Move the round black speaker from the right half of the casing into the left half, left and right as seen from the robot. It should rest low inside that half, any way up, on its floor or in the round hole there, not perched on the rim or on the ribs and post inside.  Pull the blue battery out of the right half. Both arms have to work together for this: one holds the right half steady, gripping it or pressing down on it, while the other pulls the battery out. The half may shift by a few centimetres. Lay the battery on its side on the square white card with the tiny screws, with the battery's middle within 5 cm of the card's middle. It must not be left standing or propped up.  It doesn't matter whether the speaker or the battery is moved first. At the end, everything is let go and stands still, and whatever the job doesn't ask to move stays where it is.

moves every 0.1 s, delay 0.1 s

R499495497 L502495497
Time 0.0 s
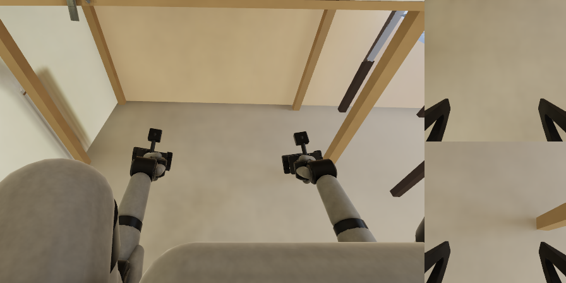C545 R583660381514567573598479501089e573606265 L444658385486566574597522498089e454605267

R499487495501500501500 L503488495500500499500
R497475488501501503500 L505477487500500497500
R496471479499501504500 L506472479499500496500
R495462474499501505500 L508464474499499496500
R496457471499502505500e496508476 L509460470498499495500e504508477
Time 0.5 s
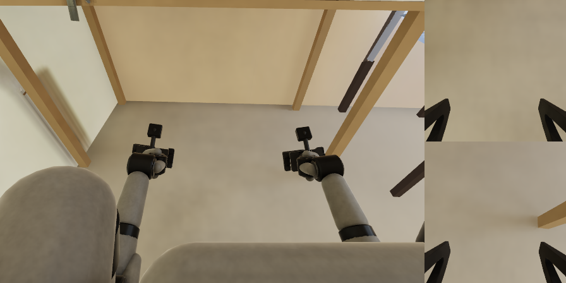C545 R580647375510568572599485501089e573608259 L449645378491567574599516498089e453607260

R493455471500501505500e492508479 L511456469499500494500e506507479
R490457470500501506500 L512457470499500494500
R490455471500501506500 L514458470499500494500
R489454472500501507500 L515457471499500493500
R489453474500500507500 L513455473499499494500
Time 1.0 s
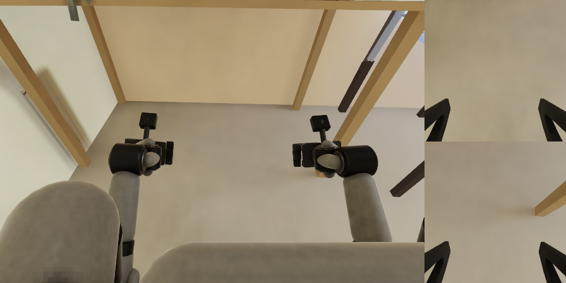C545 R576624360506569572600493499089e573609251 L455622362497569572600506498089e454608252

R491455481498498508500 L511456481497502493500
R498470486498499502500 L503472488498501499500
R501478495503502497500 L498478497503499503500
R497471498500500500500 L505471499499501499500
R500475494499500500500 L502476496498500500500
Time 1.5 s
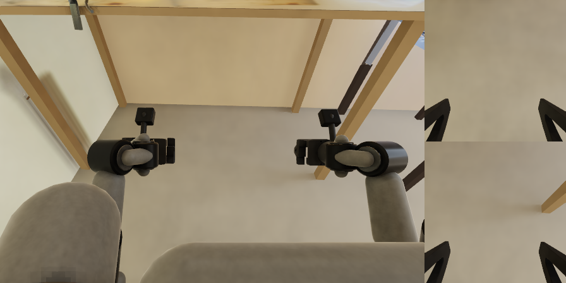C545 R572621353500572569600501500089e577609249 L459619354502572569600500497089e451609250

R501477498503502499500 L502477500504498501500
R499469499500500501500 L503471500500500500500
R499476494499500500500 L504478494498501499500
R499478497503502499500 L502477498503499501500
R498467500501500500500 L503468502501501501500
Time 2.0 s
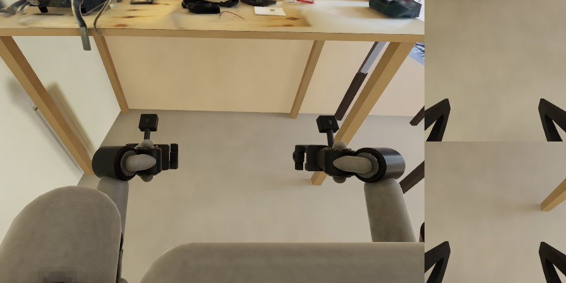C545 R571622353500569572600501499089e577609246 L460621355502570572600499498089e452610248

R498473495500501499500 L505475497499500501500
R501477500503502498500 L502478500
R500468502501500500500 L504468504500500500500
R498473497500500500500 L503474500500500501500
R500480499 L502479501503499501500
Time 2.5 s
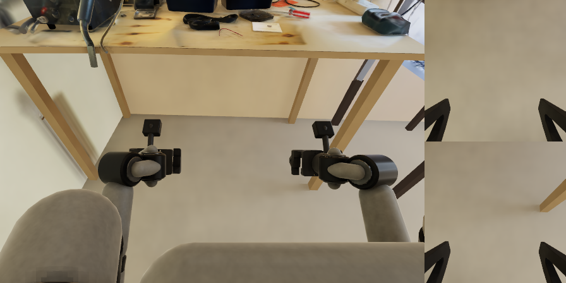C545 R570624352499571571600502500089e576610244 L463623354503571571600499498089e453610246

R500468503500500499500 L503469504500501500500
R499473498500501499500e496475500 L503476499499500501500
R500479501 L502478502503499501500
R499469503500500500500 L504469504500500500500
R498474498500501499500 L503476499499500501500
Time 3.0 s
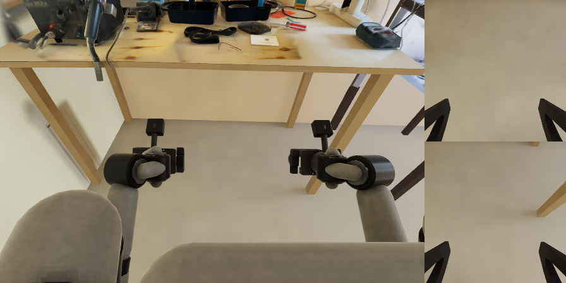C545 R569626351500571570600501499089e575609244 L465625353503572570600499498089e454610246

R499479500 L502478501503499501500
R498468503501500501500 L503469504500500501500
R499473498500501500500 L503475499499500501500
R499481500 L502478502
R499468504500500500500 L503470505500501500500
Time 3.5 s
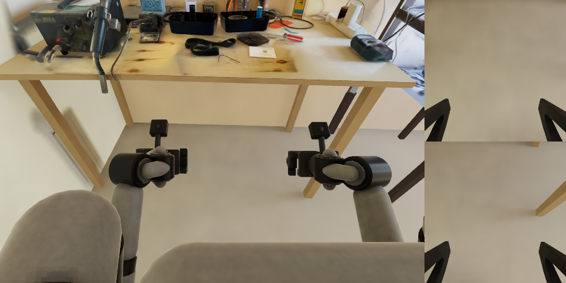C545 R568625352500570572600501499089e574610244 L466624354502570571600499498089e457611247

R498473499500500499500 L504475499500500501500
R497460505501500500500 L506461506500500501500
R498467501502501500500 L504468502501499501500
R500477499503502499500 L501477500503499501500
R499467502501500500500 L503468503501500501500
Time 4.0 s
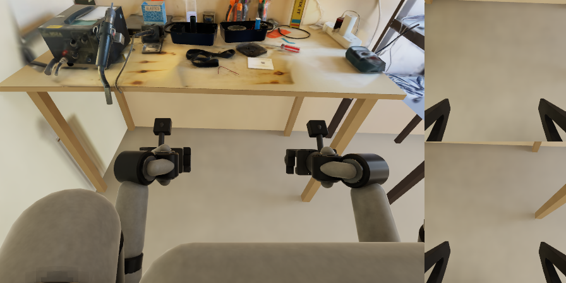C545 R566625353500569572600501499089e573610245 L469624355502570572600499498089e459611248

R499473497500501499500 L503475496500500501500
R498459505500500500500 L507460506500500500500
R499466501501501500500 L503468502501499501500
R499476499503501500500 L503477499
R498468502501500500500 L502469503500500501500
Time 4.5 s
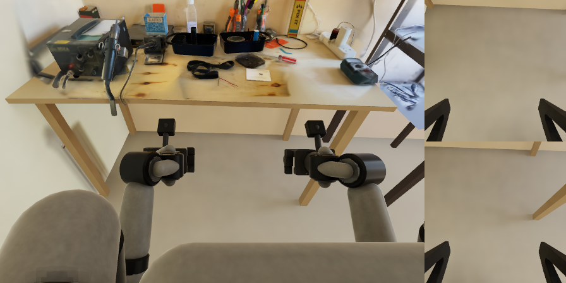C545 R565625353500569572600502499089e572611245 L471624354502570572600499499089e461612247

R499474496500501498500 L503474497500500502500
R499460505500501499500 L507459507501501500500
R499467501501501500500 L503469501501500501500
R500476500503501500500 L501478499
R499468503500500500500 L503469503500500501500
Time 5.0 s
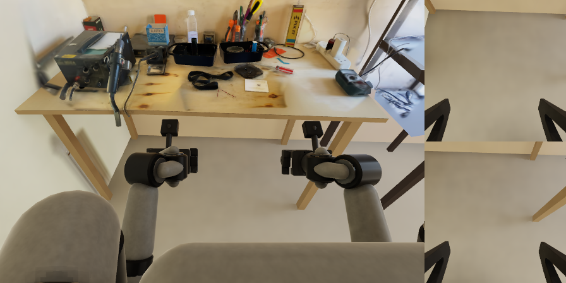C545 R563625353500569572600502499089e570611245 L474624354502570572600499498089e463612247

R499474497500501499500 L503474498500499501500
R498459506501501500500 L507460506500500500500
R499467501501501499500 L503468502501500501500
R501478498502502499500 L502478499
R499468502501501499500 L503469502
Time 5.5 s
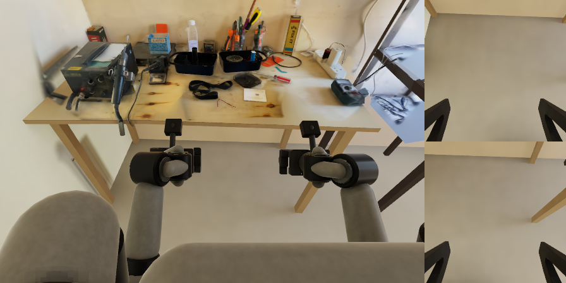C545 R562625353500570572600501499089e569611246 L475624354502570571600499498089e465612248

R500473497500501499500 L504475498
R498460505500500500500 L507461504500500500500
R499467501502501499500 L502467500502499501500
R500476499503501499500 L503478500
R499468502500501500500 L503469502500500502500
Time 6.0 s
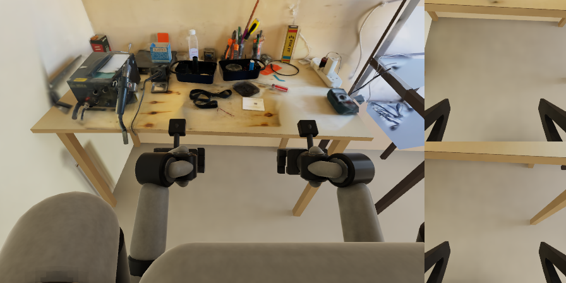C545 R560625353500570572600501499089e568611246 L478624354502569572600499499089e467613247

R500473496500501499500 L503475497499500501500
R498459505501501500500 L507460505501500500500
R500467501502501499500 L503468501
R501477498503501499500 L503481499
R499468502500500500500 L503469502
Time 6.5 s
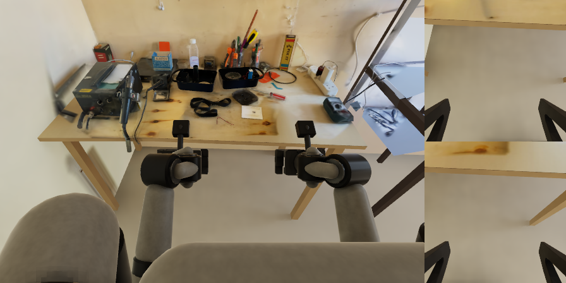C545 R559625353500569572600501499089e566612246 L480624354501570572600500499089e469613247

R500473496500501499500 L503476499e504473497
R498464503501501500500 L506467500
R500472498502501499500 L503475501
R499468501501501499500 L506469501
R500475498 L505478500
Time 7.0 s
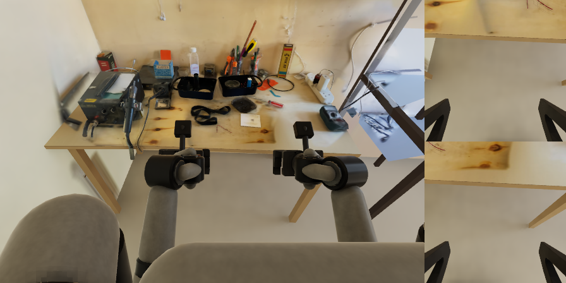C545 R558626352500570571600501499089e566613245 L482625353501570571600500499089e470614246

R501478498 L504481500
R501480499 L501484500e511481496
R501486500 L501490500e511488496
R502492500 L503494500
R502496500 L501497500
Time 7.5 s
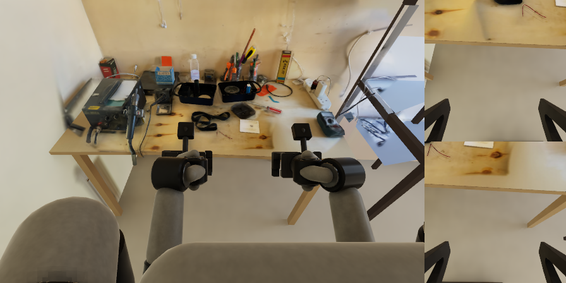C545 R557627352500570571600500499089e566612244 L483626353501570571600500499089e473613245

R502497500
R502498500
R502498501
R502498501
R501498500
R501498500
R501498500
R500498501
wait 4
B505500500
B510499500
B515499500
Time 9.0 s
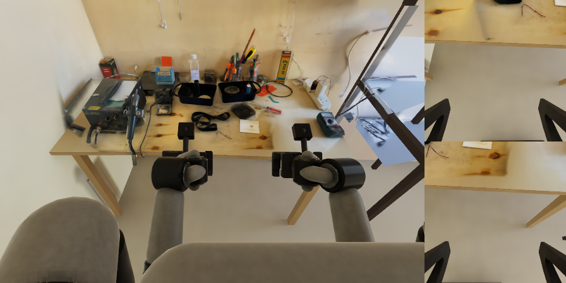C545 R557627352501570571600500499089e565612245 L483626353501570571600500499089e473613246

B518499500
B519499500
B519499500
B519498500
B519498500
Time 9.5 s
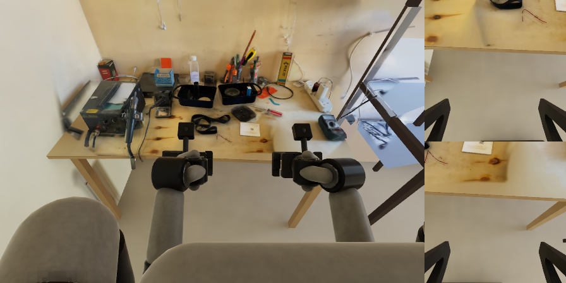C545 R557627352501570571600500499089e565612244 L483626353501570571600500499089e473613245

B519498500
B519498500
B519498500
B519498500
B519498500
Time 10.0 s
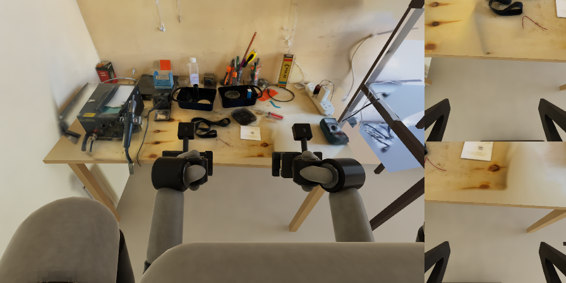C545 R557627352501570571600500499089e565612244 L483626353501570571600500499089e473613245

B519498500
B519498500
B519498500
B519498500
B519498500
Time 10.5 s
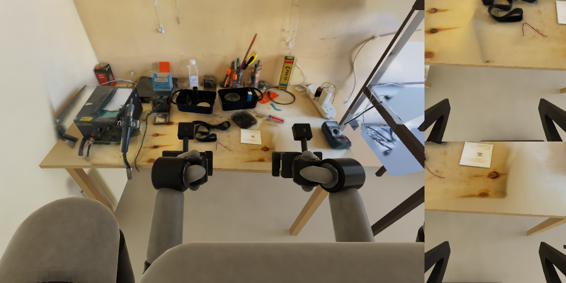C545 R557627352501570571600500499089e565612244 L483626353501570571600500499089e473613245

B519499500
B519499500
B518498500
B519498500
B519498500
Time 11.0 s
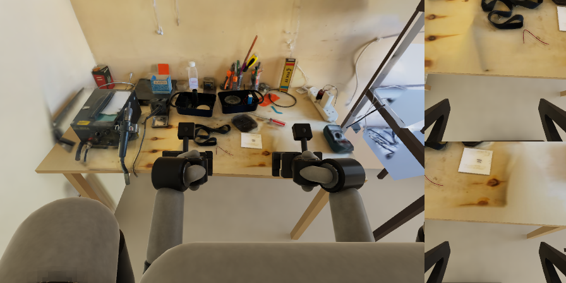C545 R557627352501570571600500499089e565612244 L483626353501570571600500499089e473613246

B519498500
B519498500
B519498500
B519498500
B519498500
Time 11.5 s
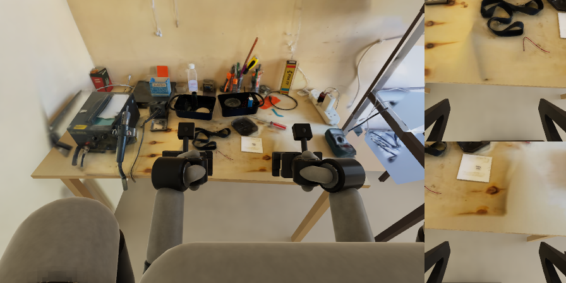C545 R557627352501570571600500499089e565612244 L483626353501570571600500499089e473613245

B519498500
B519499500
B519499500
B519499500
B519498500
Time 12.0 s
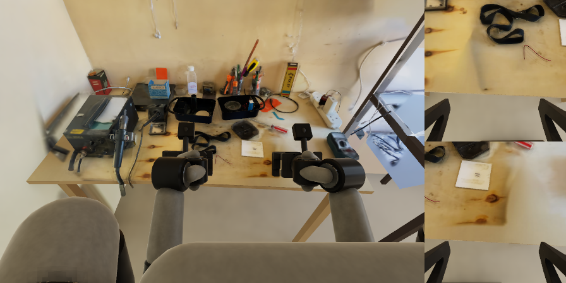C545 R557627352501570571600500499089e565612244 L483626353501570571600500499089e473613245

B519498500
B519498500
B519498500
B519498500
B519498500
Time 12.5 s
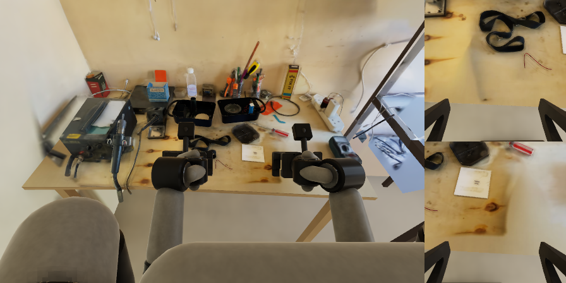C545 R557627352501570571600500499089e565612244 L483626353501570571600500499089e473613245

B518498500
B518498500
B519498500
B519498500
B519498500
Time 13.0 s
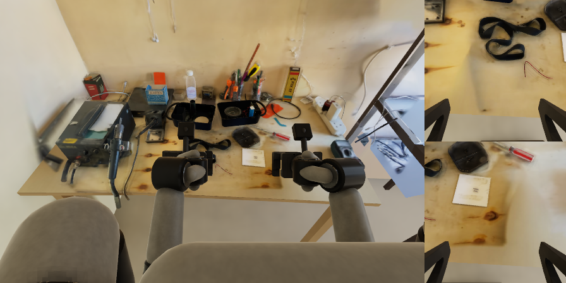C545 R557627352501570571600500499089e565612244 L483626353501570571600500499089e473613245

B519498500
B519498500
B519498500
B519498500
B519498500
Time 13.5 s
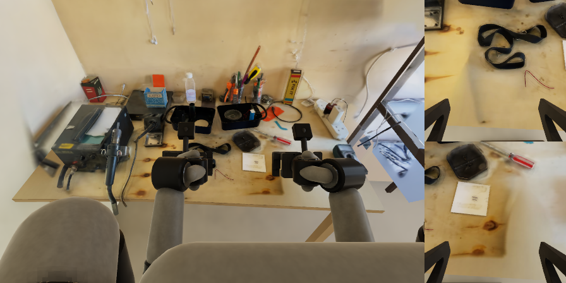C545 R557627352501570571600500498089e565612244 L483626353501570571600500499089e473613245

B519499500
B519499500
B519499500
B519498500
B519498500
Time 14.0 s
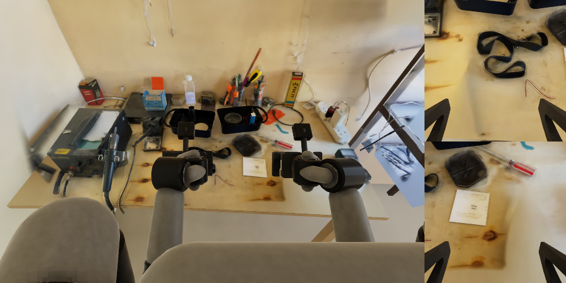C545 R557627352501570571600500498089e565612244 L483626353501570571600500499089e473613245

B519498500
B519498500
B519498500
B519498500
B519498500
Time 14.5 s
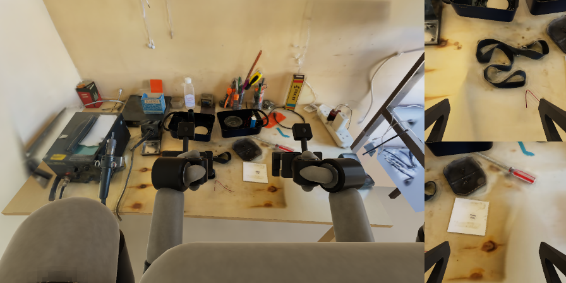C545 R557627352501570571600500498089e565612244 L483626353501570571600500499089e473613245

B519498500
B519498500
B519498500
B519498500
B519498500
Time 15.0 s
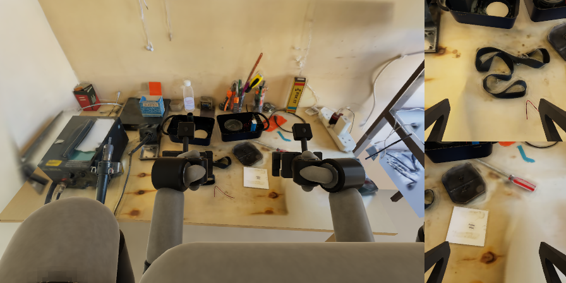C545 R558627352501570571600500498089e565612244 L483626353501570571600500499089e473613245

B519498500
B519498500
B519498500
B519498500
B519499500
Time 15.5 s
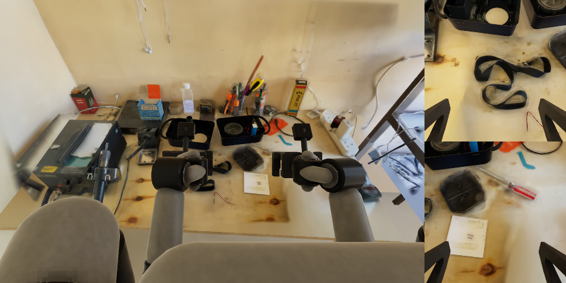C545 R557627352501570571600500498089e565612244 L483626353501570571600500499089e473613245

B519499500
B519499500
B519498500
B519498500
B519498500
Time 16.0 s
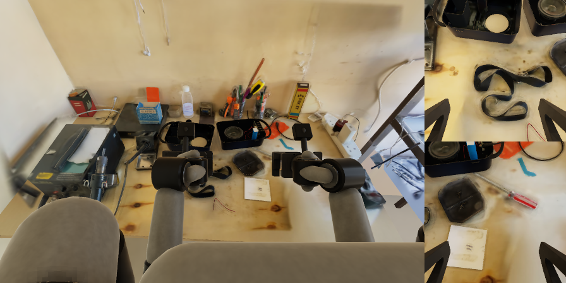C545 R557627352501570571600500498089e565612244 L483626353501570571600500499089e473613245

B519498500
B519498500
B519498500
B519498500
B518498500
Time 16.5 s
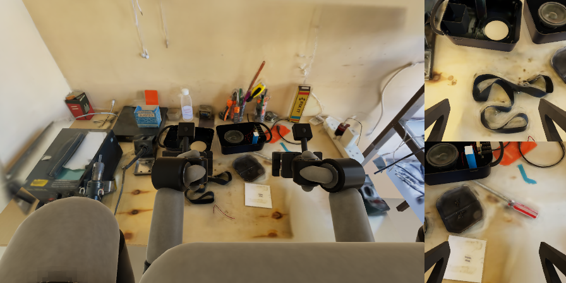C545 R558627352501570571600500498089e565612244 L483626353501570571600500499089e473613245

B518498500
B518498500
B519498500
B519498500
B519498500
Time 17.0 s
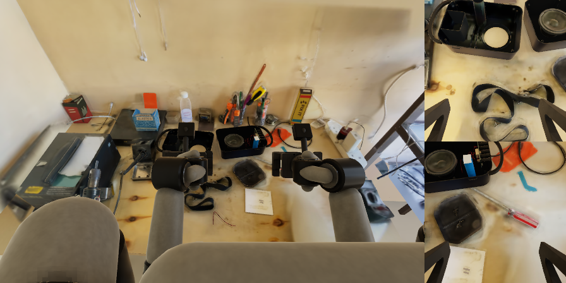C545 R558627352501570571600500498089e565612244 L483626353501570571600500499089e473613245

B519498500
B519498500
B519499500
B519499500
B519498500
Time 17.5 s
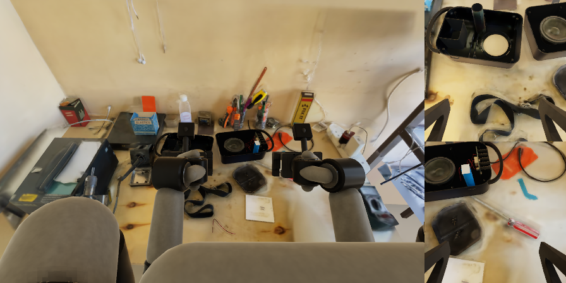C545 R558627352501570571600500498089e565612244 L483626353501570571600500499089e473613245

B519498500
B519498500
B519498500
B519498500
B519498500
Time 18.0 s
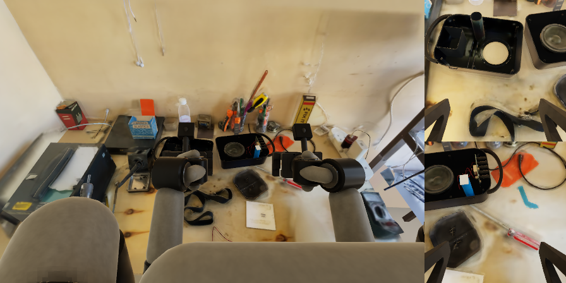C545 R558627352501570571600500498089e565612244 L483626353501570571600500499089e473613245

B519498500
B519498500
B519498500
B519498500
B519498499
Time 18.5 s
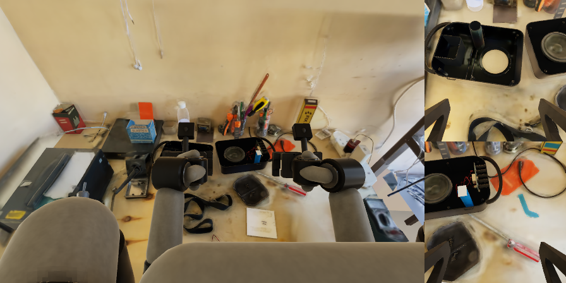C545 R558627352501570571600500498089e565612244 L483626353501570571600500499089e473613245

B519499500
B519499500
B514499500
B509499500
hold
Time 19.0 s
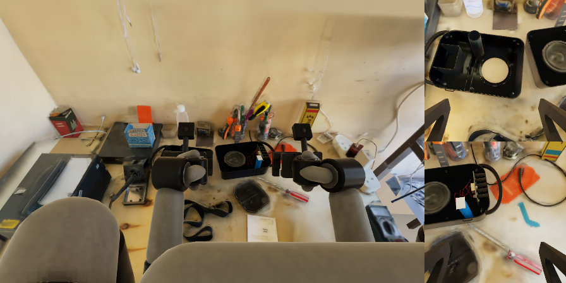C545 R558627352501570571600500498089e565612244 L483626353501570571600500499089e473613245

hold
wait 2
L504501503499502500500
L508502506498504501500
L518506512494510502500
L525506517492514503500
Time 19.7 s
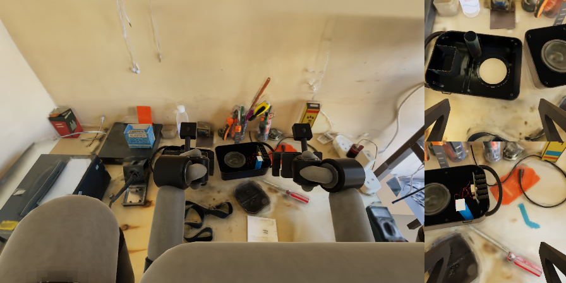C545 R558627352501570571600500498089e565612244 L487628355504574568600502493089e472612250

L528506521491515504500e494491539
L529506521491516504500e495488542
L528506522491515504500
L527504523491515504500
L528504522491515504500
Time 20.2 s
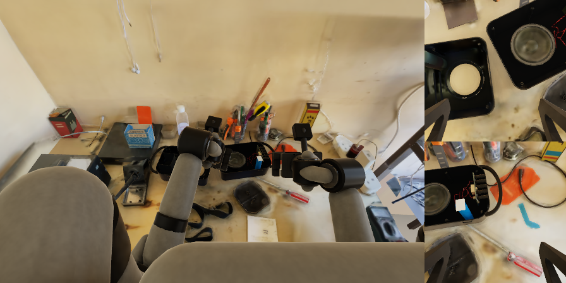C545 R558627352501570571600500498089e565612244 L501635364515585551594505465089e468605270

L529504522491516503500
L529504521490516503500
L527504523491515504500
L518497517496509502500
L516498514497507501500
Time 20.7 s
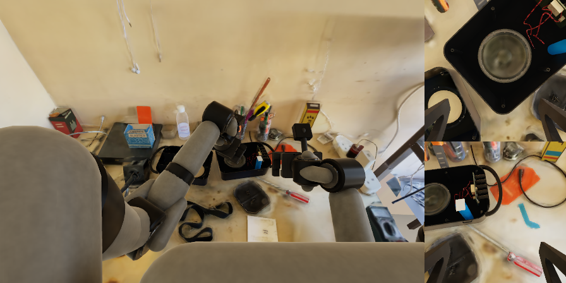C545 R558627352501570571600500498089e565612244 L513639373519593532582504442089e467591291

L518506512496508501500
L515508509496507501500e504472522
L510503509499504500500e502480515
L503505509
L502510504500501501500
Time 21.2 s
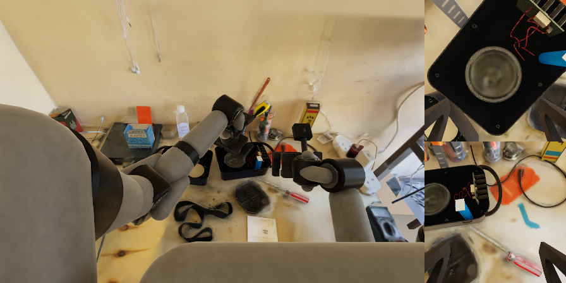C545 R558627352501570571600500498089e565612244 L519644377520595525577501436089e469583299

L504508502
L504505503
L504501504
L503502503
L502504503
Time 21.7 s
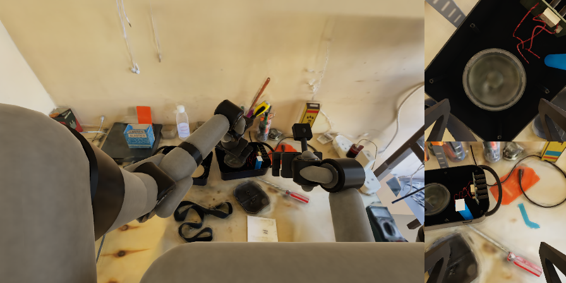C545 R558627352501570571600500498089e565612244 L520648377520595524576501435089e470582300

L502505502e501494504
L502502502e500493504
L501498503
L499497503
L500498502
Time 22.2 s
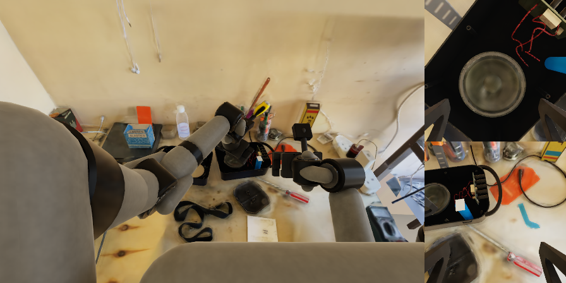C545 R558627352501570571600500498089e565612244 L521649377520595524576501435089e471580300

L500498502
L500498502
L500498501
hold
hold
hold
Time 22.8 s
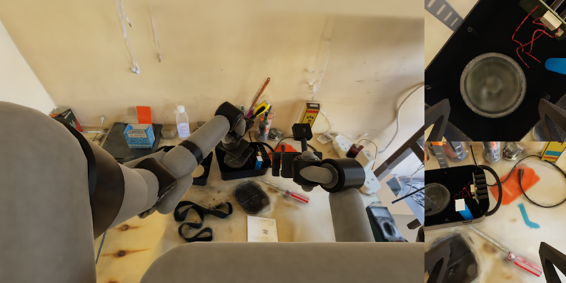C545 R558627352501570571600500498089e565612244 L521649377520595525576501435089e471580301

L500502502
L500504503
L500509503
L504510505
L504513504
L504514504
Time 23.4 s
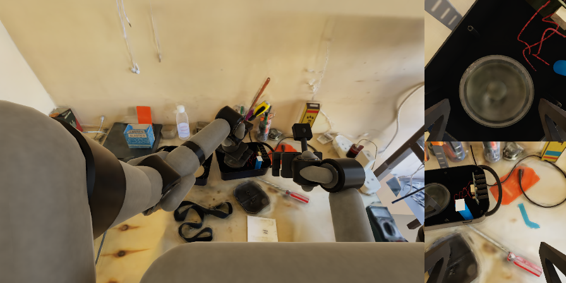C545 R558627352501570571600500498089e565612244 L521655379520595525576502435089e474579302

L503515503
L504514502
L504511502
L503508502
L503501502
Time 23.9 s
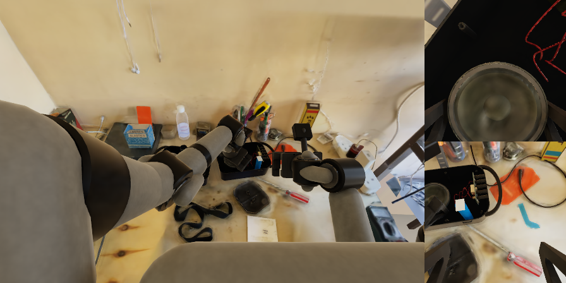C545 R558627352501570571600500498089e565612244 L521663380519595525576502435089e478578303

L503498501
L502498500499501499479
L502498500499501499479
L500498501500500500486
L501499501500500500486
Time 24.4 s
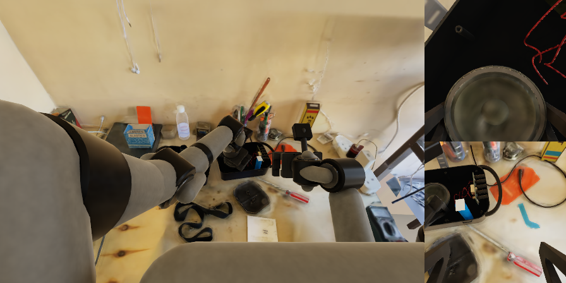C545 R558627352501570571600500498089e565612244 L522663380520595524575501434083e479577303

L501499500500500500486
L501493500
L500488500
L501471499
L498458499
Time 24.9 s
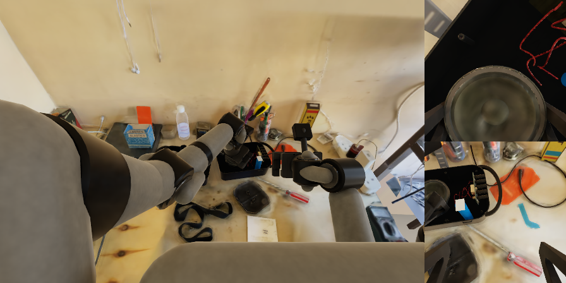C545 R558627352501570571600500498089e565612244 L523657379521595523575499434081e477577303

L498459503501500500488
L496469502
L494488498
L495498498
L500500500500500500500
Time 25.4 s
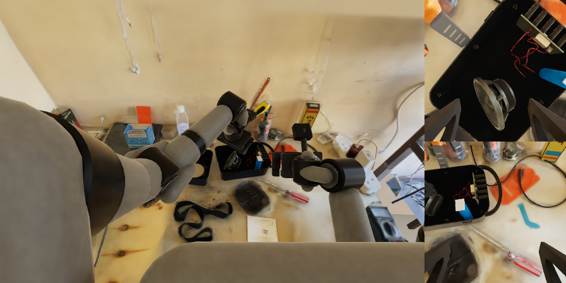C545 R558627352501570571600500498089e565612244 L523643381522594525575500434068e473577303

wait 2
L498501499
L498502498500496500500
L499503497501493500500
L500506494501488499500
L502511489501484498500
L502512488501483497500
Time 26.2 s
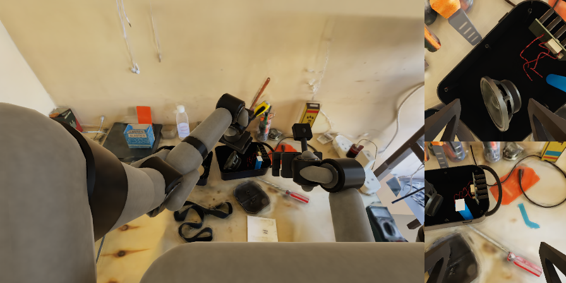C545 R558627352501570571600500498089e565612244 L521644382517593533585503447068e476583299

L503512487501483497500
L502513489501486498500
L501515490500488498500
L499521494500492499500
L499524498500497499500e514507490
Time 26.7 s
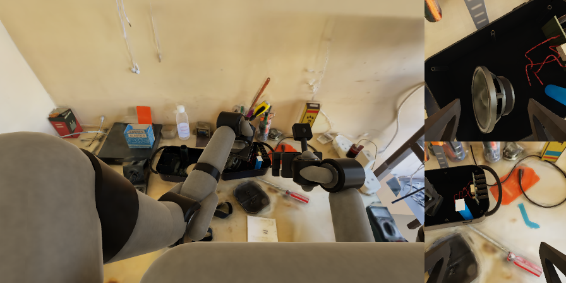C545 R558627352501570571600500498089e565612244 L522650379512591539595501468068e483593291

L499525497e513505492
L503524495
L504518496
L500512498
L498505500500497500490
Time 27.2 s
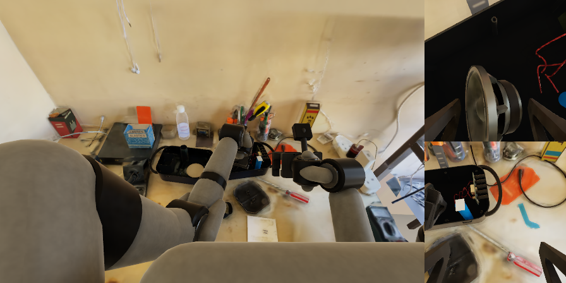C545 R558627352501570571600500498089e565612244 L522659378512591538595501468068e488594288

L496502500500496500490
L494501500500493500495e516503493
L492502500500491500500e520503491
L495502498499490499500
L496501498499491499500
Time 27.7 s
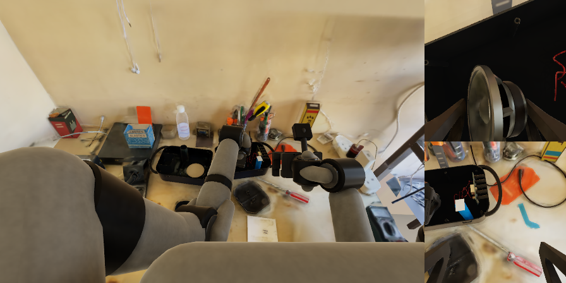C545 R557627352501570571600500498089e565612244 L519660379508591540598501480057e493594287

L493500502500489500500
L493500503500488500500
L494500503500487501500e523490501
L496502502499486500500e525487502
L500498500499489499500
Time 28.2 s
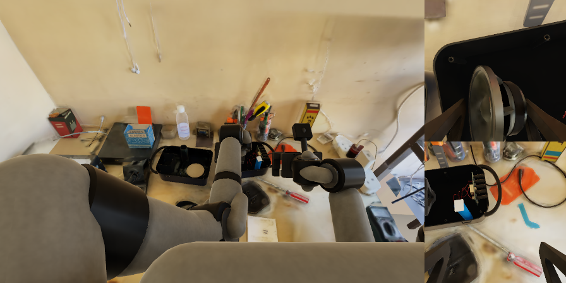C545 R557627352501570571600500498089e565612244 L515659382499591541600501502057e500592287

L500494500499492500500
L499489500500496500500
L500484500
L500485498
L500490497e509496498
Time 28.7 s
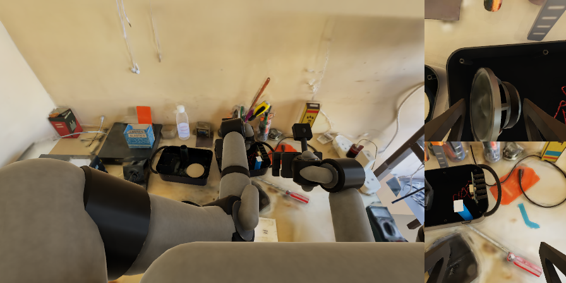C545 R557627352501570571600500498089e565612244 L516653383497591542600500508057e505589287

L499497496e508496498
L503501496
L501503496
L500503497
L500503497
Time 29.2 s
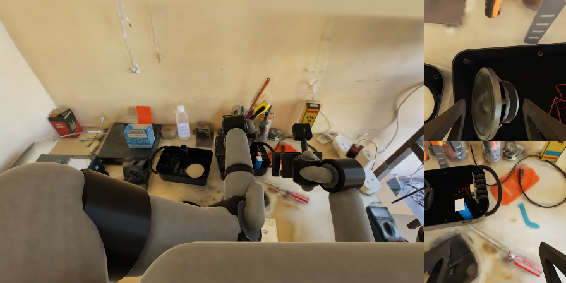C545 R557627352501570571600500498089e565612244 L516651383496591542600500508057e507588287

L500502497
L500502497
L500502498
L500499500
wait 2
L503499499499503500481
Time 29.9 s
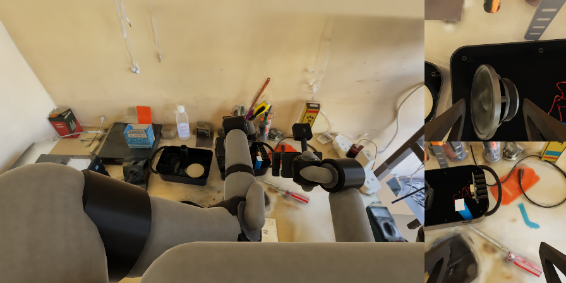C545 R557627352501570571600500498089e565612244 L516652382496591541600500508057e507588287

L506499499498506500481
L510499500498508501492
L514496502499509502500
L516495503499507501500
L515497502498505500500
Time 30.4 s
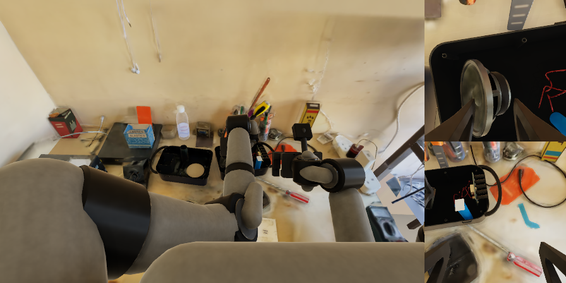C545 R557627352501570571600500498089e565612244 L521653381501593537600501497038e506587289

L515498502498504500500
L515498503498504500500
L515497504498504501500
L515494506499503501500
L512490507500503501500
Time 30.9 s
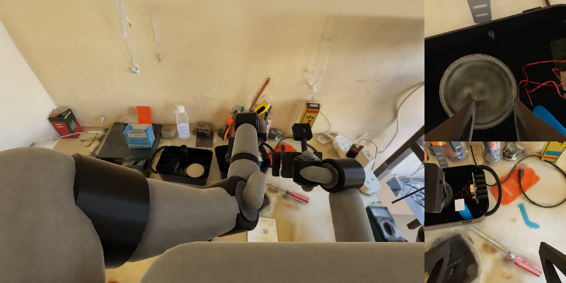C545 R557627352501570571600500498089e565612244 L529654380503595530600500490039e506582293

L508488506500503501500
L498484505
L491481503
L489481502503506500540
L489492494502512499540
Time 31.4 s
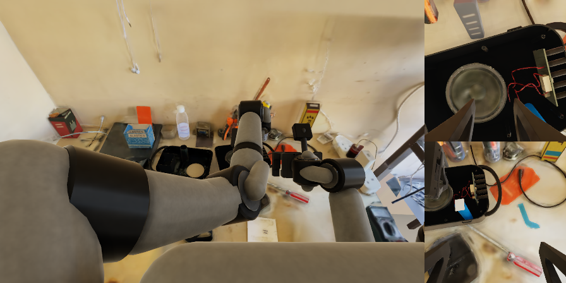C545 R557627352501570571600500498089e565612244 L529644383505594533599501484053e504581295

L486500489501515499537
L484500490501516500517
L485496492502517501507
L485491496504517501500
L487493499504515500500
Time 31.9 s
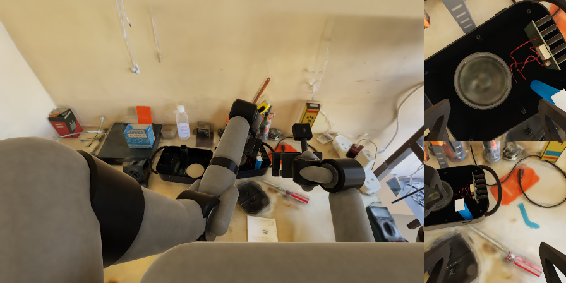C545 R558627352501570571600500498089e565612244 L525643378517593532590499456089e489591291

L488500498503513501500
L493507500502507501500
L499509503502503500500
L503509503
L502508502
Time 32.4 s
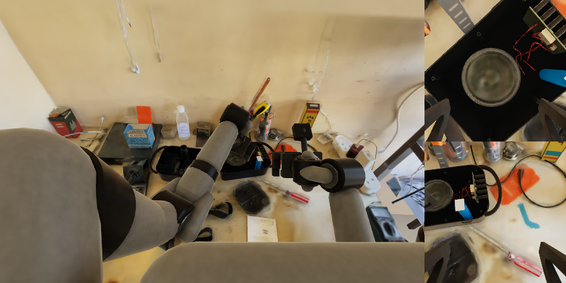C545 R558627352501570571600500498089e565612244 L522646377520592532584501445089e479592291

L501505503e498496504
L501505503e498496504
L499506503
L499505505
L499504504
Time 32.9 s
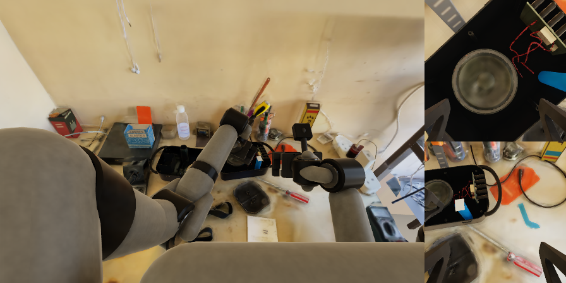C545 R558627352501570571600500498089e565612244 L523650377522593531584499445089e479592292

L499500504
L499496504
L499497504
L498497504
L498497504
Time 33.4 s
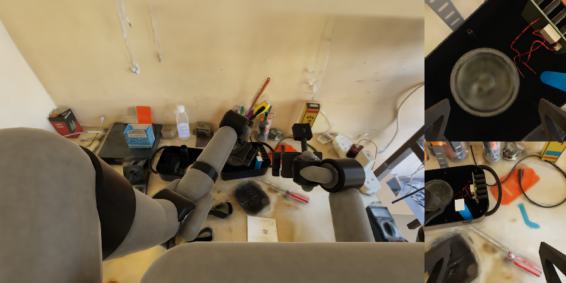C545 R558627352501570571600500498089e565612244 L523651377521593531584499445089e480592292

L499498503
L499499501
hold
hold
L499500502
L499501503
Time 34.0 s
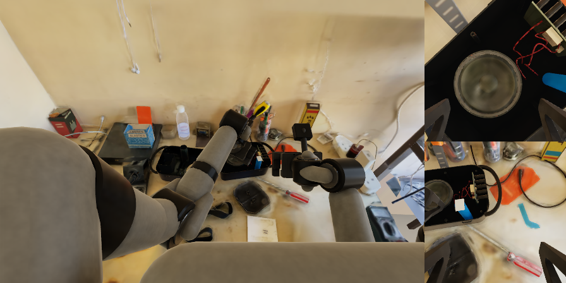C545 R558627352501570571600500498089e565612244 L523650378521592532584500445089e480591292

L498503505
L499504506
L500507506
L502510504
L504513502
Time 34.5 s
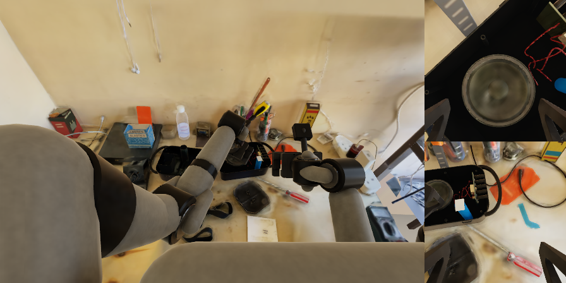C545 R558627352501570571600500498089e565612244 L521654381520592533584501446089e480590294

L504513502
L504508501
L504505501
L504505502
L502506501
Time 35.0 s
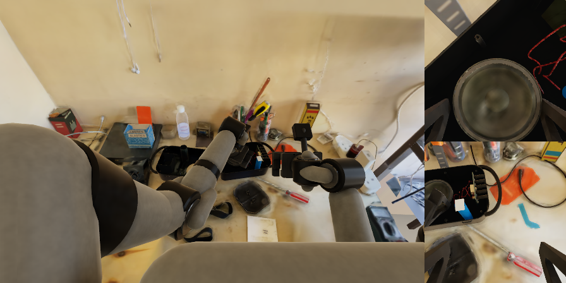C545 R558627352501570571600500498089e565612244 L522660382521592532584500445089e482589295

L502506501
L502502501
L502502501
L502504501
L502504501
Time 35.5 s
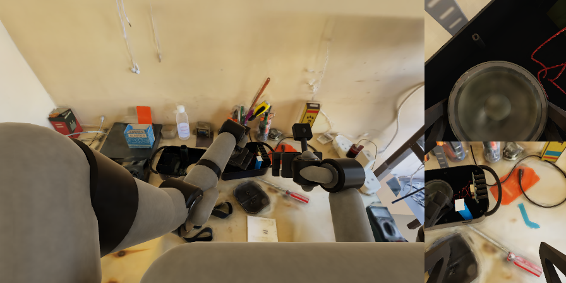C545 R558627352501570571600500498089e565612244 L523663382521592532584500445089e484588296

hold
L501498501
L500498500500500500479
L500499500500500500479
L501499500500500500489
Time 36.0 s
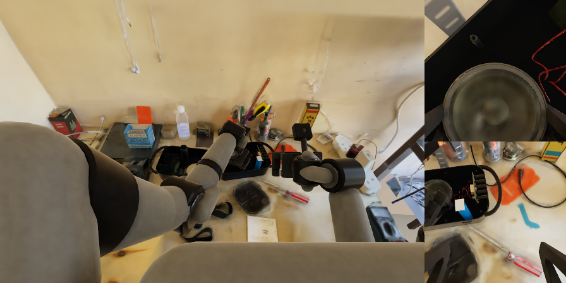C545 R558627352501570571600500498089e565612244 L523663382521592532584500445080e484587296

L500499499499500500489
L500499500500500500489
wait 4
L500496500
L500493500
L501482501
L503476499
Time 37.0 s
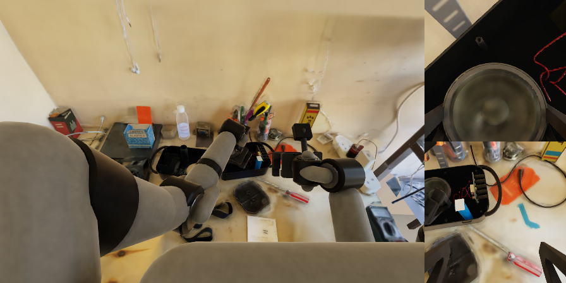C545 R558627352501570571600500498089e565612244 L522660383520592533584501446080e483587296

L504469500
L504467498
L503471499
L502476501
L502488500
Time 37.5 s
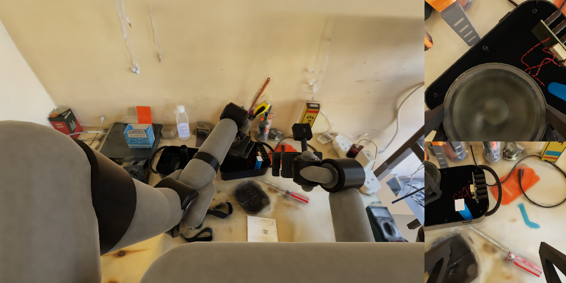C545 R558627352501570571600500498089e565612244 L522646383520592533584501446080e481588296

L504495500
L504497499
L503498499
L504498499
L504498499
L503498500
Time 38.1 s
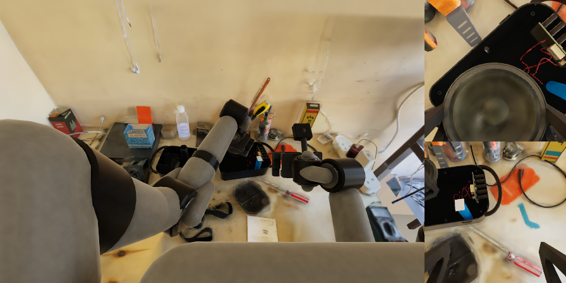C545 R558627352501570571600500498089e565612244 L523646383520592533584501446080e480588296

L502498500
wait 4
L492499499500499500490
L484499497
L472501493499497501490
L464504490498496501490
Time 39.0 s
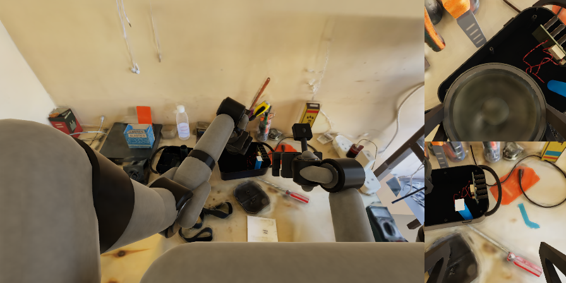C545 R558627352501570571600500498089e565612244 L518643383520592534585501447080e476589294

L464506490499496500490
L462506490499496500490
L461505490499495500490
L459504491499495501490
L473504493499497501490
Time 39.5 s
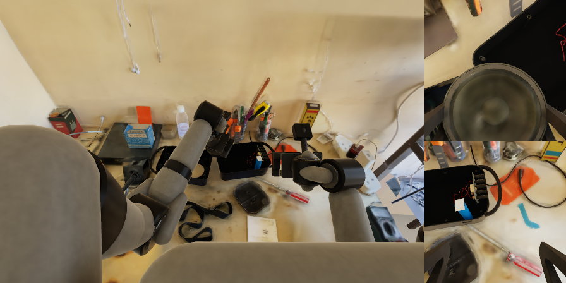C545 R558627352501570571600500498089e565612244 L501643379518592535588501452080e466593289

L473505493499497500490
L469505492499496499490
L461506492499495501490
L467518491499496501490
L477528492499497500490e487504489
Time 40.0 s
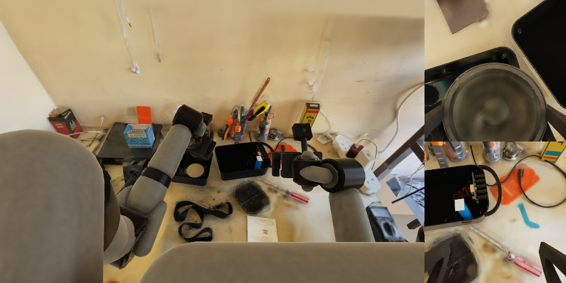C545 R558627352501570571600500498089e565612244 L486646377515592536590502456080e458595285

L487536494e494503492
L490538497
L494531498
L496524499
L496514501
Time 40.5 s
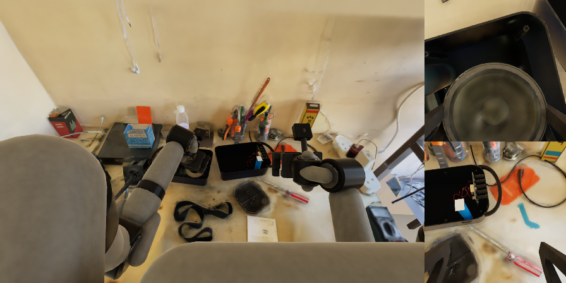C545 R558627352501570571600500498089e565612244 L485662374517593534590499457080e457597282

L495508502
L495503502501499501514
L496502501500499501511
L495502500500499501509
L495502500
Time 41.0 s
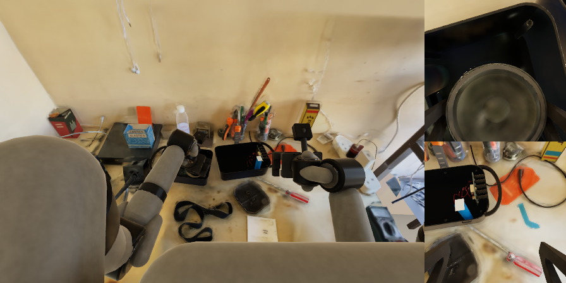C545 R558627352501570571600500498089e565612244 L485663375517592534590499457089e458597282

L495502500
L495502500
L496502500
R500500500501499501463 L498495500
R500501501502497501463 L498488500
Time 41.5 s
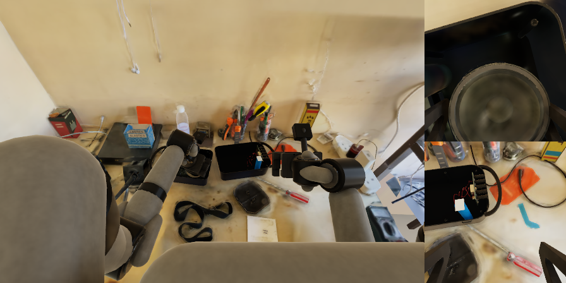C545 R557627352501570572600500499075e566612244 L484664375517592534590500457089e457597282

R498504502503494501477 L499474500
R500507502504492501500 L499465499
R499506500503494501500e504499490 L500472501
R499509500503492501500e505498489 L506479499501504499500
R498509503505490503500 L510482494500508498500
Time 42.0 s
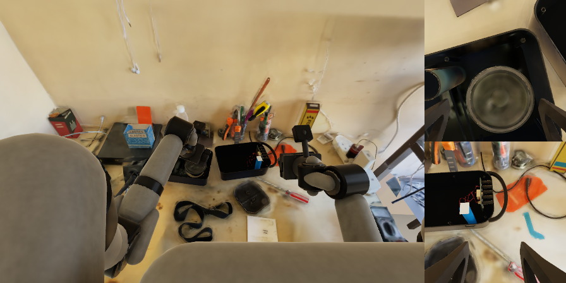C545 R556628354490564576599503510051e572610240 L483651376516592536590501457089e454596282

R498510504506488503500 L518488491501513496460
R499514502505487502500 L520494491502516496460
R497514501505486502500 L521500490503518496461
R498513502505487502500 L521500490503518495482
R497512502505487503500 L521499491503518495500
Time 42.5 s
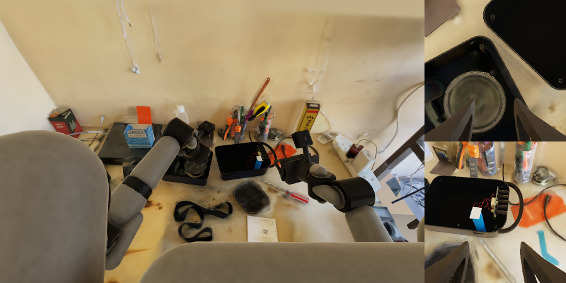C545 R555632357470554579594504533051e581607236 L493649371532589534575497434035e446593281

R497512502505487503500e523488499 L522499490502518496500e483486502
R498512502505487502500e523488502 L522499490502518496500e486486503
R498512503506487502500 L520499491503517495500
R498508505507487502500 L518501490503517496500
R499507505506487502500 L519503488502518497500
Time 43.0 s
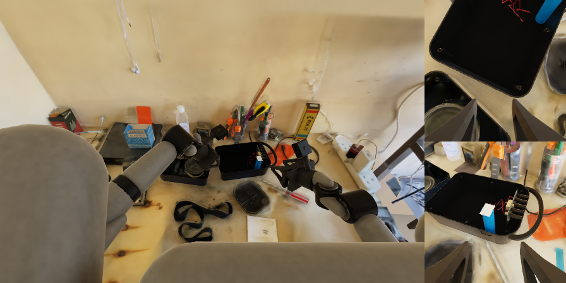C545 R553639358450543575584506553051e588604236 L505648367550583526551497414035e441588282

R499507505506487501500 L518502490502517497500
R500507505506489501500 L515500493502514497500
R499505503504492501500 L511501493501511498500
R499503503503494500500 L510502493501509499500
R498500503503494500500 L509501494501508499500
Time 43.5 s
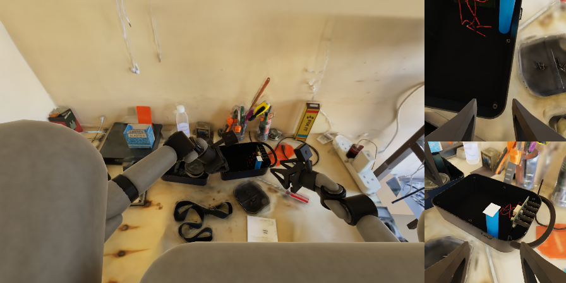C545 R553643360437535569575503566051e590602240 L512648364559579517530499405035e439586283

R500501502503495500500 L508501495500507498500
R500501502503496500500 L507501495500507499500
R499502501502496500500 L507501495501506499500
R499500502502496501500 L510499495501506498500
R499499503502496501500 L509500495500506499500
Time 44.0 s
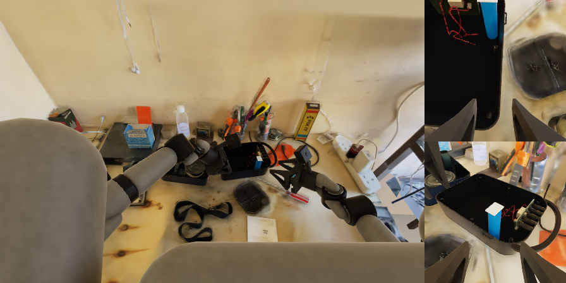C545 R553644361432532566570501572051e590602242 L515649362563577513520500402035e440585283

R499499502 L506501495499505500500
R499498501 L504499497
R499498501 L502499498
R499498501 L501500498
L501500497
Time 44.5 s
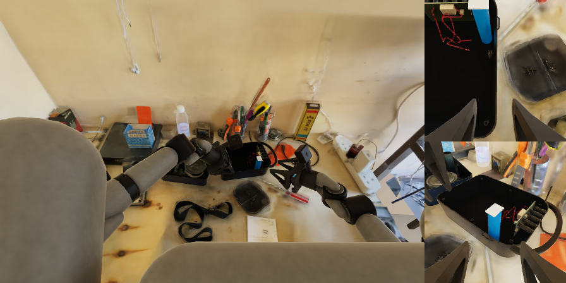C545 R552644361431531565569501573051e590602243 L516649362563577511516500401035e440585284

L501500497
L501500498
hold
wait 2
R496501503 L502504500
R493503506 L503508500
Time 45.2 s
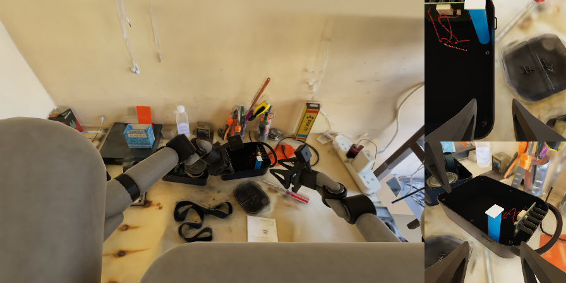C545 R552644361430532564568501573051e589603245 L517650361563577510515500401035e441586284

R486505513 L507516500
R482507519 L510523501
R480506522501501500485 L511524500500500499485
R484504522501502500485 L511523499500500499485
R491501516501502500492 L508516500500499499493
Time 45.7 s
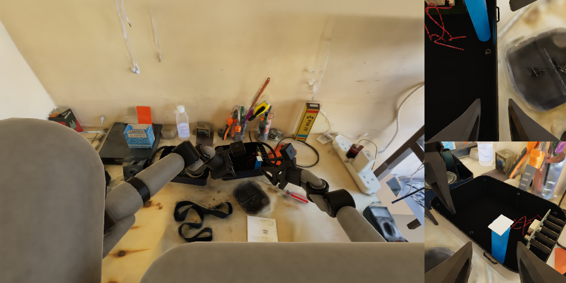C545 R543649369430532563567501574035e585604252 L520659362563577509514500401019e446588285

R494499510 L505509501
R499500505 L503504500
R501500503 L500503500
R503499502501502500472 L499502500500499500480
R502499502501501500472 L499502500500499500480
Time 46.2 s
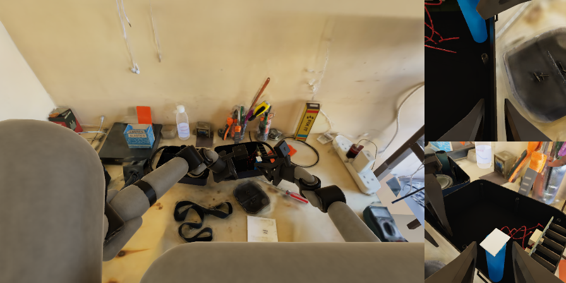C545 R541649371430531564567501574023e583605255 L522661362563577509513500401008e449589286

R502499502500501500484 L499502500500499500493
R502499501500501500489 L499502499499499500495
R502499501500501500489 L499502499499499500495
R502499501500501500489 L499502499499499500495
R501497500
R500495500
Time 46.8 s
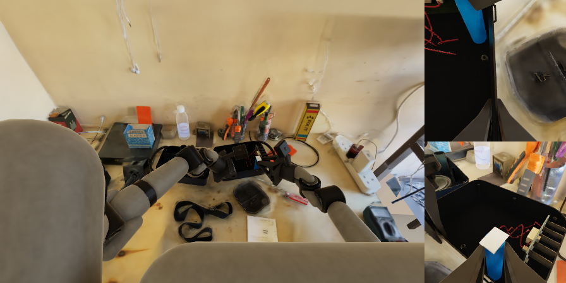C545 R541649371430531564568500573018e583605255 L522661362563577509514501401005e449589286

R501488500 L499502499
R500480500 L499502499
R498473499 L499502498
R500475498 L498502498
R504481499 L498502498
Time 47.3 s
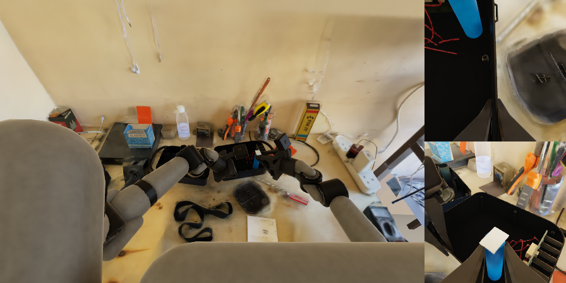C545 R540639372430530565568500574018e585604254 L522661363564576510514501401005e449589286

R503487498 L499502498
R501491497 L499502498
R502492498 L499501498
R503493498 L499501498
R502493498
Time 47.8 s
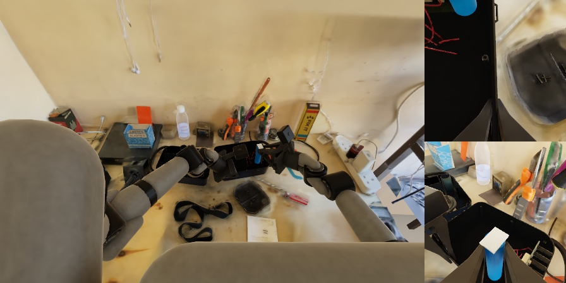C545 R540634372430531565568500574018e587603253 L522661363564576510514501401004e449589286

R502493498
R502493498
R502494498
R502498498
R501500498
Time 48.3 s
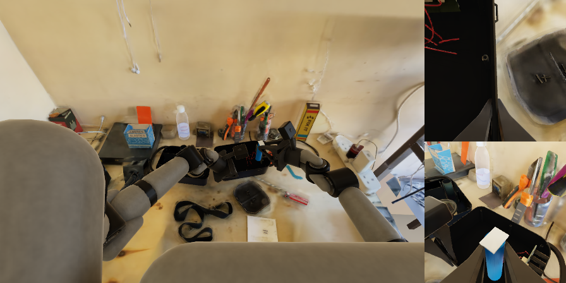C545 R540631372430530565568499573018e588602253 L522661363564576510514501401004e449589286

R502501498
R502501498
R502501498
R502501498
R501500499
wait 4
R499501497499499497490 L499500500500500500526
R499502493498498495490 L499500500500500500526
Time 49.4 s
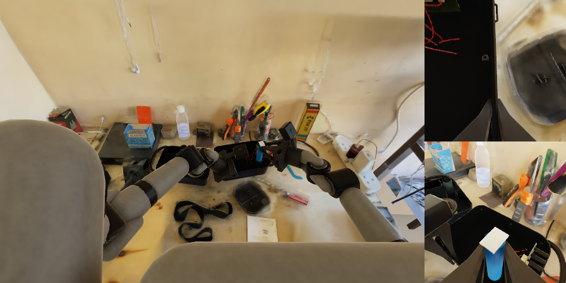C545 R541631371430532564568500573018e589602252 L522661362563577510515500401010e449589286

R498505486496496490490 L500498501501500500519
R500500500500500500490 L500500500500500500500 B500500500
R500500500500500500490 L500500500
R499502498
R498498498
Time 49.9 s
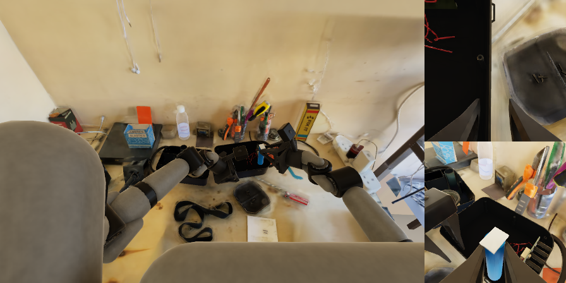C545 R541632369431537562567499575018e590601252 L522662361564577509515499401029e449590285

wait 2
L500497501
L500494501
R499501497499499497490 L498485502
R499502494498498495490 L497476503
R498505487497496490490 L493467502
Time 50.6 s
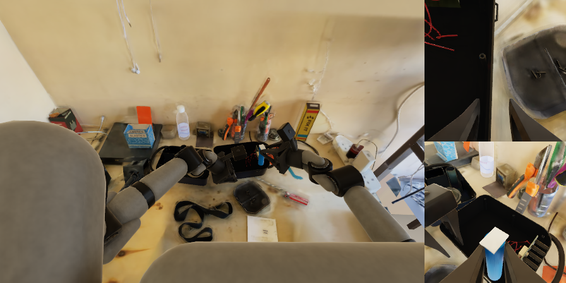C545 R541632368432541561566498575018e592600251 L520660360563577508517497401029e445589284

R497509481495495486490 L489462501503502499500
R497508481495495486490 L484460500503501500500
R499507483495495487490 L482460498503501500500
R500504487496496489490 L484465498503502499500
R499503487497495489490 L482465499503501500500
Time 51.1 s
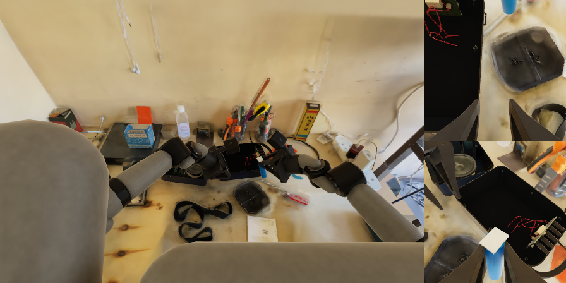C545 R540637358438561550558492581018e598595251 L512647356563577507516497401029e434583280

R498505485496495488490 L481464497
R499504487497496489490 L486465498503502499500
R499503486496495488490 L488472500503502499500
R499506482495494485490e513479516 L492476499503501499500
R498505480494493483490e512477520 L499481502503501499500
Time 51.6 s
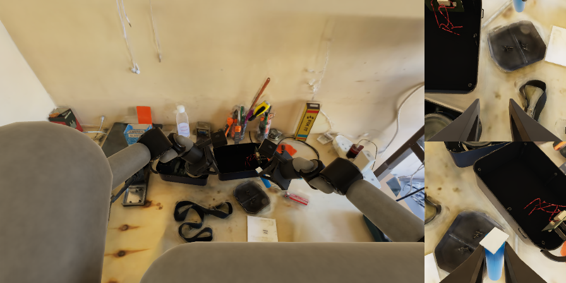C545 R537642348449577538548490587018e603589255 L503636352563577508516497401029e426577277

R502504483495494483490 L503487505503501500500
R501502485496493484490 L504490505
R498504481494493484490 L505489506503502499500
R498504481494493484490 L505490506503502499500
R498503484495494484490 L506490505503502499500
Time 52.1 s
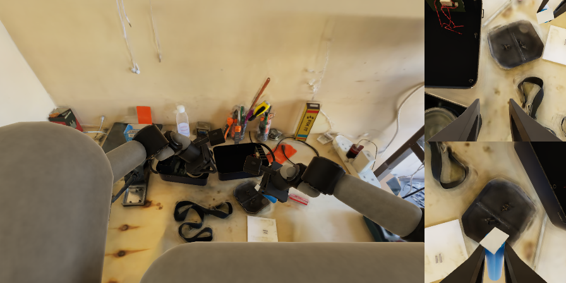C545 R537646336471593523534487593018e605580266 L502635352562578508516497401029e424576276

R497504485495494484490 L504491504
R495504484494493485490e487482532 L504493503
R495503485495493485490e484482533 L503495502
R496501487495494484490 L502497501
R494503485495494485490 L501498500
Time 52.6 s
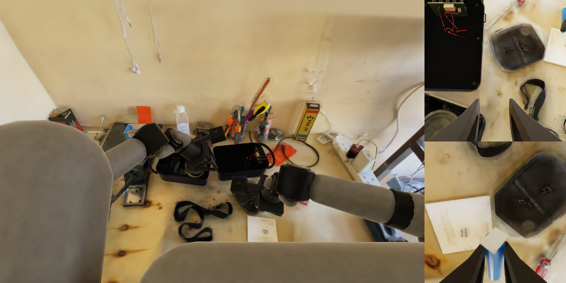C545 R537650324498600509520491598018e599573279 L502634353563577509515499401029e424575277

R492503486495493485490
R493504485495493485490
R492503485495493485490
R493507488496495487490
R492510492497495489490
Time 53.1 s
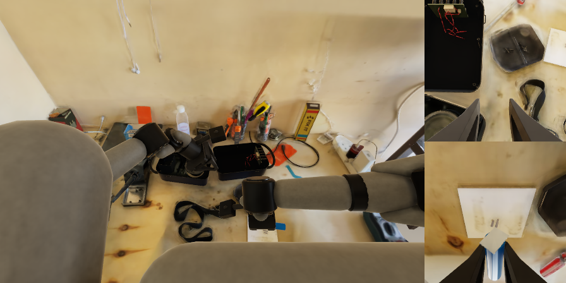C545 R536655313525597499508499600018e586568292 L503634353563577509515499401029e424575277

R494518499499497494490
R495524501
R496522500
R497519499
R493511501
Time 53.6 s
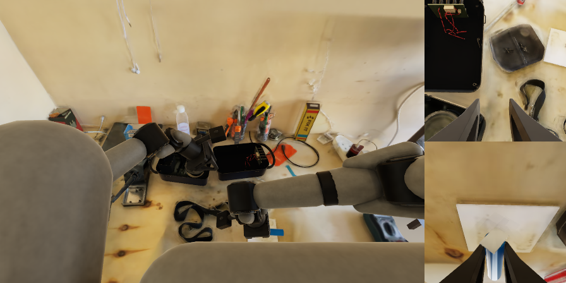C545 R536664313531595498507500600018e577569296 L503633353563577509515499401029e424575277

R495507501
R495503501500498501522e495497503
R495502501500498501522e495497503
R496501500500499501517
R497499503
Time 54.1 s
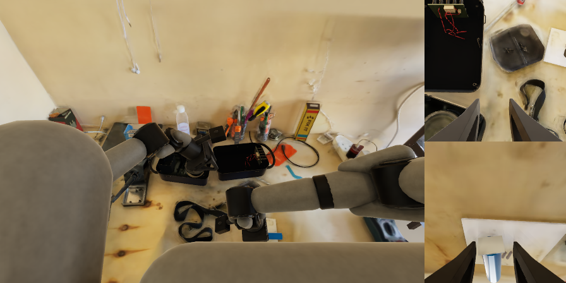C545 R535666312531595498505501600038e576571296 L503633353563577509515499401029e424575277

R497499502
R498500501
R497500501
R499494501
R500489501
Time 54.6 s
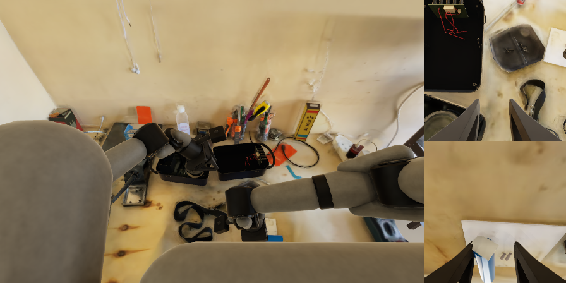C545 R535666312530595498505500600039e577569296 L503633353563577509515499401029e424575277

R501476501500500502500
R503467499500501504500
R507477501500502503500
R508480500500502503500e514478502
R506478498500501505500e515474501
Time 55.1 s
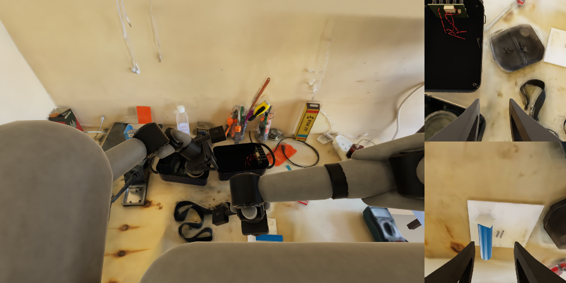C545 R533655312523597498505500600039e582563297 L503633353563577509515499401029e424575277

R504475503501500506500
R505482502501500504500
R505486498499501503500
R502488497499501503500
R502490500
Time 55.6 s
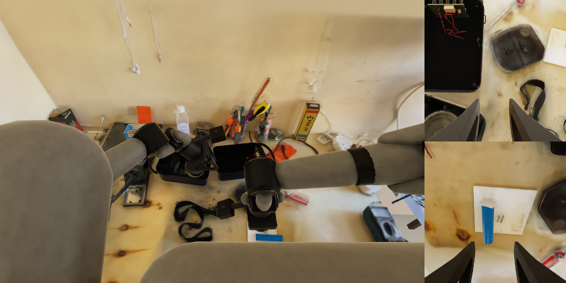C545 R534646313515599500504499600039e587554297 L503633353563577509515499401029e424575277

R502492499499501502500e503483501
R502491498e503481501
R505490502500500501500
R505492501500500502500
R504495498
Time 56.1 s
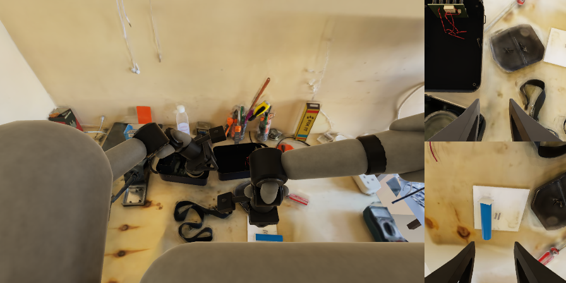C545 R533642314511599501505498600039e588549297 L503633353563577509515499401029e424575277

R503498496
R502499496
R502500496
R502500496
R502500496
R502500497
R501500498
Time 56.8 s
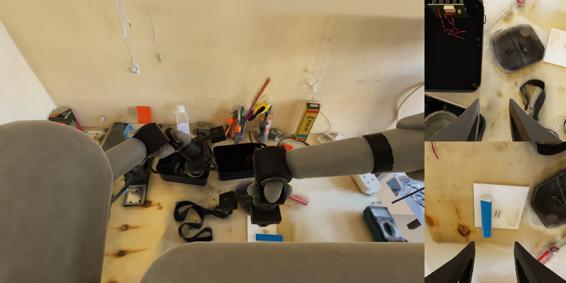C545 R534641313511599500505499600039e589548296 L503633353563577509515499401029e424575277

hold
hold
hold
hold
hold
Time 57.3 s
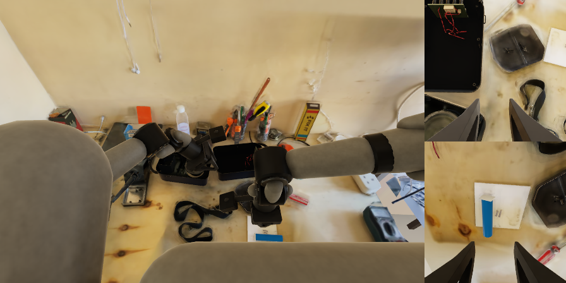C545 R534641313511599500505499600039e590548296 L503633353563577509515499401029e424575277

hold
hold
hold
hold
hold
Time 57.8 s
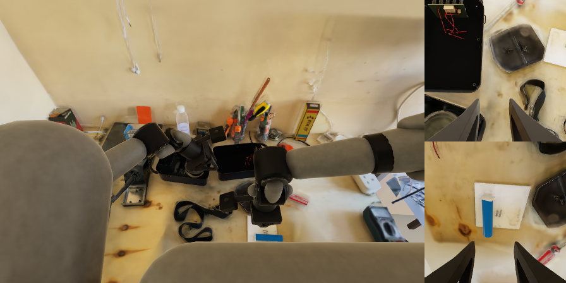C545 R534641313511599500505499600039e590548296 L503633353563577509515499401029e424575277

hold
hold
hold
hold
hold
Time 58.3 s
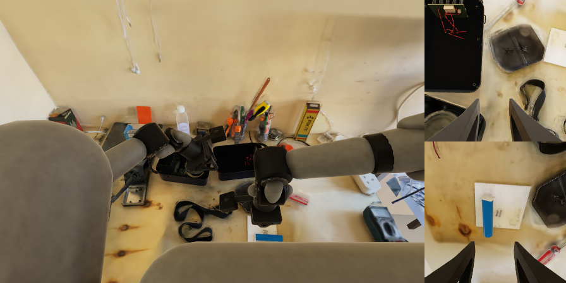C545 R534641313511599500505500600039e590548296 L503633353563577509515499401029e424575277

done
